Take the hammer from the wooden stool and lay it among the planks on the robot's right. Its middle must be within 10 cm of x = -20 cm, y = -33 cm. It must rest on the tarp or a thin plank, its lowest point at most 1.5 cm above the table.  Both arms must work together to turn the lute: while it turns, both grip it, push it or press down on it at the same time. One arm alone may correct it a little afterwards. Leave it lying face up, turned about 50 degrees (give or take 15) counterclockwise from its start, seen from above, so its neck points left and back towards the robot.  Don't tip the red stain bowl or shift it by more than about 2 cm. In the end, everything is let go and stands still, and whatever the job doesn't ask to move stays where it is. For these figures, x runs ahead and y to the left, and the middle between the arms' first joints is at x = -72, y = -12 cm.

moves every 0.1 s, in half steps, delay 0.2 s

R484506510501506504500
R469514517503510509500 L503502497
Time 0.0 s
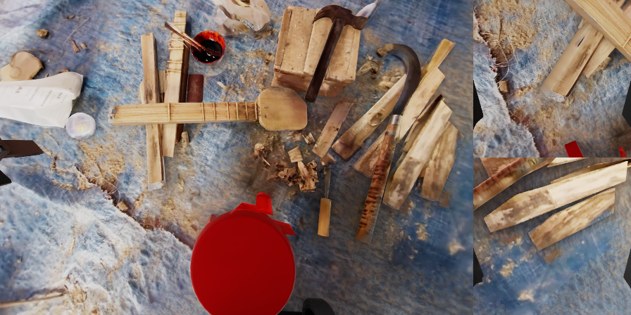C583 R638579252500597526579484559072e673552181 L411577259500597526578484561071e440558190

R448522530506516514500 L503502497
R433530539505522518500
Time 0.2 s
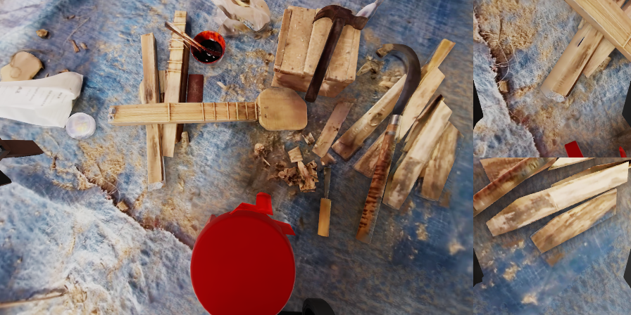C583 R637579253500597526580485557072e672553181 L411577259500597526578484561071e440558190

R413538550507528525500
R401542559509532530500
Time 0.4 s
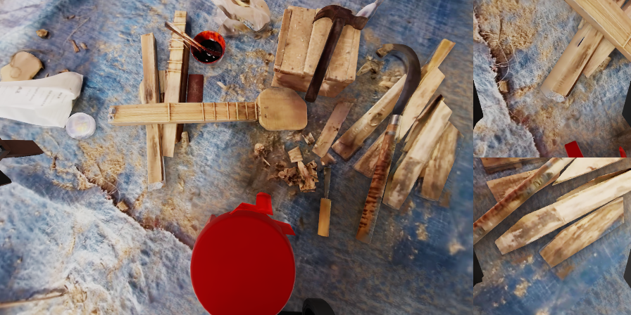C583 R632581257496596529585488551072e667555181 L411577259500597526578484561071e440558190

R397544559509534530500
R396542561509534530500
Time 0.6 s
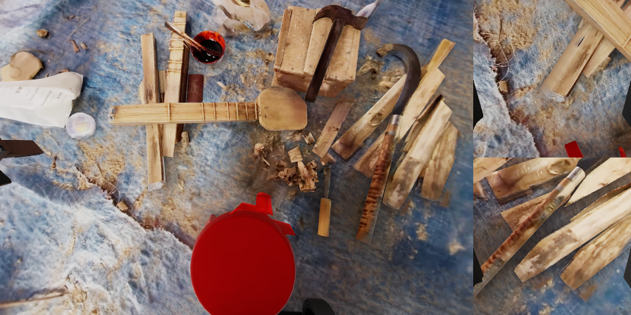C583 R624585263491594532591494541072e658559182 L411577259500597526578484561071e440558190

R398542562507534530500e408516492
R398542562509534530500
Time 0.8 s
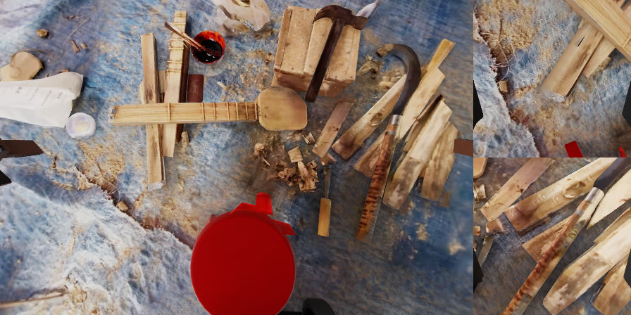C583 R610591273484591539597506524072e645563181 L411577259500597526578484561071e440558190

R396542561510534528500
R395544559507534530500
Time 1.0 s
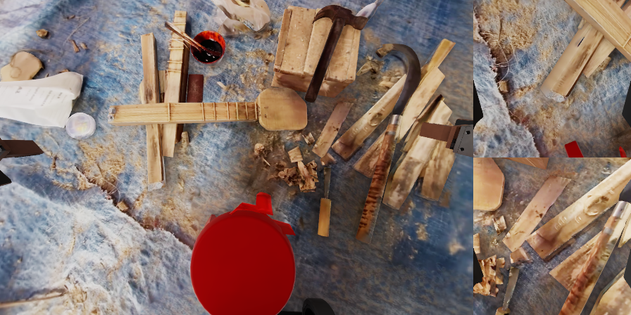C583 R602595278481588543598515514072e637564180 L411577259500597526578484561071e440558190

R397542559509532530500
R399542558510532528500
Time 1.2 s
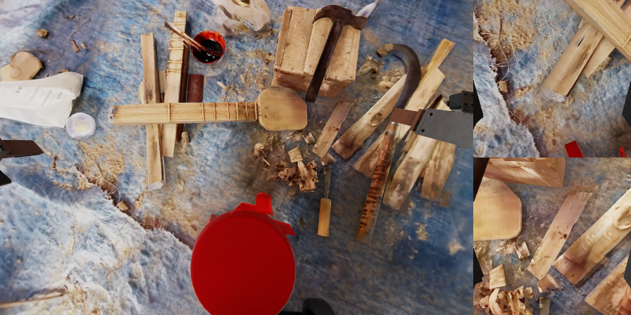C583 R589600287477583551596528498072e623565179 L411577259500597526578484561071e440558190

R412536552507528525500
R423530544505524523500
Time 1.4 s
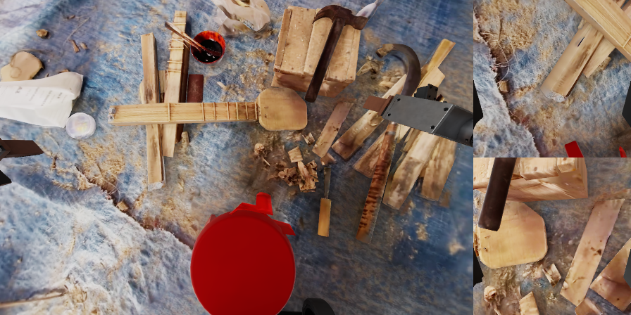C583 R578605295476578558591539486072e613563179 L411577259500597526578484561071e440558190

R440522535505520518500
R455516528505516512500
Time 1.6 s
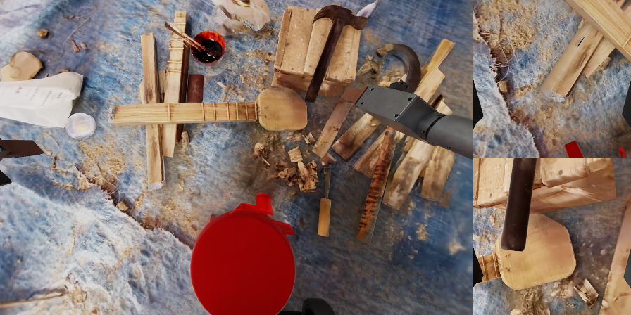C583 R569609300475574562585548478072e605561179 L411577259500597526578484561071e440558190

R464512520505512510500e493490515
R474512517503510509500e508494515
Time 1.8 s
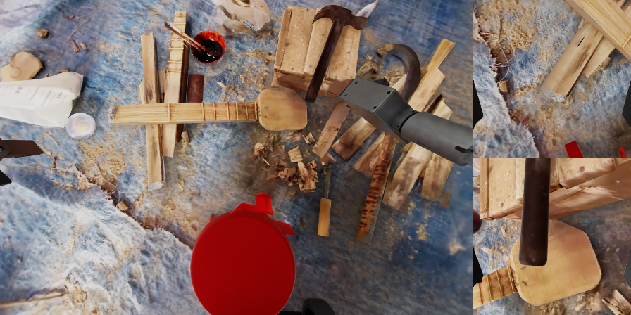C583 R563611304475571566580553473072e600559181 L411577259500597526578484561071e440558190

R489506509
hold
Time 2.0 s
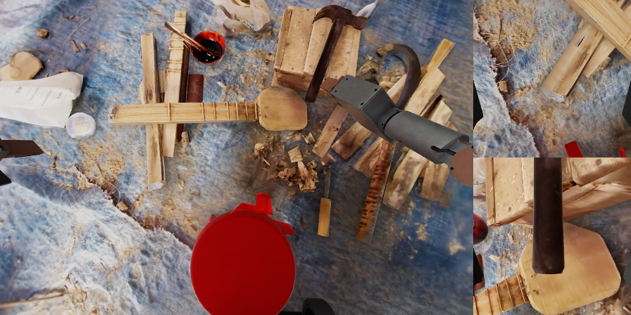C583 R559612306476569568576557469072e598558182 L411577259500597526578484561071e440558190

hold
hold
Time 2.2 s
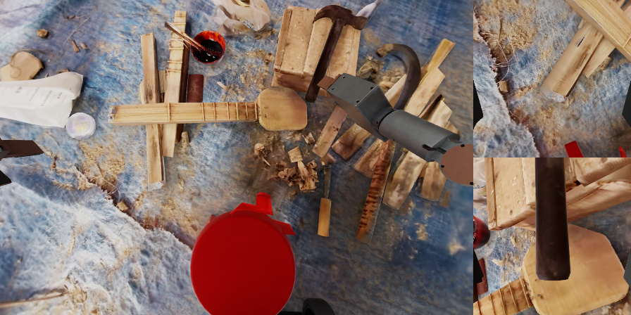C583 R558613307476569568575558468072e599557183 L411577259500597526578484561071e440558190

R494514511501496498494
R489526522501494498494
R485536535500494500489
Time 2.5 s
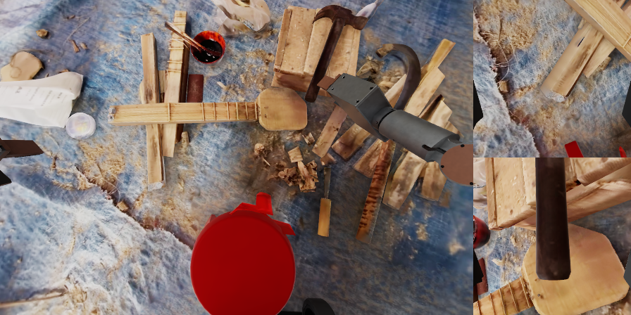C583 R558614308476569568576557469070e599557184 L411577259500597526578484561071e440558190

R480546542500494500490
R483542539500496500492
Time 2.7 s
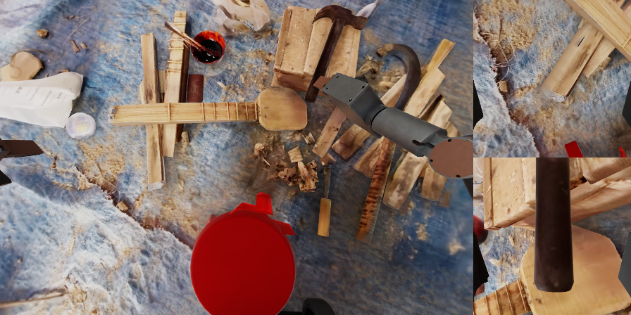C583 R556617310474569568577557471062e600555188 L411577259500597526578484561071e440558190

R488534532498498499495
R491518527
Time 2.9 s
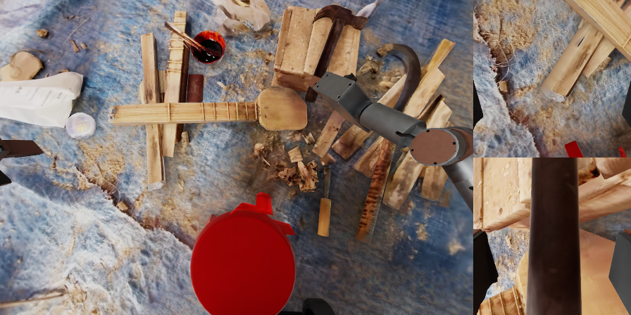C583 R554622314473569567577557472054e601550196 L411577259500597526578484561071e440558190

R493510521
R498500514
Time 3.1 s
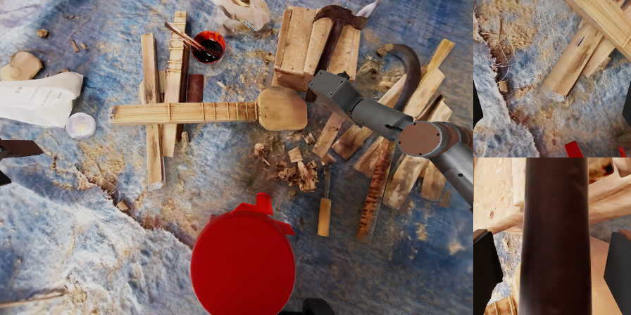C583 R552626318472569567577557473051e601544203 L411577259500597526578484561071e440558190

R501496504
hold
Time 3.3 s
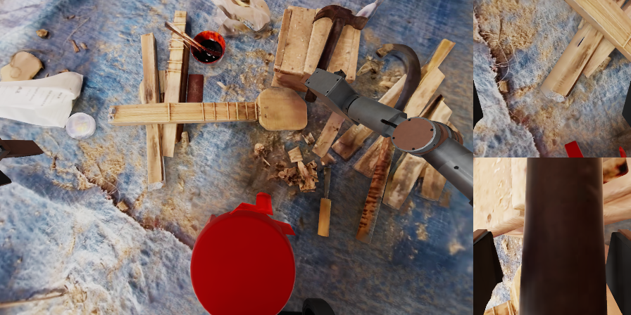C583 R552627319472569567577557473051e600539208 L411577259500597526578484561071e440558190

hold
R502502501500500500460
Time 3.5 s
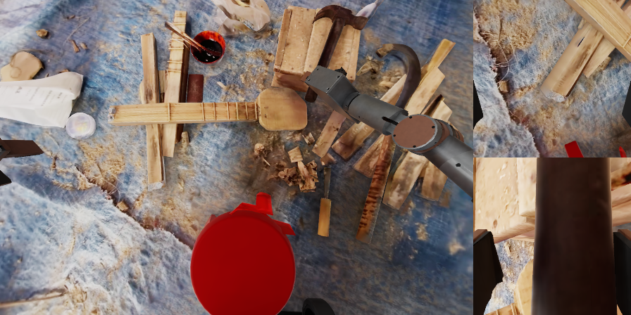C583 R552626320472569567577558473051e600538209 L411577259500597526578484561071e440558190

R502502501500500500460
R500500500501500498464
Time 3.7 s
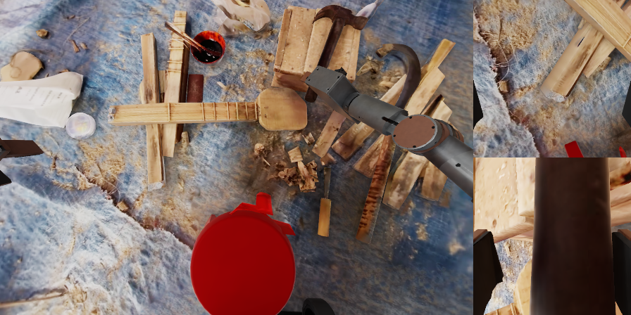C583 R552626320472569567577558473051e600538209 L411577259500597526578484561071e440558190

R500500500501500498465
R502500501500498500465
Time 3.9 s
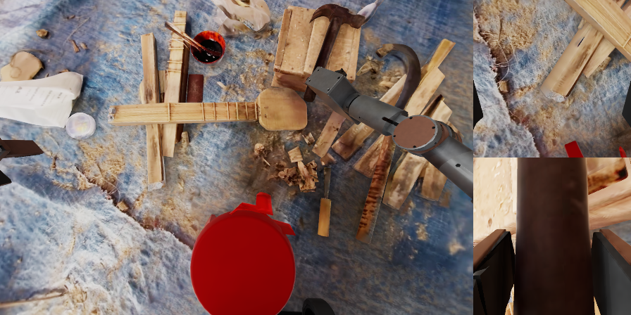C583 R552627319472569567577558472035e600538209 L411577259500597526578484561071e440558190

R502500501501498498465
hold
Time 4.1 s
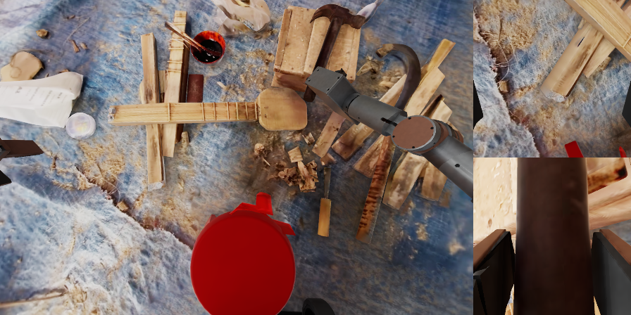C583 R552627319473569567577558472035e600538209 L411577259500597526578484561071e440558190

hold
hold
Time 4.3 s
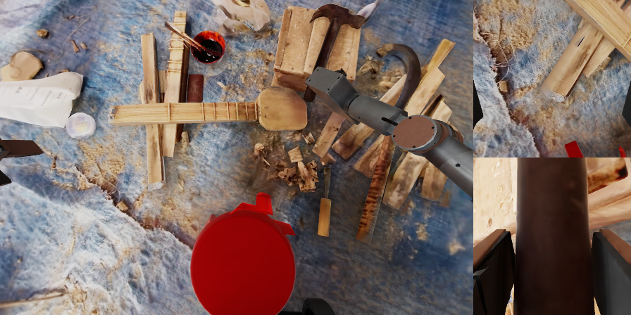C583 R552627319473569567576558472035e600538209 L411577259500597526578484561071e440558190

hold
R504484495503500499490
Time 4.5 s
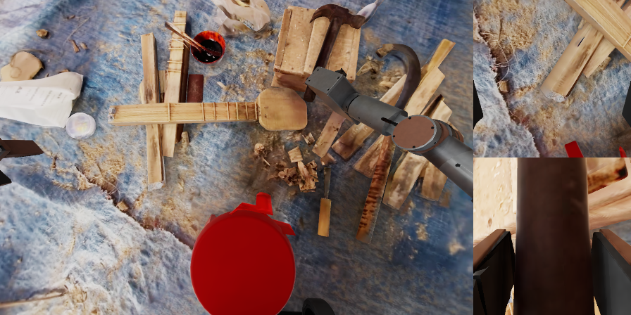C583 R552627319473569567577558472035e600538209 L411577259500597526578484561071e440558190

R506466489505502497490
R512452468506502489490
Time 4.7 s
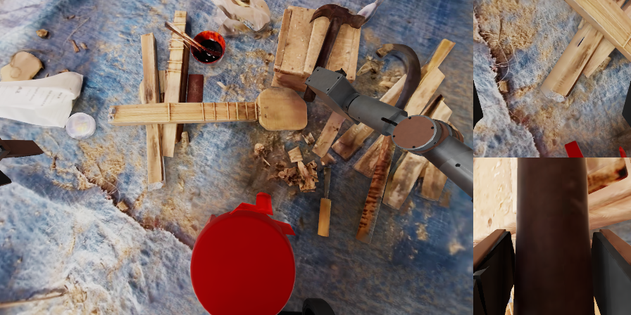C583 R552626319473569567576558471035e601540207 L411577259500597526578484561071e440558190

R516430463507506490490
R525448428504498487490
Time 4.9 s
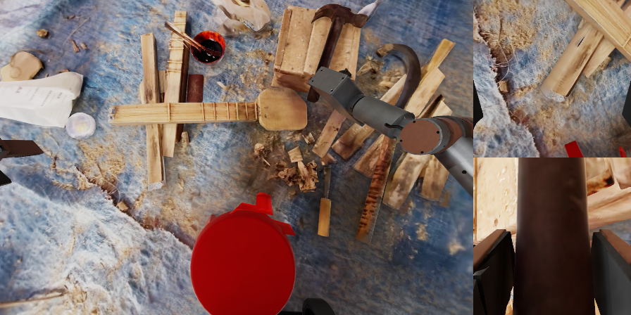C583 R553622317475569568578556471035e602547200 L411577259500597526578484561071e440558190

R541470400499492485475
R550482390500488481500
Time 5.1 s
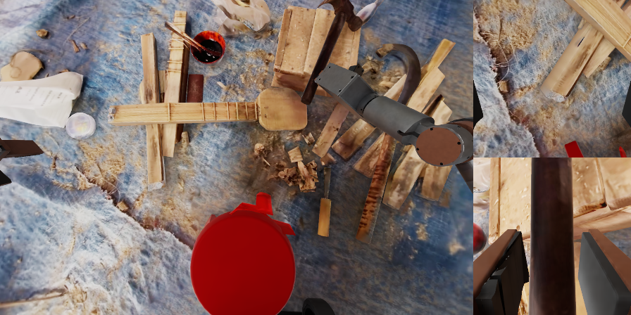C583 R555612314479567571581553474013e601553191 L411577259500597526578484561071e440558190

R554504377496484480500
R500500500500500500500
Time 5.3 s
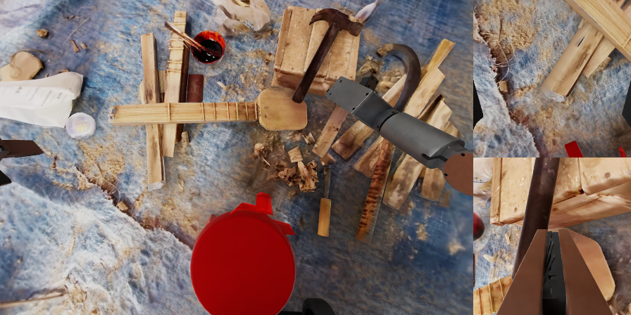C583 R560609303480569570585547477000e605560180 L411577259500597526578484561071e440558190

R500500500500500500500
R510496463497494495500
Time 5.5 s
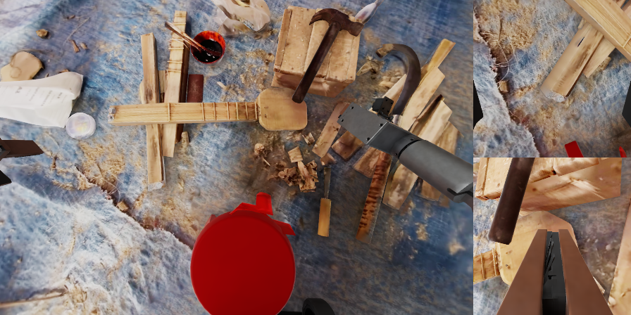C583 R564610294482570569589542480000e609564173 L411577259500597526578484561071e440558190

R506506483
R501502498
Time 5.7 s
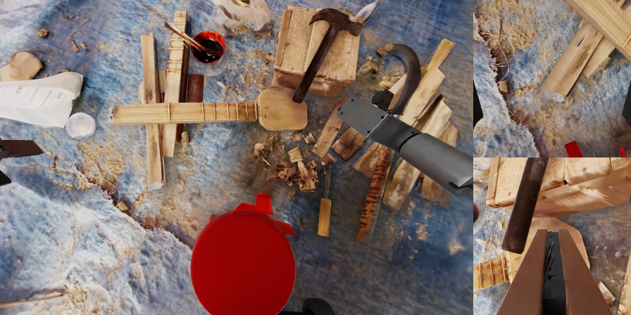C583 R563608294481570569589542482000e609564174 L411577259500597526578484561071e440558190

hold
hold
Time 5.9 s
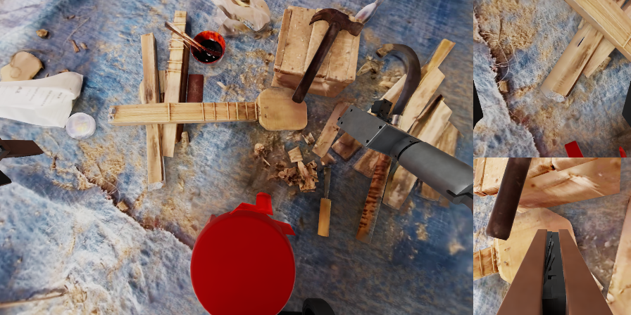C583 R564609292481571568589541482000e610565172 L411577259500597526578484561071e440558190

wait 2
R492502506498504506514
R483506513497506510510
R472510522495508515523
R462512528496510520520
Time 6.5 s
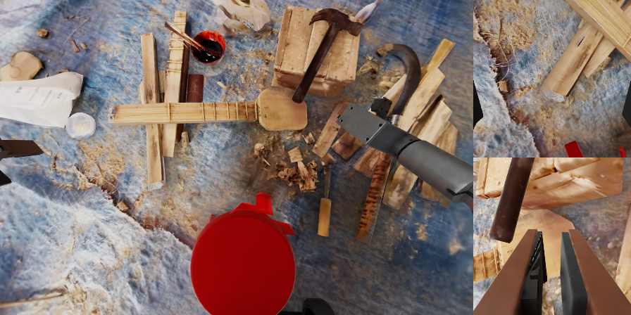C583 R563609293481571568588543480009e609564173 L411577259500597526578484561071e440558190

R459512529496512520526
R461514530493512521521e486480536
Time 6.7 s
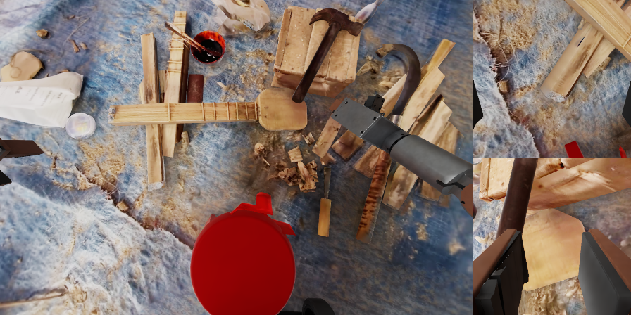C583 R560611296479571568585548477028e606563175 L411577259500597526578484561071e440558190

R466510527494510517518e497484535
R474506523498508514513
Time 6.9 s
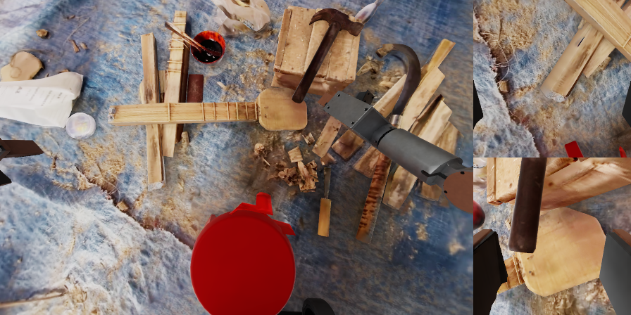C583 R555612299476570567579554472050e603561178 L411577259500597526578484561071e440558190

R481504515498504512510
R486504510498504508507
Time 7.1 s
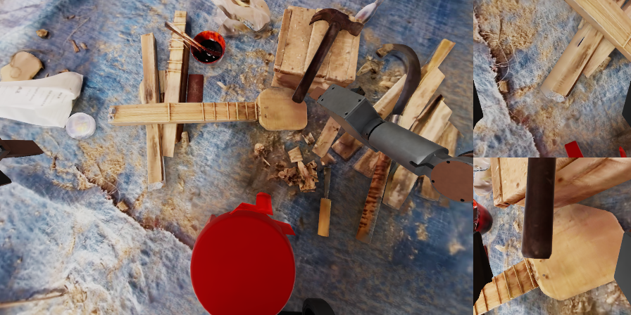C583 R552613302474570567575558468063e603559182 L411577259500597526578484561071e440558190

R494502506
R496498501
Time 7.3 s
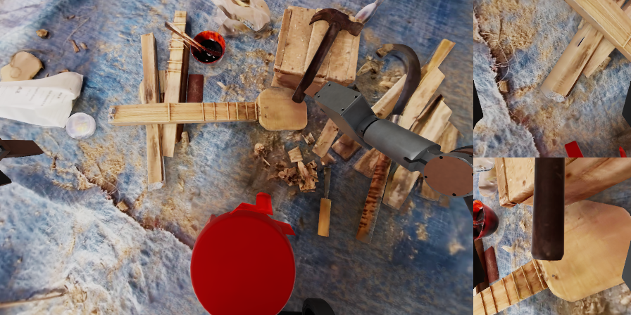C583 R550614303472569567572561466070e602558183 L411577259500597526578484561071e440558190

hold
hold
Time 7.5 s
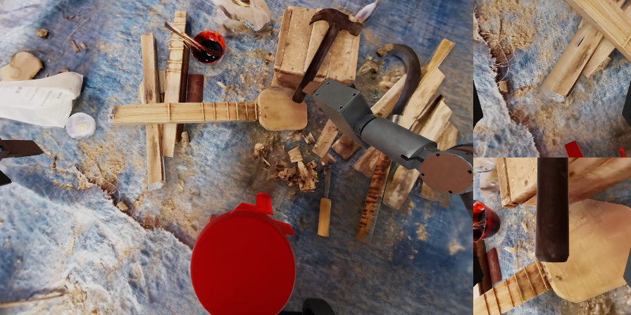C583 R549614303472569567571562466071e601557184 L411577259500597526578484561071e440558190

R496514511500500500494
R492524525500500500494
R486534536500500500489
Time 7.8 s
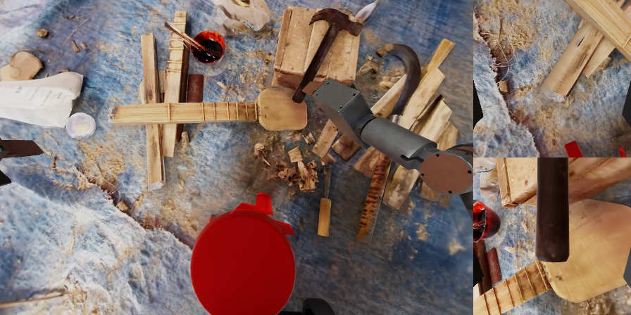C583 R549615304472569567571562466069e601557184 L411577259500597526578484561071e440558190

R482544543500500500490
R483534539500500500492
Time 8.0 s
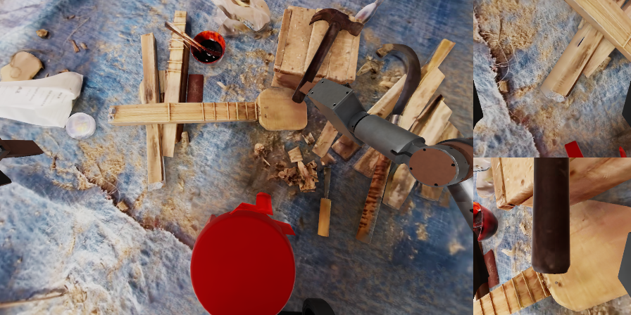C583 R548618307472569567571562466062e600554188 L411577259500597526578484561071e440558190

R488530532498500499495
R490524524
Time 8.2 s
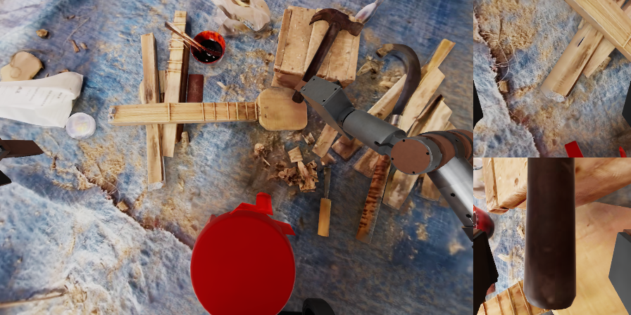C583 R546622310472569567571562466056e599551194 L411577259500597526578484561071e440558190

R493508523
R494502511
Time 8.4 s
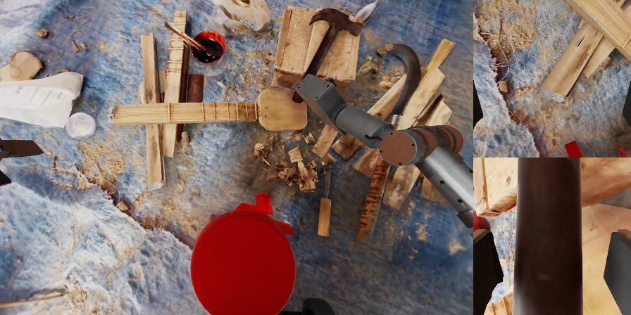C583 R544626314472569567571561466051e597542203 L411577259500597526578484561071e440558190

R495496503
hold
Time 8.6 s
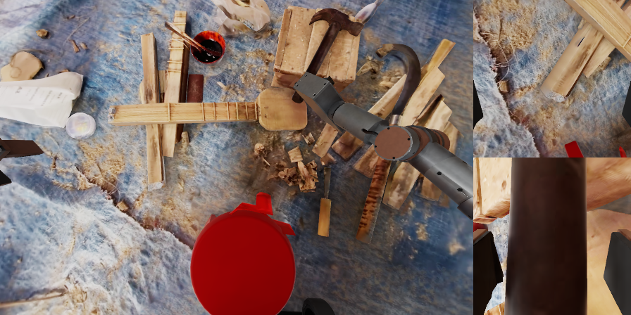C583 R544627316472569567571561466051e596536209 L411577259500597526578484561071e440558190

hold
R500500500500500500460
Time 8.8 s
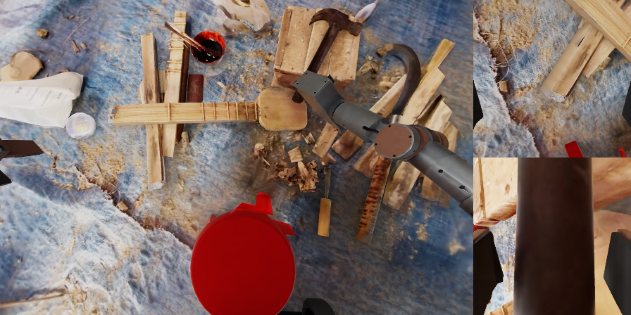C583 R544627316472569567571561466051e596534210 L411577259500597526578484561071e440558190

R500500500500500500460
R500500500500500500465
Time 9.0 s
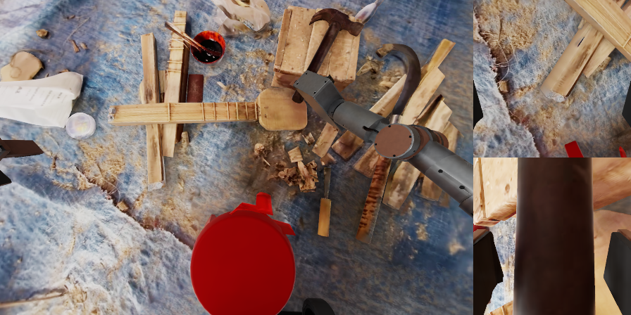C583 R544627316472569567571562465043e596534210 L411577259500597526578484561071e440558190

R500500500500500500465
R500500500500500500465
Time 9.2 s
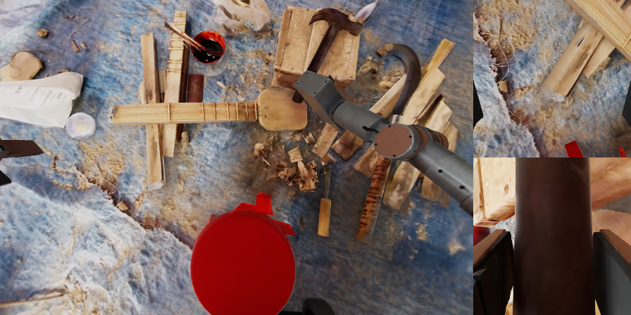C583 R544627316472569567570562465035e596534210 L411577259500597526578484561071e440558190

hold
hold
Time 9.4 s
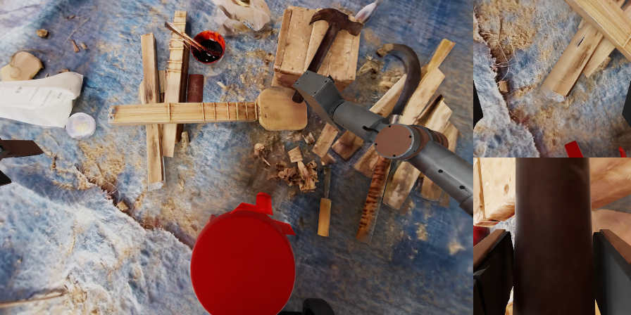C583 R544627316472569567570562465035e596535209 L411577259500597526578484561071e440558190

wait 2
R501490496503500499490
R504478495
R509474486504498495490
R506462487504500493490
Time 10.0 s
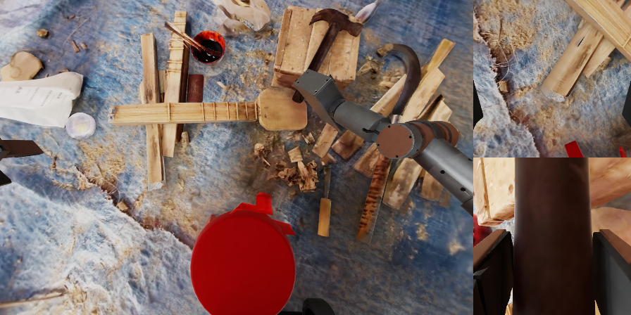C583 R544626315472570566569562463035e597539206 L411577259500597526578484561071e440558190

R506474489
R502478494503500499490
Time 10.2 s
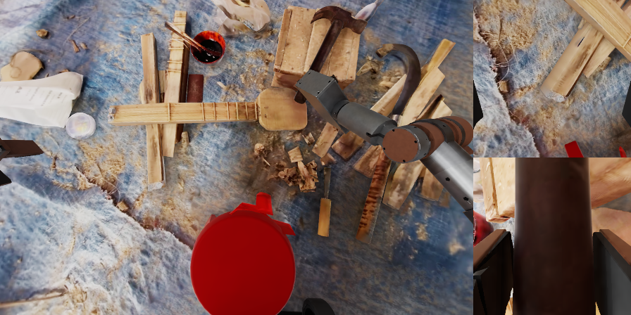C583 R545622314474570567571561465035e599545201 L411577259500597526578484561071e440558190

R503488497
hold
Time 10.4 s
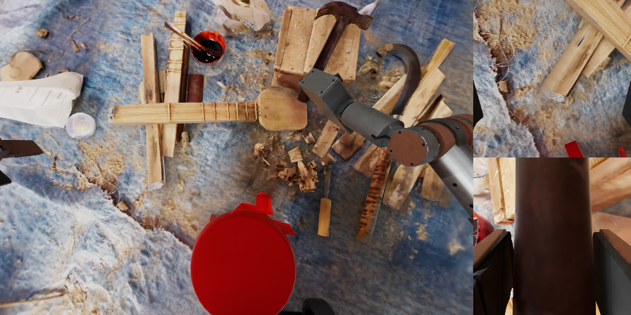C583 R546619313475569568572560465035e599548198 L411577259500597526578484561071e440558190

hold
hold
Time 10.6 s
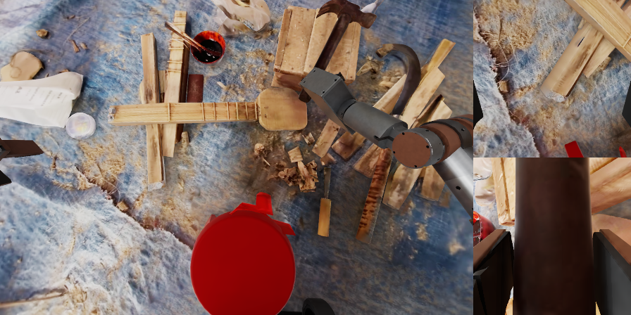C583 R546619313475569568572560465035e599549197 L411577259500597526578484561071e440558190

hold
R501486496
R503474490503498499490
R511462478504496495490
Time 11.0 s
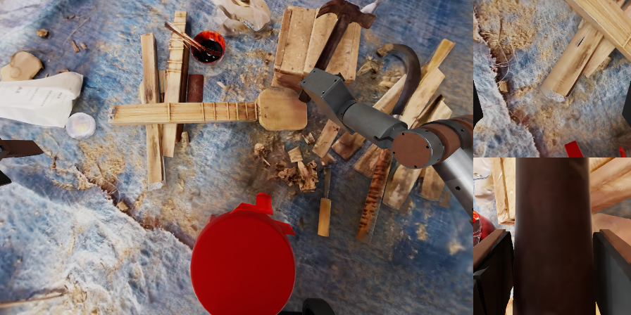C583 R546619313475569568572560465035e599549197 L411577259500597526578484561071e440558190

R519452466502494492490
R535470438500490487490
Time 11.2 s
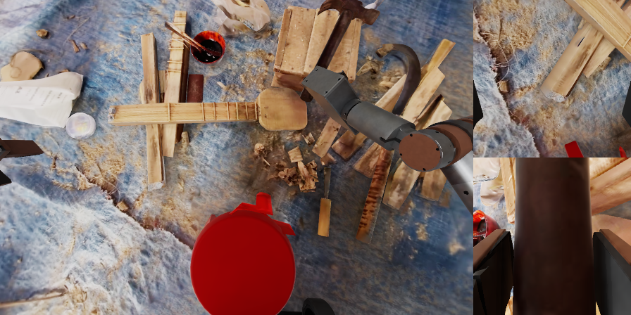C583 R546614311475569568573560467035e600551193 L411577259500597526578484561071e440558190

R549488413497486482490
R558504399496484480490e575548436
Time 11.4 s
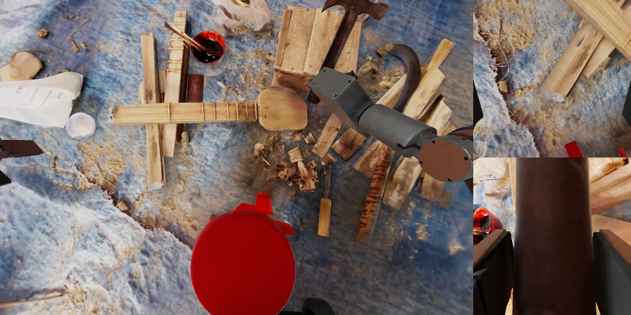C583 R549609307476569568576557469035e603556188 L411577259500597526578484561071e440558190

R562508398497482478490e580540440
R565510397495482477490
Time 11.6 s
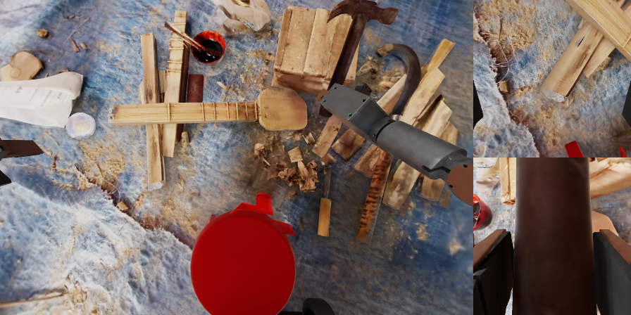C583 R554608297477572566582551473035e610561181 L411577259500597526578484561071e440558190

R563510396495484477490
R561510396497484478490
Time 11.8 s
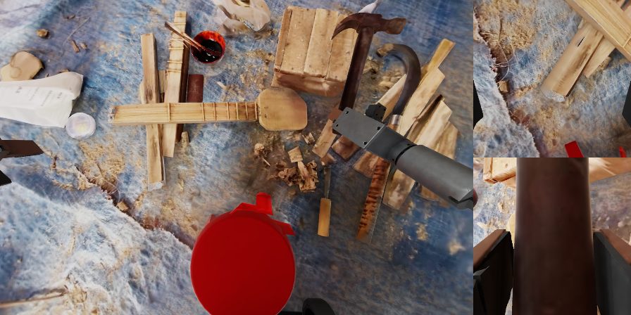C583 R561608286478575563588543479035e618565175 L411577259500597526578484561071e440558190

R561512396496484480490
R558530399495484482490
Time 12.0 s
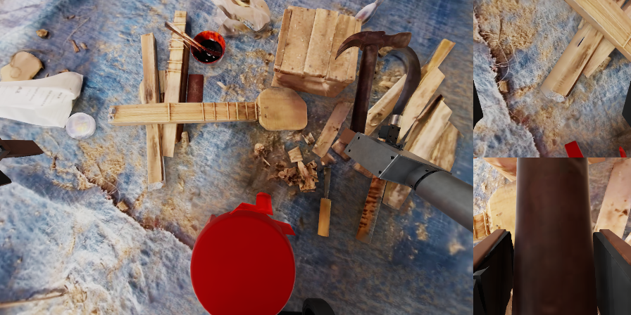C583 R568608274481577560592535484035e626568169 L411577259500597526578484561071e440558190

R555542402495486482490
R545566412496492486490
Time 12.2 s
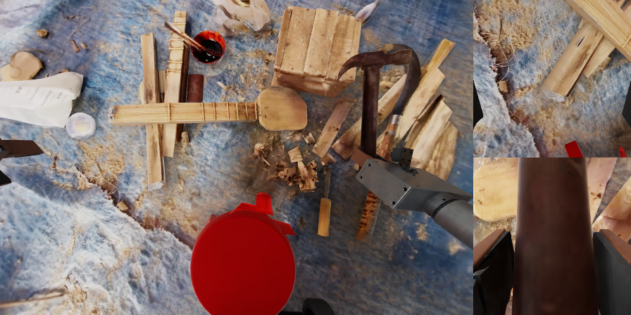C583 R574610263483579558595528490035e634569162 L411577259500597526578484561071e440558190

R531584424498494493490
R522592438
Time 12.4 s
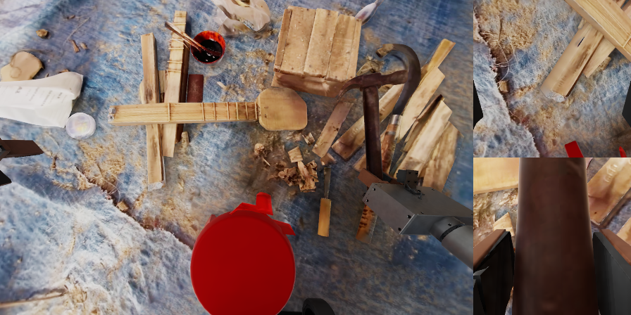C583 R579615254485581557597522495035e641570155 L411577259500597526578484561071e440558190

R515592452
R509580465496502501490e493502462
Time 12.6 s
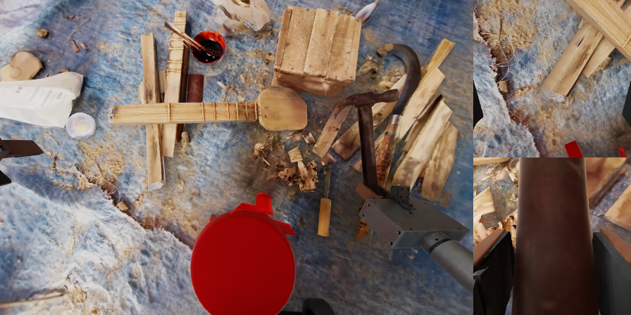C583 R582624246485581556598520497035e644570148 L411577259500597526578484561071e440558190

R507572473494502500490e488502477
R504560487494502500490
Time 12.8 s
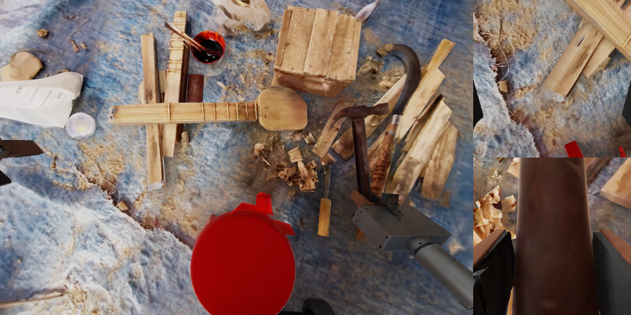C583 R583631243486581556598519497035e646570144 L411577259500597526578484561071e440558190

R502552492494500500490
R501542498496500501490
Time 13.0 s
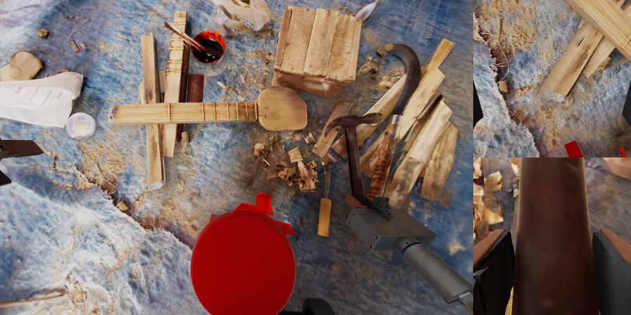C583 R584641240486583554598519497035e644570142 L411577259500597526578484561071e440558190

R501540498493502502490
R501532498493502502490
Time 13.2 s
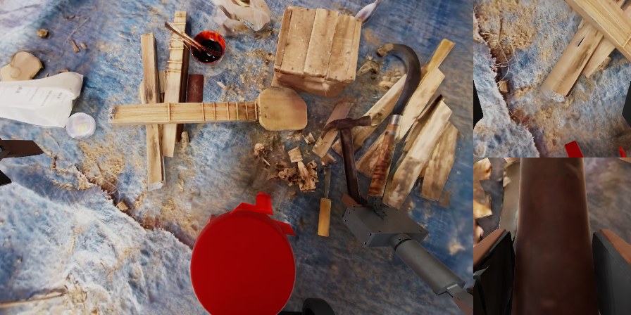C583 R584645240485583553598519498035e644570143 L411577259500597526578484561071e440558190

R501524498
R503512499497502501514
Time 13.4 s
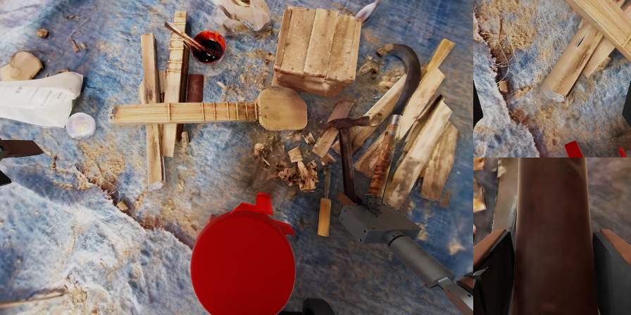C583 R583649240484584552598519498035e643570144 L411577259500597526578484561071e440558190

R503504499497502501510
R500502500500502500507
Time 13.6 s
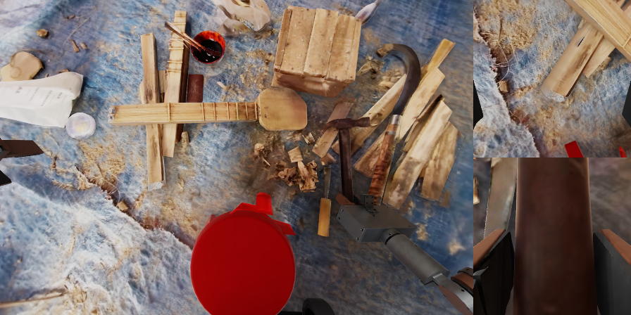C583 R583651240484585551598520498036e643570145 L411577259500597526578484561071e440558190

hold
hold
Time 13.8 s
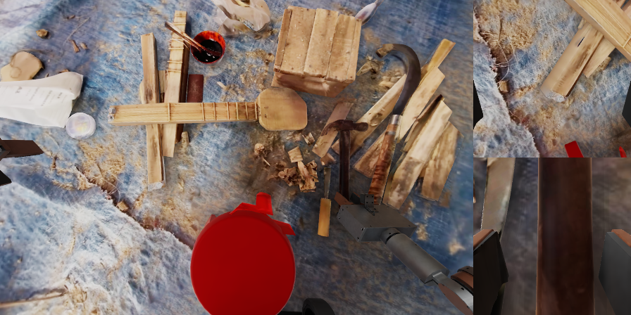C583 R583651240484585551598519498046e643570145 L411577259500597526578484561071e440558190

hold
hold
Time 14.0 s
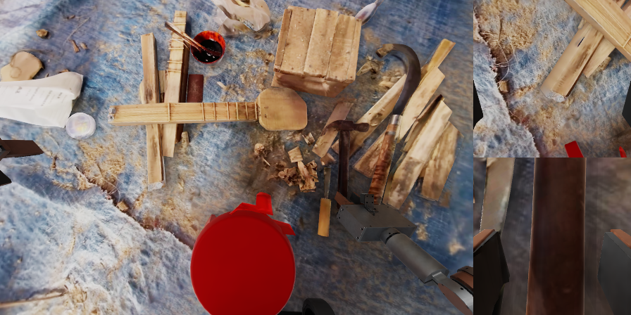C583 R583651240485585551598519498045e643570145 L411577259500597526578484561071e440558190

hold
hold
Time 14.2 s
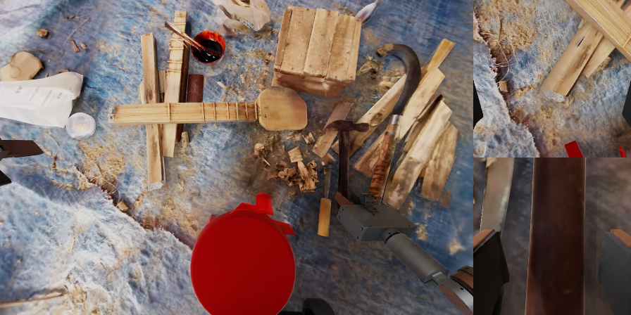C583 R583651240485585551598519498045e643570145 L411577259500597526578484561071e440558190

hold
hold
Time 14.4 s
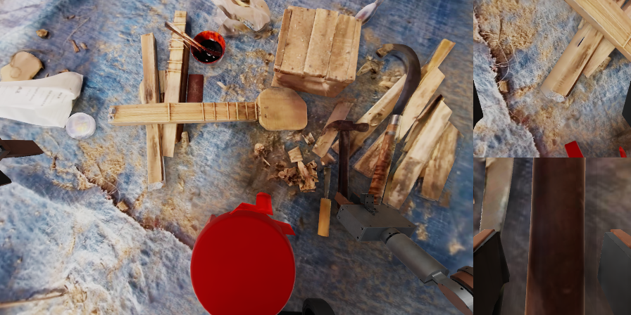C583 R583651240485585551598519497045e643570145 L411577259500597526578484561071e440558190

R500482500499502504500
R500466500500506506500
R499440502501510511500
R495416503500512515500
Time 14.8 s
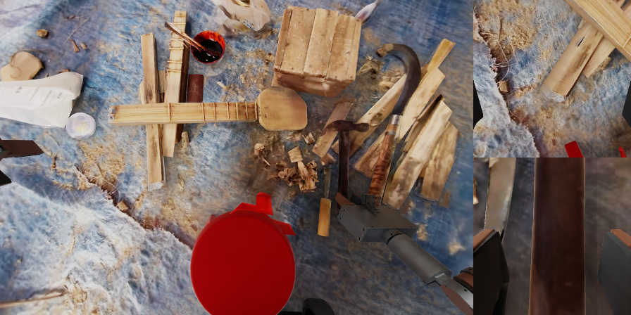C583 R583649240484585550598521496045e643570145 L411577259500597526578484561071e440558190

R474422536502528532500
R454438565501542549500
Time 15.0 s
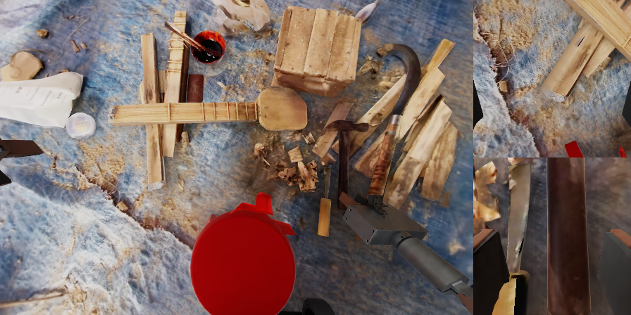C583 R583643240483584551597524493045e644570144 L411577259500597526578484561071e440558190

R442470582499546554506
R434498594501548555506
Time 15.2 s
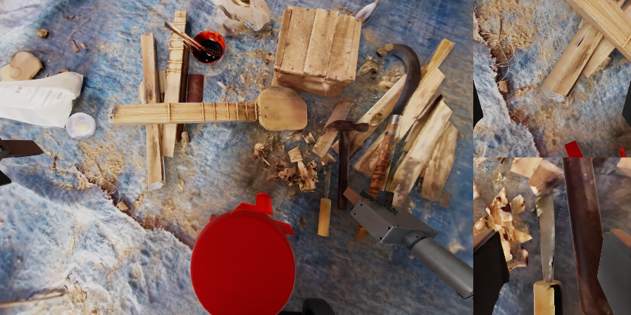C583 R579633245477581554590539479045e642570143 L411577259500597526578484561071e440558190

R434506594499548554500e399502526
R435504592499546554500
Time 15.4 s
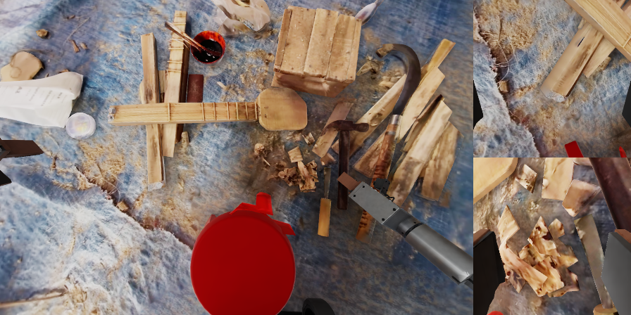C583 R573631255471575559574557465050e634571145 L411577259500597526578484561071e440558190

R440504582499542548500
R448504571499536542500
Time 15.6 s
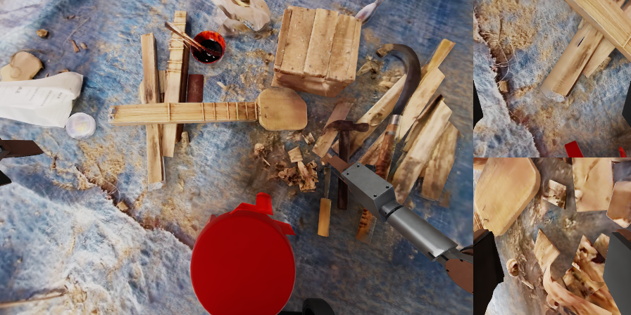C583 R566632265467568565553571453050e624571148 L411577259500597526578484561071e440558190

R456504559500530534505
R466502548500524527505
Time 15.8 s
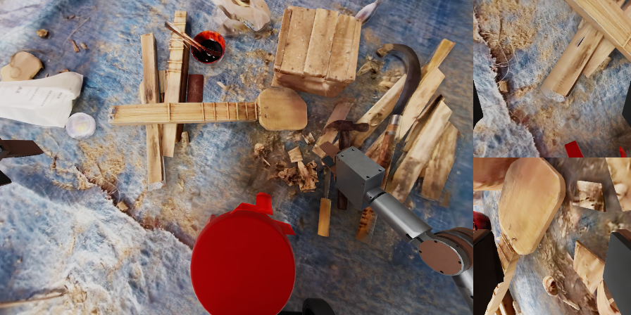C583 R560632274466562571532578446050e615570153 L411577259500597526578484561071e440558190

R474502534500516521500
R483498526502510513500
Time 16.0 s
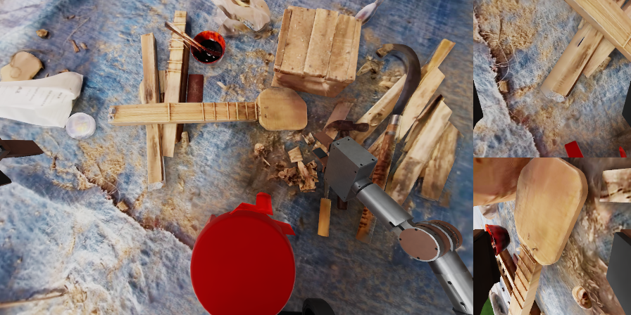C583 R557633279466559573519581444054e611569156 L411577259500597526578484561071e440558190

R492498512500504506500
hold
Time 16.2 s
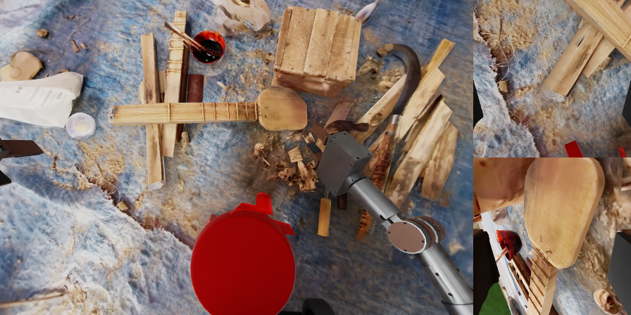C583 R553633283466555576507582443055e609568160 L411577259500597526578484561071e440558190

hold
hold
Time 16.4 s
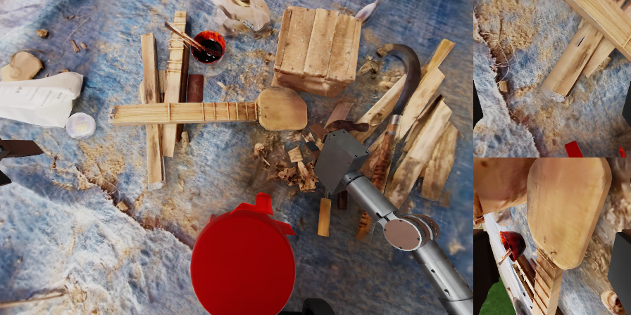C583 R552633284466555576505582443055e609567162 L411577259500597526578484561071e440558190

hold
L503498511502506501500e497500503
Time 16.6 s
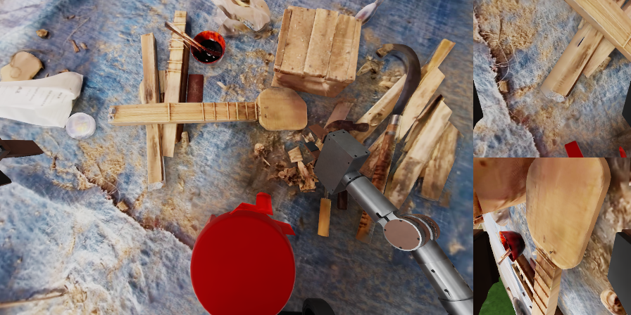C583 R552633284466555576505582443055e609567162 L411577259500597526578484561071e440558190

L512492542506520506500e486500510
L530484577515538513500e476498517
L549478604520556517500e464496526
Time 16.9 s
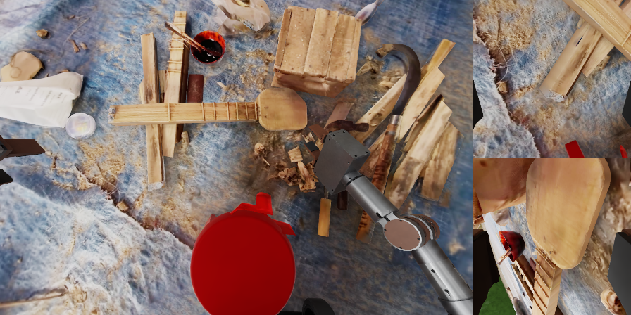C583 R552633284466555576505582443055e609567162 L412577261500596527580484557071e439558190

L570478621520570521500e455492536
L596484627523580526500e447488540
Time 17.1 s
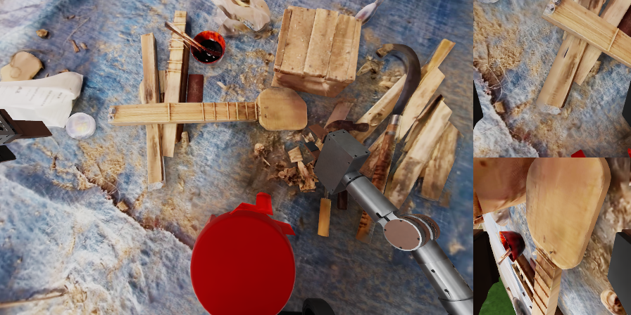C583 R552633284466555576505582443055e609567162 L416575270501594533590485541071e436558193

L616494617524586531500e442486542
L626514597519590531500e437480545
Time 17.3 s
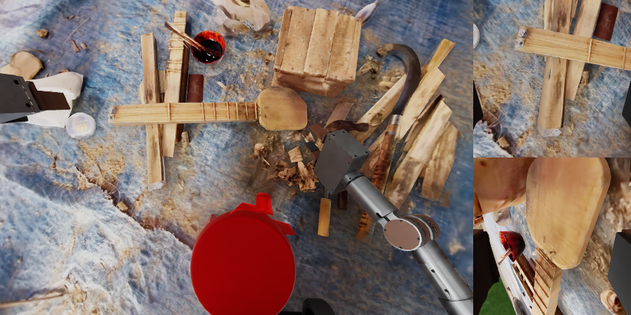C583 R552633284466555576505582443055e609567162 L425573285503591541599491512071e431557197

L630540573513592531500e434474548
L618568546509590532500e435470546
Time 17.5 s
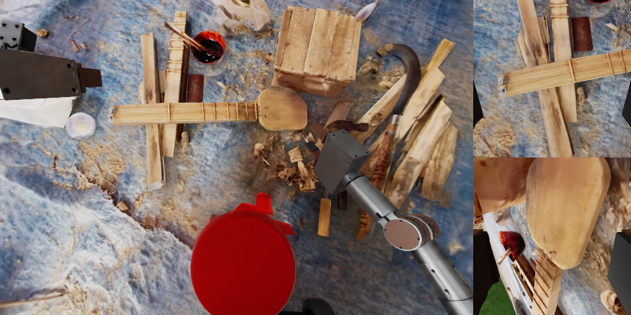C583 R552633284466555576505582443055e609567162 L439573297508588547597503478071e424555201

L594596520504584533500e437468541
L561616501502574532500e438468537
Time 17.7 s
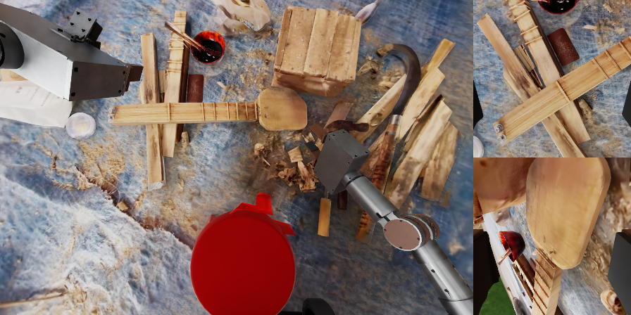C583 R552633284466555576505582443055e609567162 L453578304515587547582516446071e417552206

L525626487497564528500e442466532
L494628479495556528500e448466530
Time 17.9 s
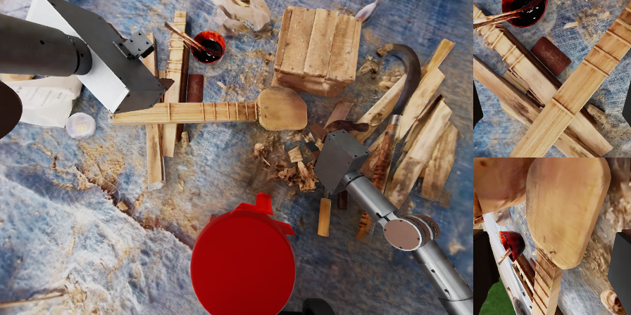C583 R552633284466555576505582443055e609567162 L463590306519588544559526424071e411549211

L466616476495546523500e453468523
L449604477493536521500e458472518
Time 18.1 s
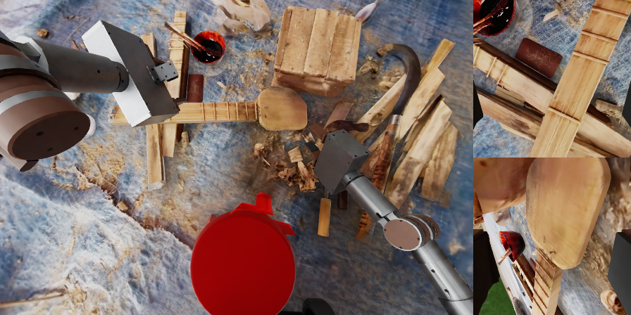C583 R552633284466555576505582443055e609567162 L465603304519590538536530412071e405545214

L445582482494526517500e468476515
L452558487498518512500e476484509
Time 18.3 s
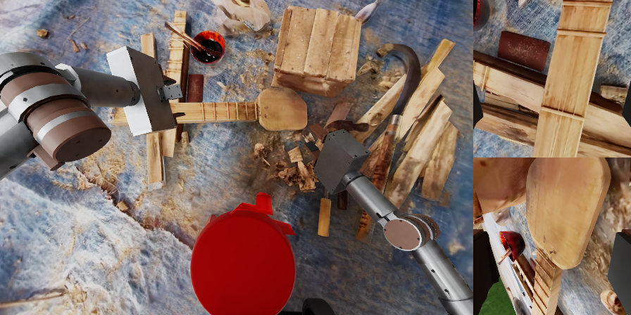C583 R552633284466555576505582443055e609567162 L461616301518593533519530406071e400542216

L468532494499508508500e486492504
L486512498e497496503
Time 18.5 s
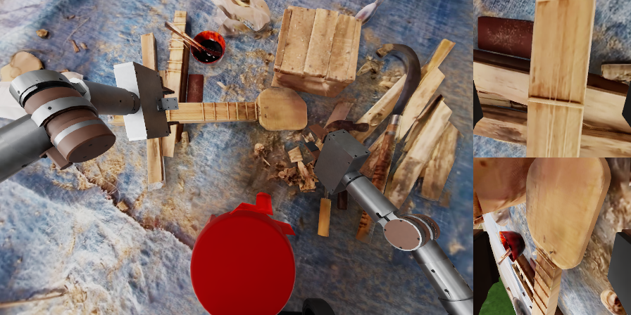C583 R552633284466555576505582443055e609567162 L456624300516594531509530405071e397540218

hold
hold
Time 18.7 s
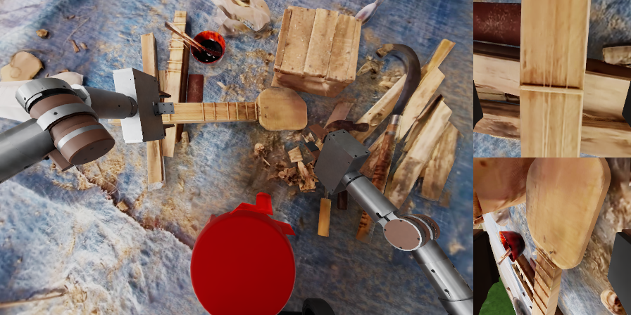C583 R552633284466555576505582443055e609567162 L452627299514594530506530405071e395539218

hold
hold
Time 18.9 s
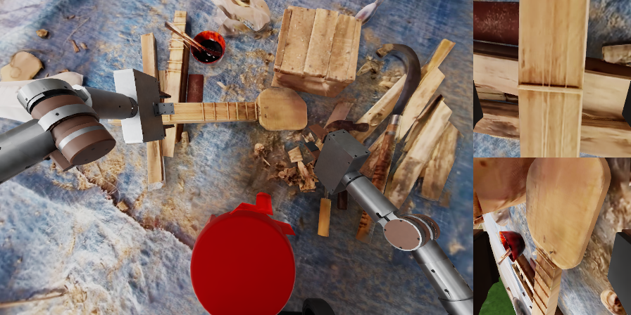C583 R552633284466555576505582443055e609567162 L452627299513594530506530405071e396539218

L502514507
L505530512
L505544516
L508552520500502500500
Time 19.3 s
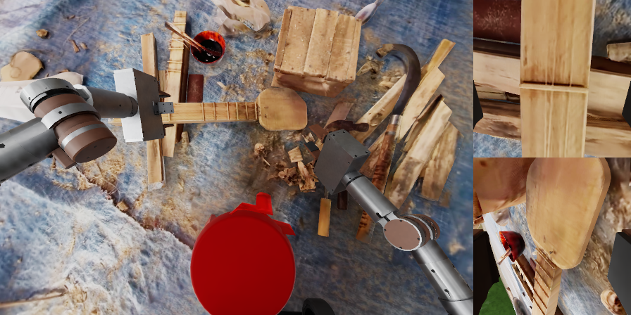C583 R552633284466555576505582443055e609567162 L452628300513594530506530405071e396539219

L508548515
L506538513
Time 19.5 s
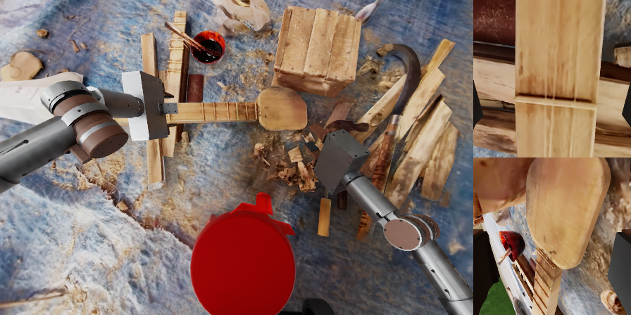C583 R552633284466555576505582443055e609567162 L453634302513594530505530405071e402539219

L506526508
L504520506
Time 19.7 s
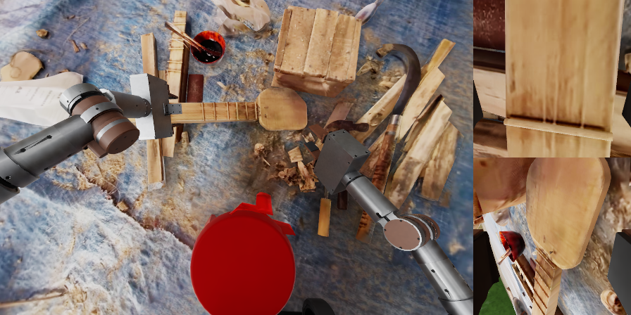C583 R552633284466555576505582443055e609567162 L453639304513594530505530405071e407539220

L503510503
hold
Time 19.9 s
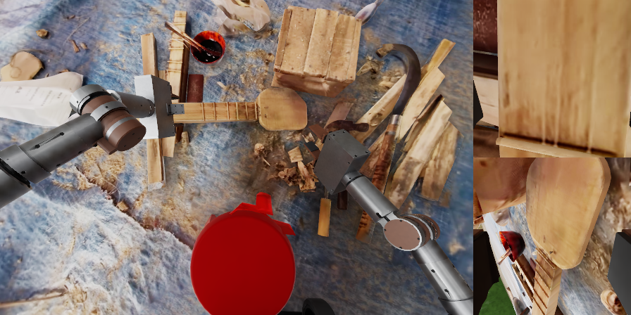C583 R552633284466555576505582443055e609567162 L454642305513594530505530405071e411539221

hold
hold
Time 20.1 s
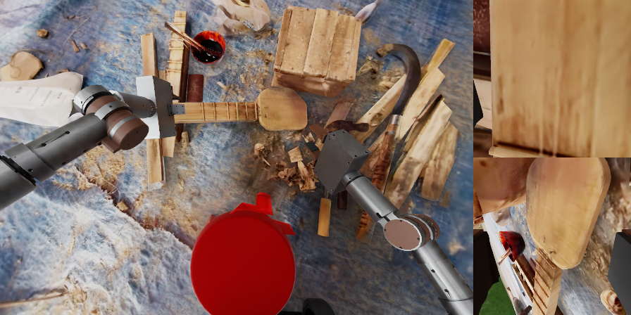C583 R552633284466555576505582443055e609567162 L454643305513594530505530405071e412538221

L500500500500500500460
L498500499500500500460
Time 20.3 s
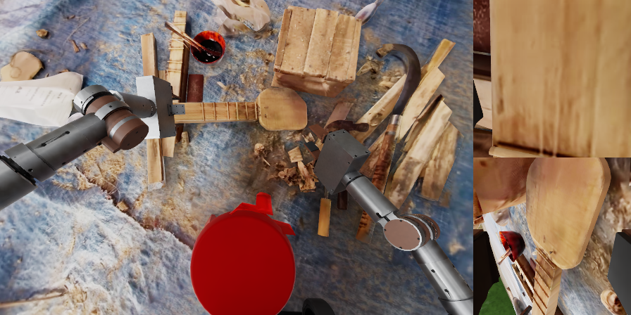C583 R552633284466555576505582443055e609567162 L454643305513594530505530405071e412538221

L500500500500500500460
L500500500500500500460
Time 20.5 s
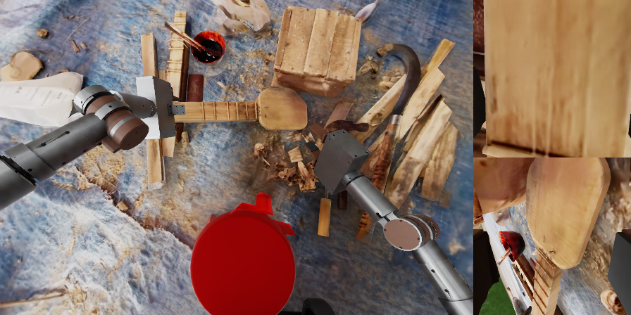C583 R552633284466555576505582443055e609567162 L454643305513595530505529405065e412538221

L500500500498500499460
hold
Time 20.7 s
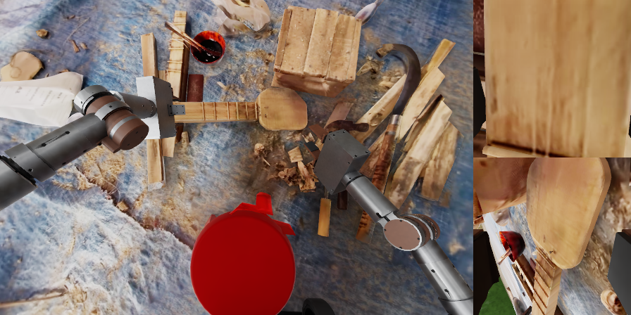C583 R552633284466555576505582443055e609567162 L454643305513595530505529405065e412538221

hold
hold
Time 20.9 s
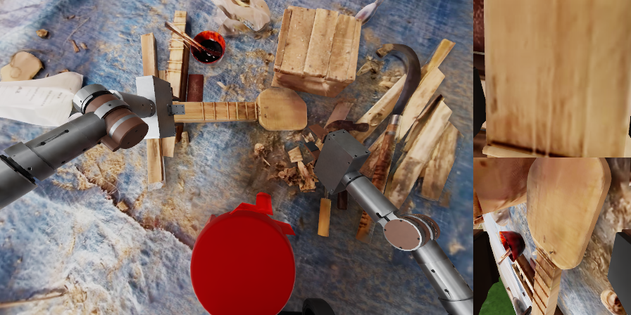C583 R552633284466555576505582443055e609567162 L454643305513595529504529404065e412538222

hold
L501488498
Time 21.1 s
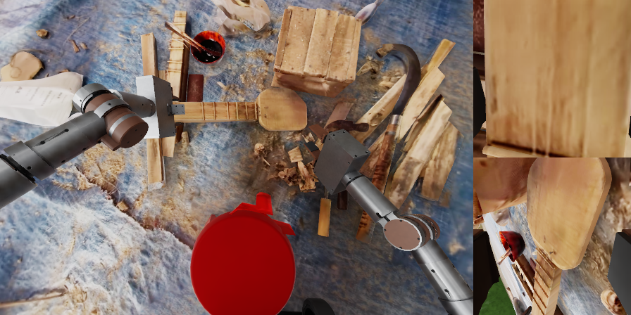C583 R552633284466555576505582443055e609567162 L454643305513595529504529404065e412538222

L499478496
L498464493
L497454491
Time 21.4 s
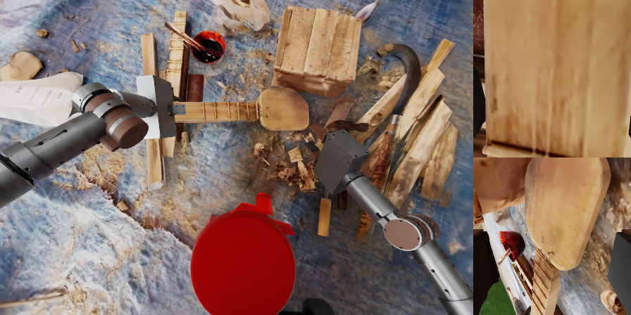C583 R552633284466555576505582443055e609567162 L455641304514595529505528404065e411538221

L499452489
L497452489
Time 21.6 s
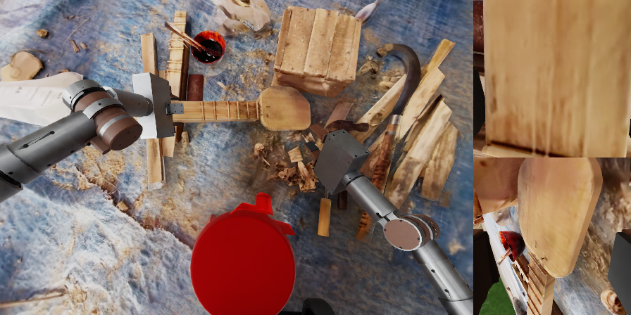C583 R552633284466555576505582443055e609567162 L455638303514595529505528404065e408538221

L499464491
L497476495
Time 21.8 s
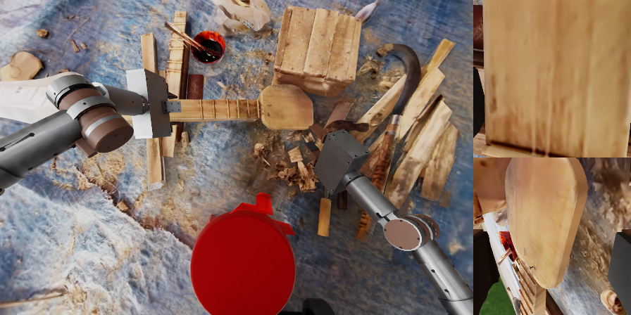C583 R552633284466555576505582443055e609567162 L455631302514595529505528404065e402538220

L499488497
hold
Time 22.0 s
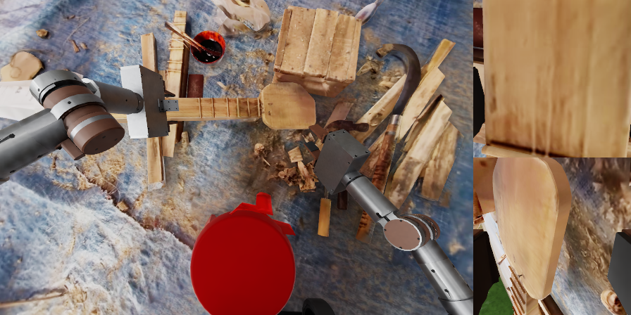C583 R552633284466555576505582443055e609567162 L455628301514595529505528404065e400538220

hold
hold
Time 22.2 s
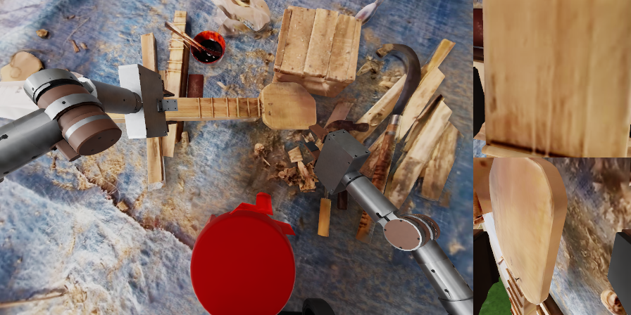C583 R552633284466555576505582443055e609567162 L454627301514595529505528404065e399537220

R493510517
R487518534
R485522539501500498495
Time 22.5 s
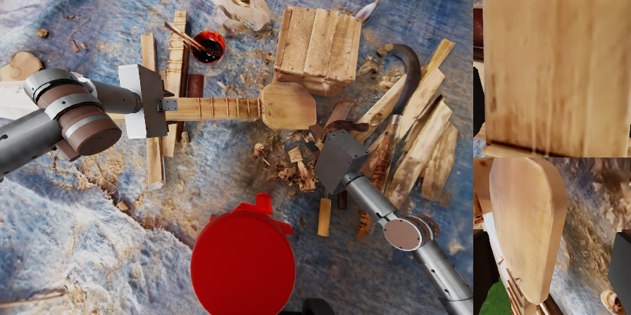C583 R552633285466555576505582443055e609567163 L454627301514595529505528404065e399537220

R482520543503500499495
R486518531
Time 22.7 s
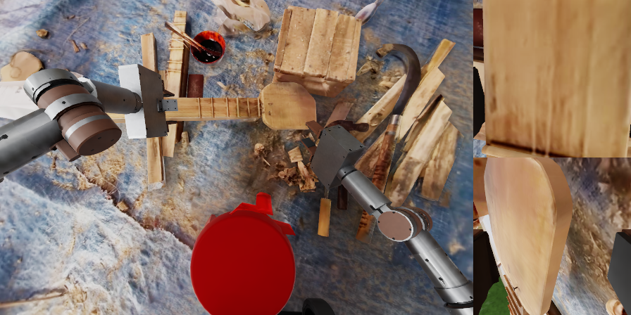C583 R550635288466555576504582443054e610565169 L454627301514595529505528404065e399537220

R490508524
R494504513500500500495
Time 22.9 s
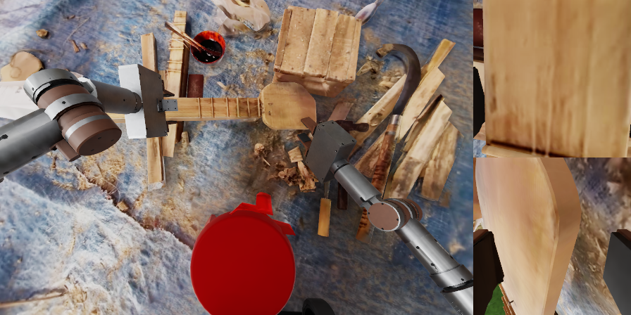C583 R548638292466555577504582443051e610563177 L454627301514595529505528404065e399537220

R499500504500500500495
R500500500500500500495
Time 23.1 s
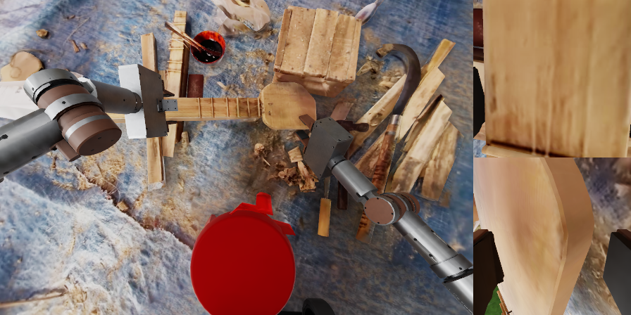C583 R548639294466555577504582443049e611561182 L454627301514595529505528404065e399537220

R500500500500500500495
R499500502500500500495
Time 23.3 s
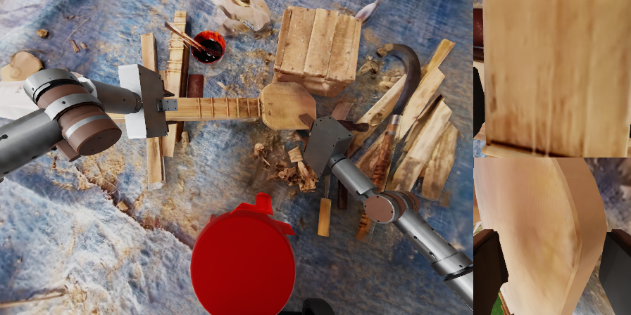C583 R548639295467555577504582443045e611560183 L454627301514595529505528404065e399537220

R500500500500500500495
R500500500500500500495
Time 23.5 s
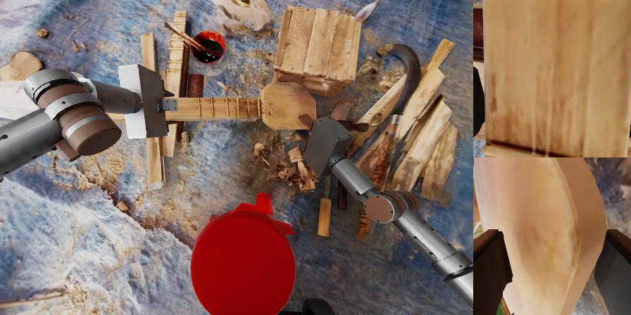C583 R548639295466555577504582443041e611560183 L454627301514595529505528404065e399537220

R500500500500500500495
R500500500500500500495
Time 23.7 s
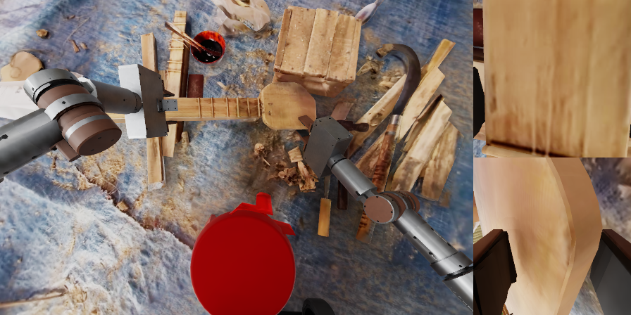C583 R548639294466555577504582443038e611560183 L454627301514595529505528404065e399537220

R500500500500500500495
R500500500500500500495
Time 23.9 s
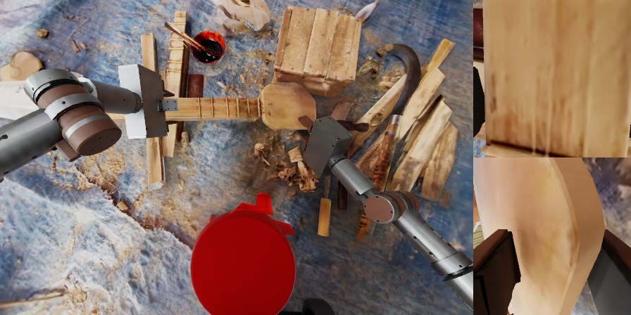C583 R548639294467555577504582443033e611560183 L454627301514595529504528404065e399537220

R500500500500500500495
R500498500500500500495
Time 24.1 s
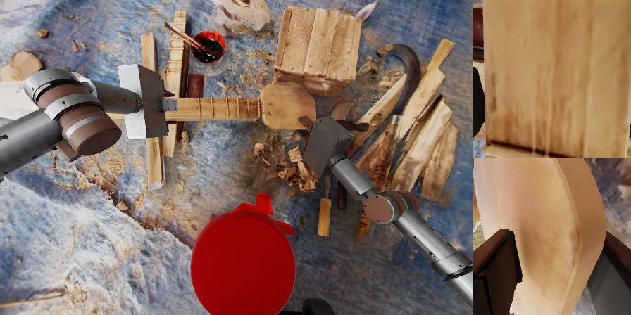C583 R548639295467555577504582443032e611560183 L454627301514595529504528404065e399537220

R500498500500500500508
hold
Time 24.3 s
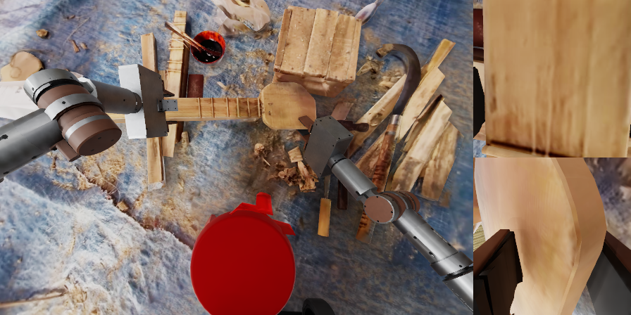C583 R548639295467554577504583444032e611560183 L455627301514595529505528404065e399537220

hold
hold
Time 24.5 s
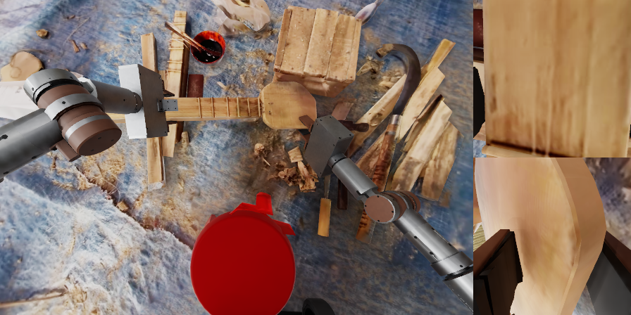C583 R548638295467554577505583444032e611560183 L455627301514595529505528404065e399537220

R497500501500498500500 L497500491500498500490
R496498501 L493498483500494500490
R493496502501496498500 L489498475500492500490
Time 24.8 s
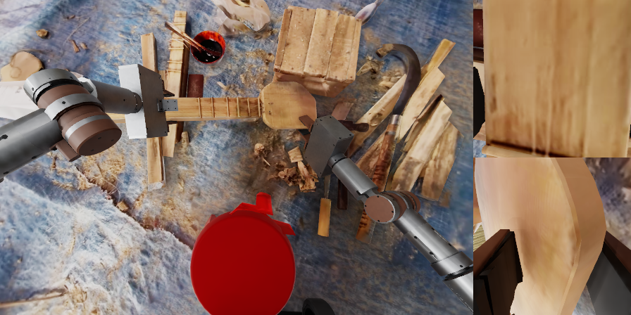C583 R548638295466554577505583444032e611560183 L454627301514595529505528404065e398538220

R489496501500494500500 L489498469500492500490
R487494500500492500500 L487498462500488500490
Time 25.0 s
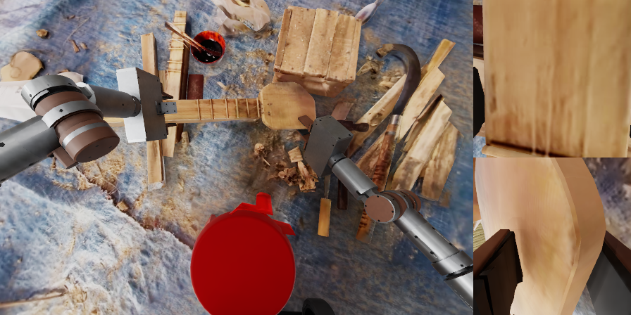C583 R547638295466554577506583444032e612560184 L454626298513595529507528404065e396539219

R487494502500492500500 L487498456500488500490
R486494504500492500500 L485498449500486500490
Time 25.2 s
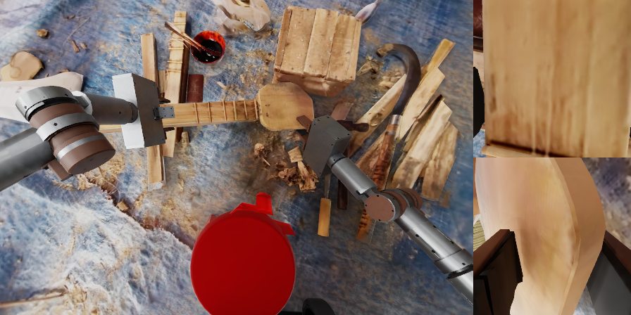C583 R546638295464554576507583444032e613559186 L452626295512595530511529405065e393540216

R484490503500492500500 L486496447500484500490
R482490503502492501500 L487498443500484500490
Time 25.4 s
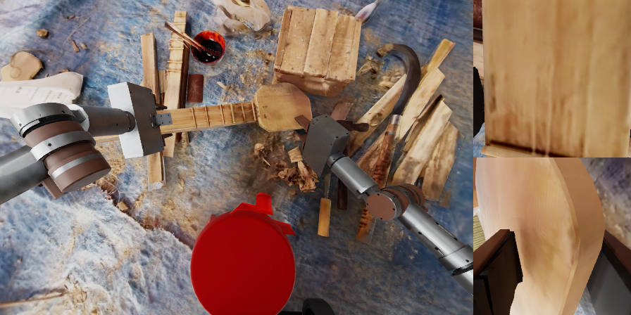C583 R544638295461555574509582444032e615558188 L451625290510595530516529405065e390542213

R480492502502490501500 L487496441500484500490
R480490504501488498500 L489496438498482499490
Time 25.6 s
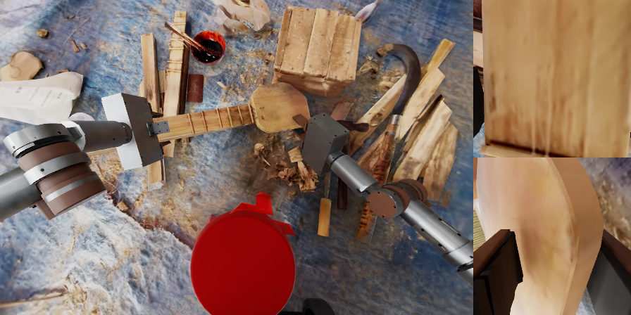C583 R543637295459554573510582444031e616556191 L449625284508595531521529407065e387544210

R478488503501488498500 L491494436499482497490
R478488503502488501500 L494496435501482498490e487530454
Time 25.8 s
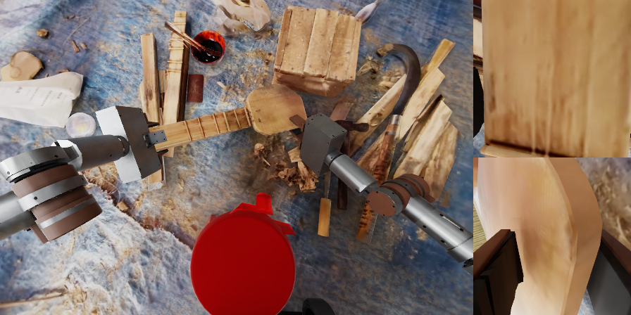C583 R540636294456554572512582445031e618553196 L448624278506595532527529408065e384546206

R477488501503488499500 L496496434500482500490e496532455
R475486505503488497500 L498496434498480499490
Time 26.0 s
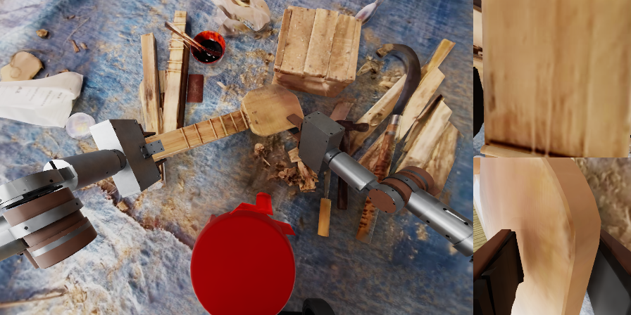C583 R538635294453554570513582445030e618550200 L447623271504595532533529410065e382549202

R477490501501488498500 L500496435498482499490
R477486501501486498500 L504496436500482500490
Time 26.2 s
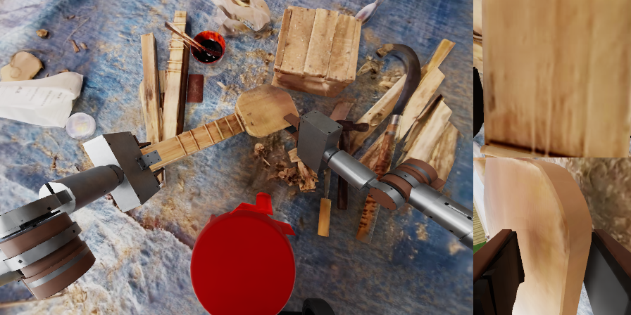C583 R536635294451554568516582445030e617545205 L446622264501595533540529413065e381552197

R477488499503488499500 L505496439500482500490
R477488499503488499500 L508496442498484499490
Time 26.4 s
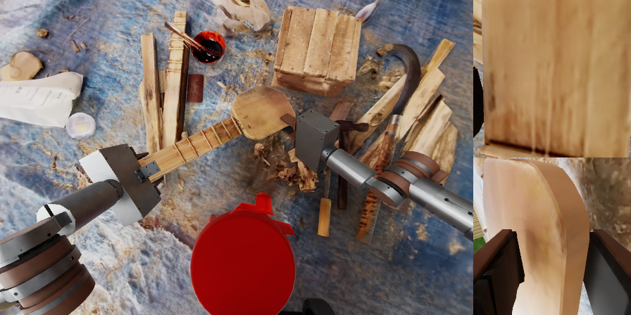C583 R534634294448555565518582445030e615541208 L446621258498595533546530416065e381554193

R477490499500488500500 L510494444498484499490
R479490500503488499500 L511494447500484500490
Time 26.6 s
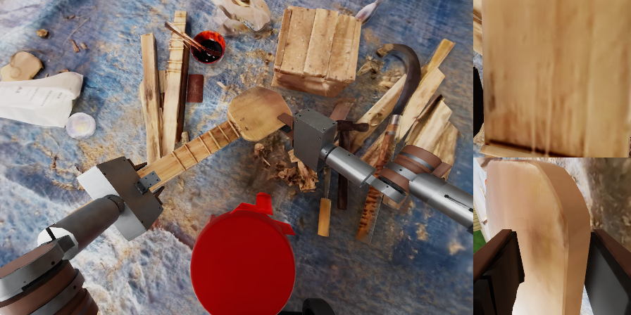C583 R531633294445555563520582446030e612538211 L446620251496594532552530420065e382557189

R480490498503490499500 L512496449500486500490
R484492499501492498500 L512496457499488497490e527526460
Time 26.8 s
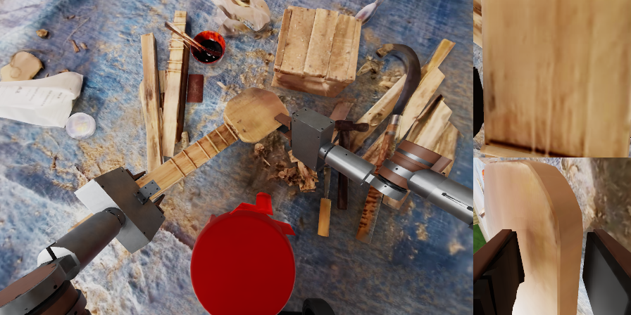C583 R529632294443555561522582447030e609535212 L447619246494594532557530424065e384559186

R484492499501492498500 L512496462499488497490e528526459
R485494500502492501500 L512498464500488500490
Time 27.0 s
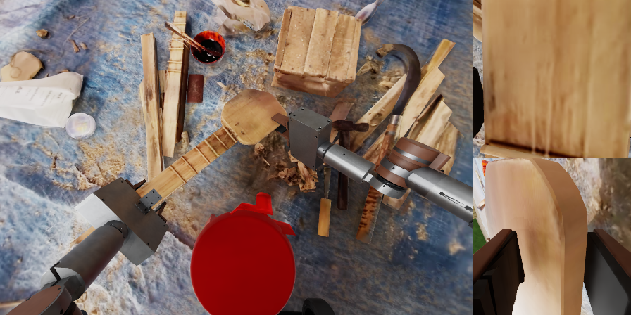C583 R527631293441555559524582448030e607534213 L448618241492594532561530427065e386562182

R488496498502492501500 L510498468500490500490
R490496497 L510498476498492499490
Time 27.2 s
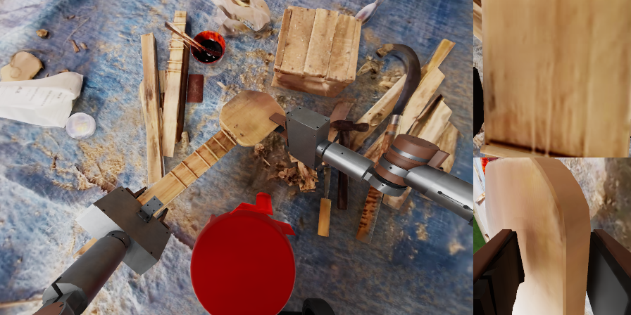C583 R526630293439555558525582449030e605532213 L450618238491594532565530430065e389564178

R494496500501496498500 L507498483498494499490
R496498501 L505498491e514508482
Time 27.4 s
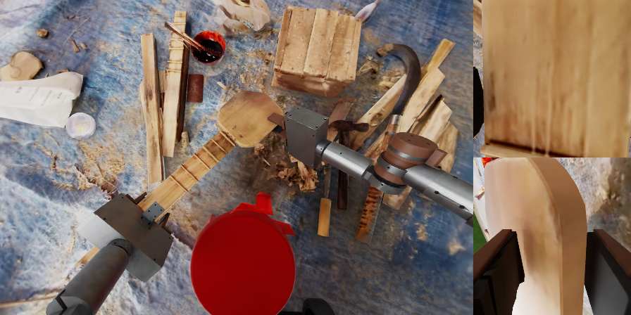C583 R525630293438554556526582450030e603532213 L451618235490594531567530432065e391565176

Le509506484
hold
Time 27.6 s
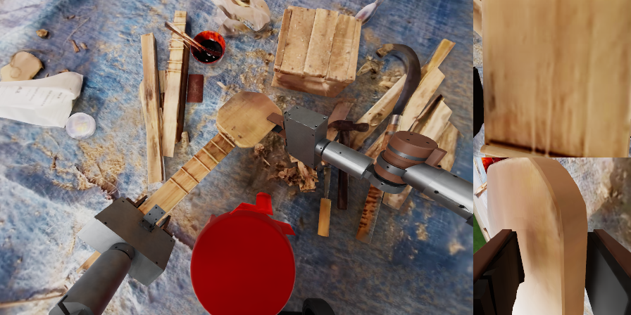C583 R524630293437555556527582450030e603532213 L451617233490595531568529433065e392566175

hold
hold
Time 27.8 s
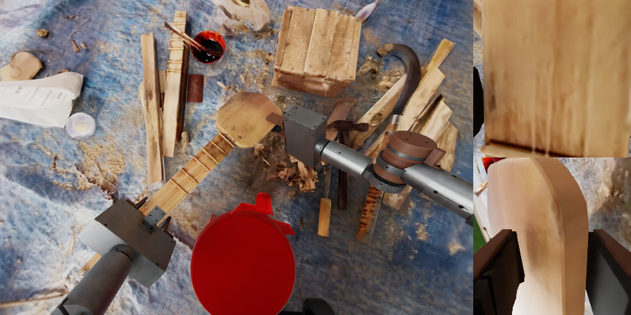C583 R524630293437555556528582450030e603531213 L451617233490595531569529434065e393567174

R500500500500500500522
R500500500500500500522
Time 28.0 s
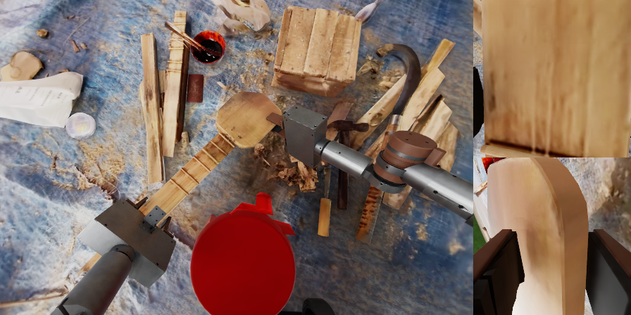C583 R524630293437555556528582450030e603531213 L451617233490595531569529434065e393567174

R500500500500500500505
hold
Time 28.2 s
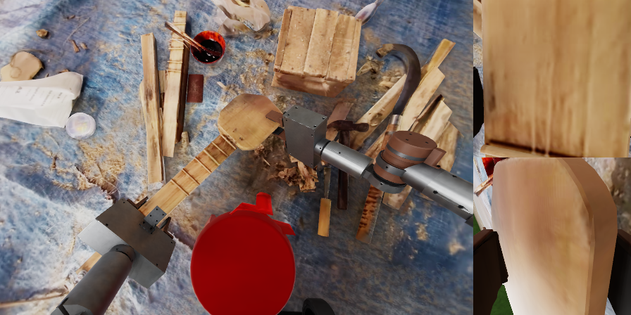C583 R524630293437555556528582450049e602531213 L451617233490595531568529432065e393567174

hold
hold
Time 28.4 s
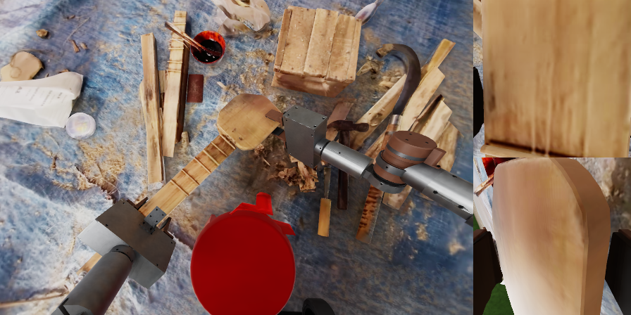C583 R524630293437555556528582450052e602531213 L451618232490595530568529433065e393567173

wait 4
R511490491
R523480482
R542462467 L494504511502500501490
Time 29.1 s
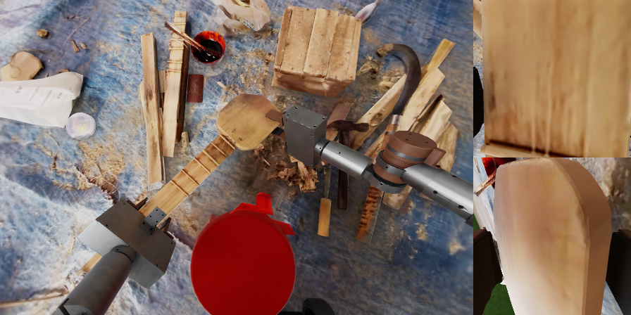C583 R524629292437555555528582451052e605531214 L451618232490595530568529433065e393567173

R562452457498502499500 L491510522
R581440450497510491500 L483514539503500505490
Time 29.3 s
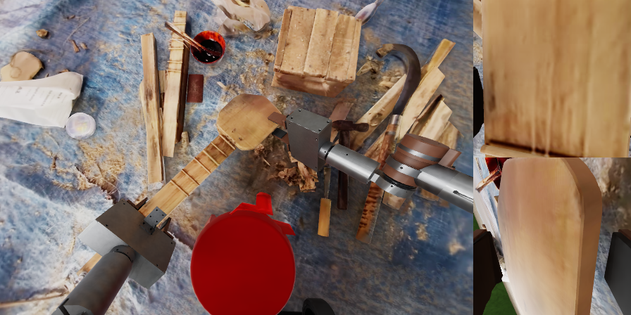C583 R526626289437555555530583452052e617533216 L451618233490595531568529433065e393567173

R587434444493514481500e626588396 L477518551504500506490e501496517
R584430455493518483500 L473522563504500506490e500492521
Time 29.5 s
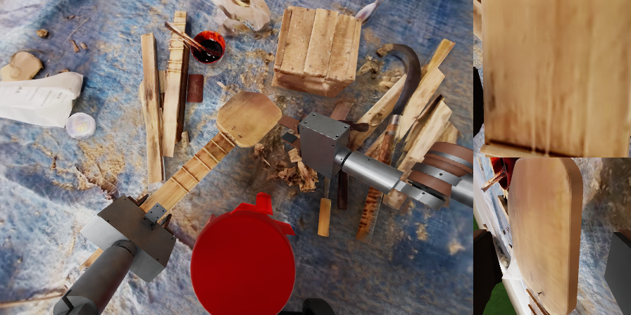C583 R532620284439557555531581450052e635539211 L451619235489594531568530433065e393566174

R568442452495514482500 L469528570504500506490
R548448463497510484500 L469526572504500506490
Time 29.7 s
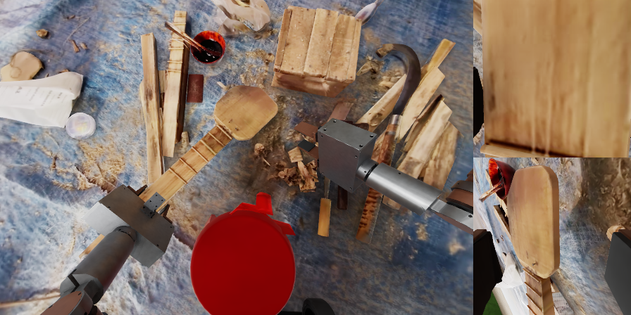C583 R542613279447563557534577446052e646547202 L448622241487594533567532433065e393566177

R534456471497506489500 L470524568504498508490
R529474482497504491500 L475524559504498506490
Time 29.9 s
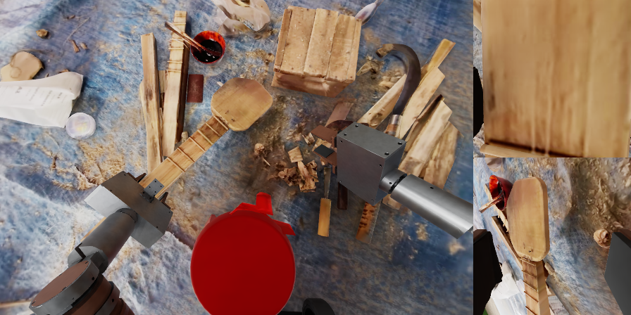C583 R548607274454567559536574443052e651548199 L445625249486593534566535434065e392564180

R517480487499504496500 L477528551503500505490
R508490494e502504494 L483532534
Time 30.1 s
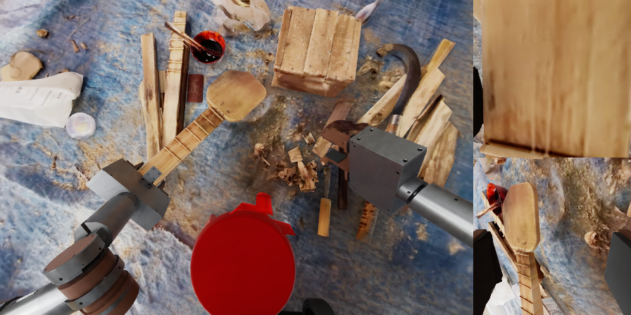C583 R552603271459570559538572442052e654548199 L442628256483592536566537435065e392563183

R502496501 L489534522
L495536509
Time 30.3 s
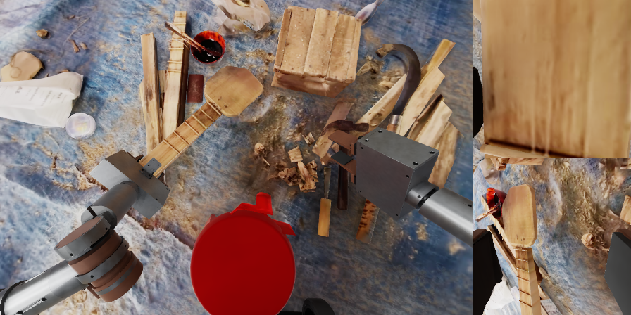C583 R553601270460570559538571441052e655547199 L440631261482591536565539435065e393562185

L497532501
L500524500
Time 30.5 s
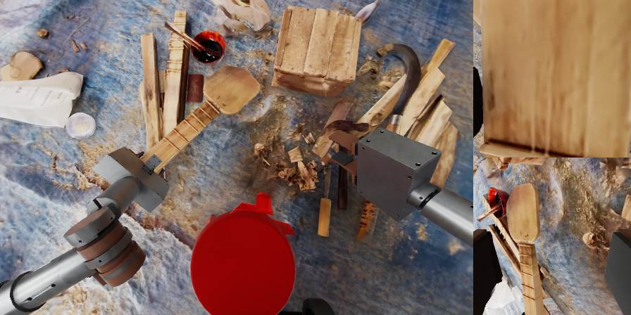C583 R553601270460570559538571441052e655548198 L439635263482591537565539435065e393562186

L500518500
L500510500
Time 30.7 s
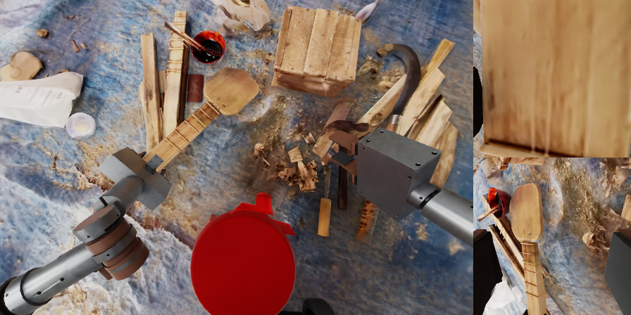C583 R553601270460570559538571441052e655548198 L438638263482591537565539435065e394562186

hold
hold
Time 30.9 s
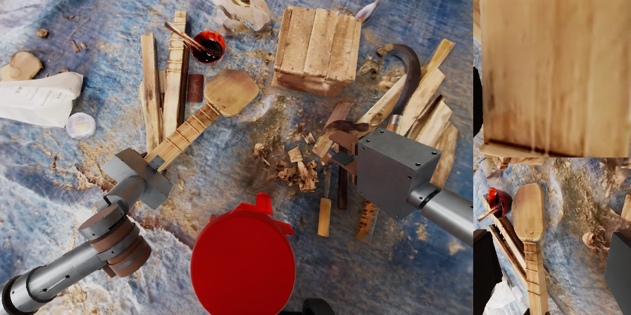C583 R553601270460570559538571441052e655548198 L438640263481591537565539435065e394562186

hold
L500500500502500501514
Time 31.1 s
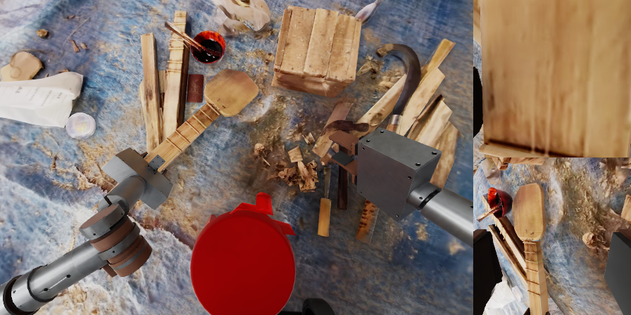C583 R553601270460570559538571441052e655548198 L438640263481591537565539435065e394562186

L500500500502500501507
L500500500500500500506
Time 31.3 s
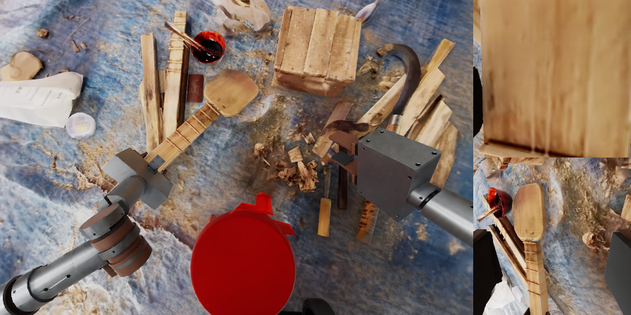C583 R553601270460570559538571441052e655548198 L438640263481591537565540435065e394562186

hold
hold
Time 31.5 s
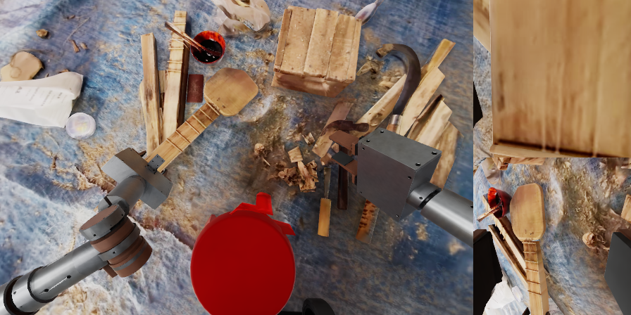C583 R553601270460570559538571441052e655548198 L438639264481591538566540436072e394563185

hold
L502486492
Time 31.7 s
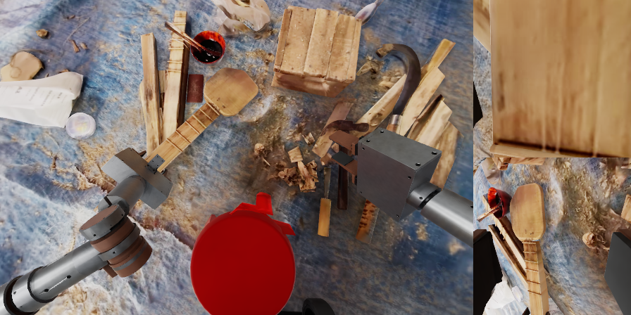C583 R553601270460570559538571441052e655548198 L438639264481591538566540436072e394563185

L504470487
L506448481
L507428477
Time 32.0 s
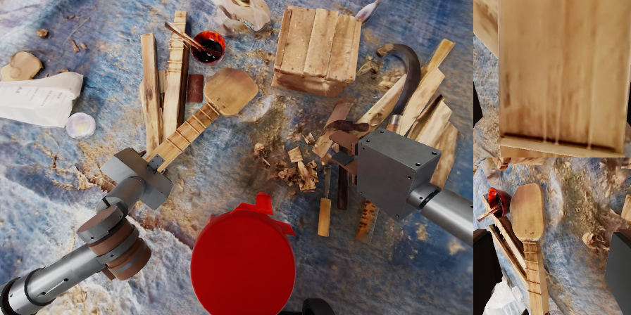C583 R553601270460570559538571441052e655548198 L439637263482591538566540436072e394563185

L485416493
L462410509
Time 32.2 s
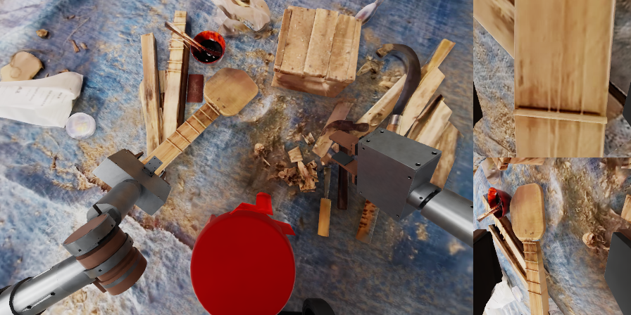C583 R553601270460570559538571441052e655548198 L440630261482591538566540436072e393562185

L457416516
L457426518
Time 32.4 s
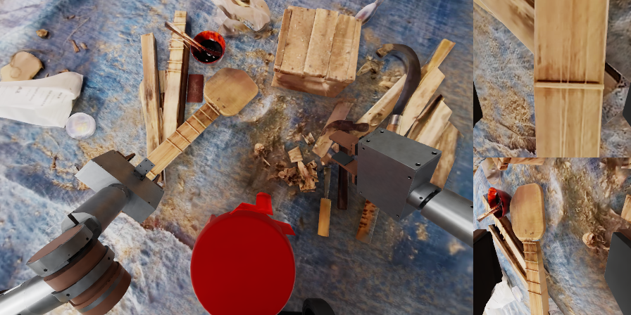C583 R553601270460570559538571441052e655548198 L438621260482591537565539436072e390561186

L464440514
L470452514
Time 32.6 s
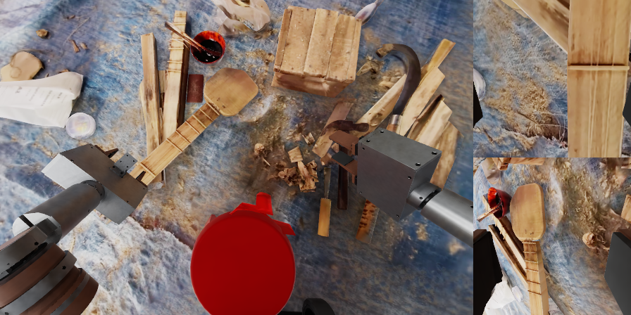C583 R553601270460570559538571441052e655548198 L433612261482591538565540436072e386559187

L480466510
L486476506
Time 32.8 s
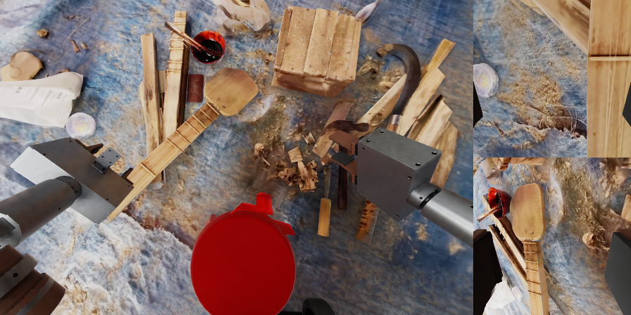C583 R553601270460570559538571441052e655548198 L429606263482591538566540436072e383557189

L493488502
hold
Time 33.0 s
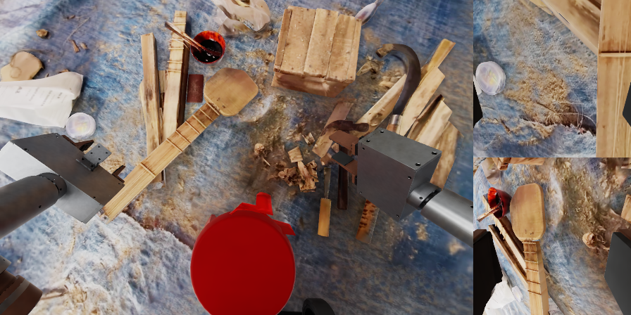C583 R553601270460570559538571441052e655548198 L427603264482591538566540436072e382556190

hold
hold
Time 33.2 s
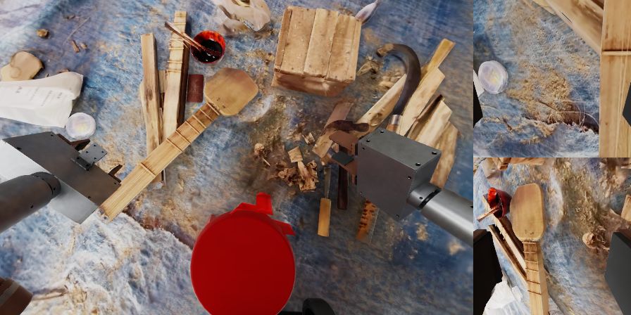C583 R553601270460570559538571441052e655548198 L427602264482591538566540436072e381556190

hold
hold
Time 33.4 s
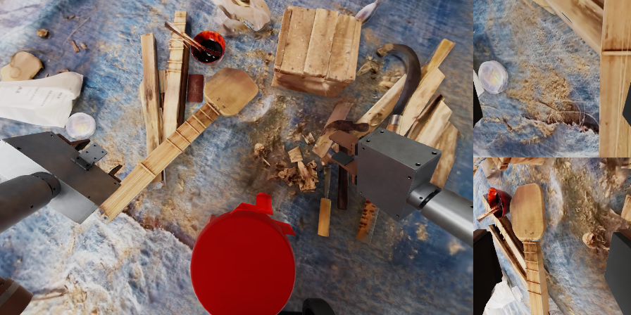C583 R553601270460570559538571441052e655548198 L427602264482591538565540436072e381556190

hold
hold
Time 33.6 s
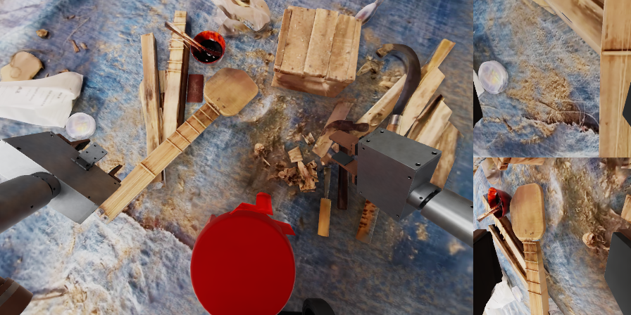C583 R553601270460570559538571441052e655548198 L427602264482591538565540436072e381556190

hold
hold
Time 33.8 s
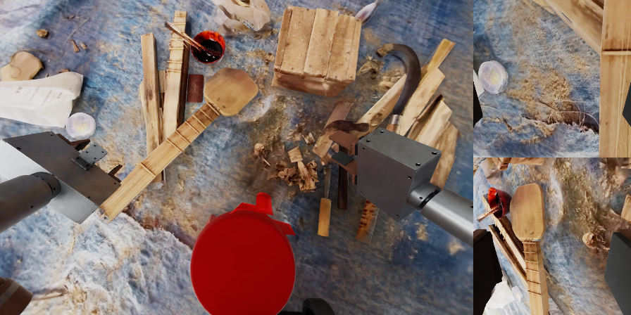C583 R553601270460570559538571441052e655548198 L427602264482591538565540436072e381556190

hold
hold
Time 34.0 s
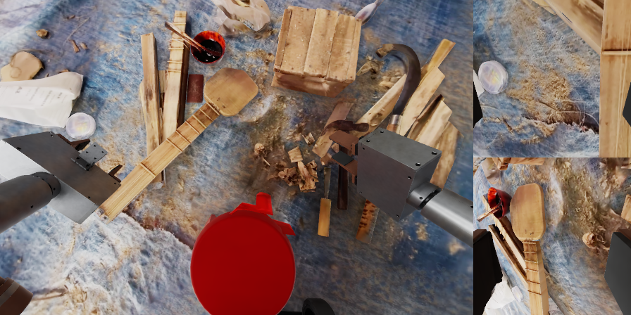C583 R553601270460570559538571441052e655548198 L427602264482591538565540436072e381556190

hold
hold
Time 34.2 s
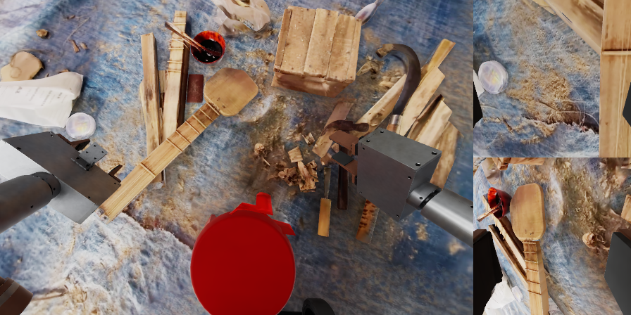C583 R553601270460570559538571441052e655548198 L427602264482591538565540436072e381556190

done
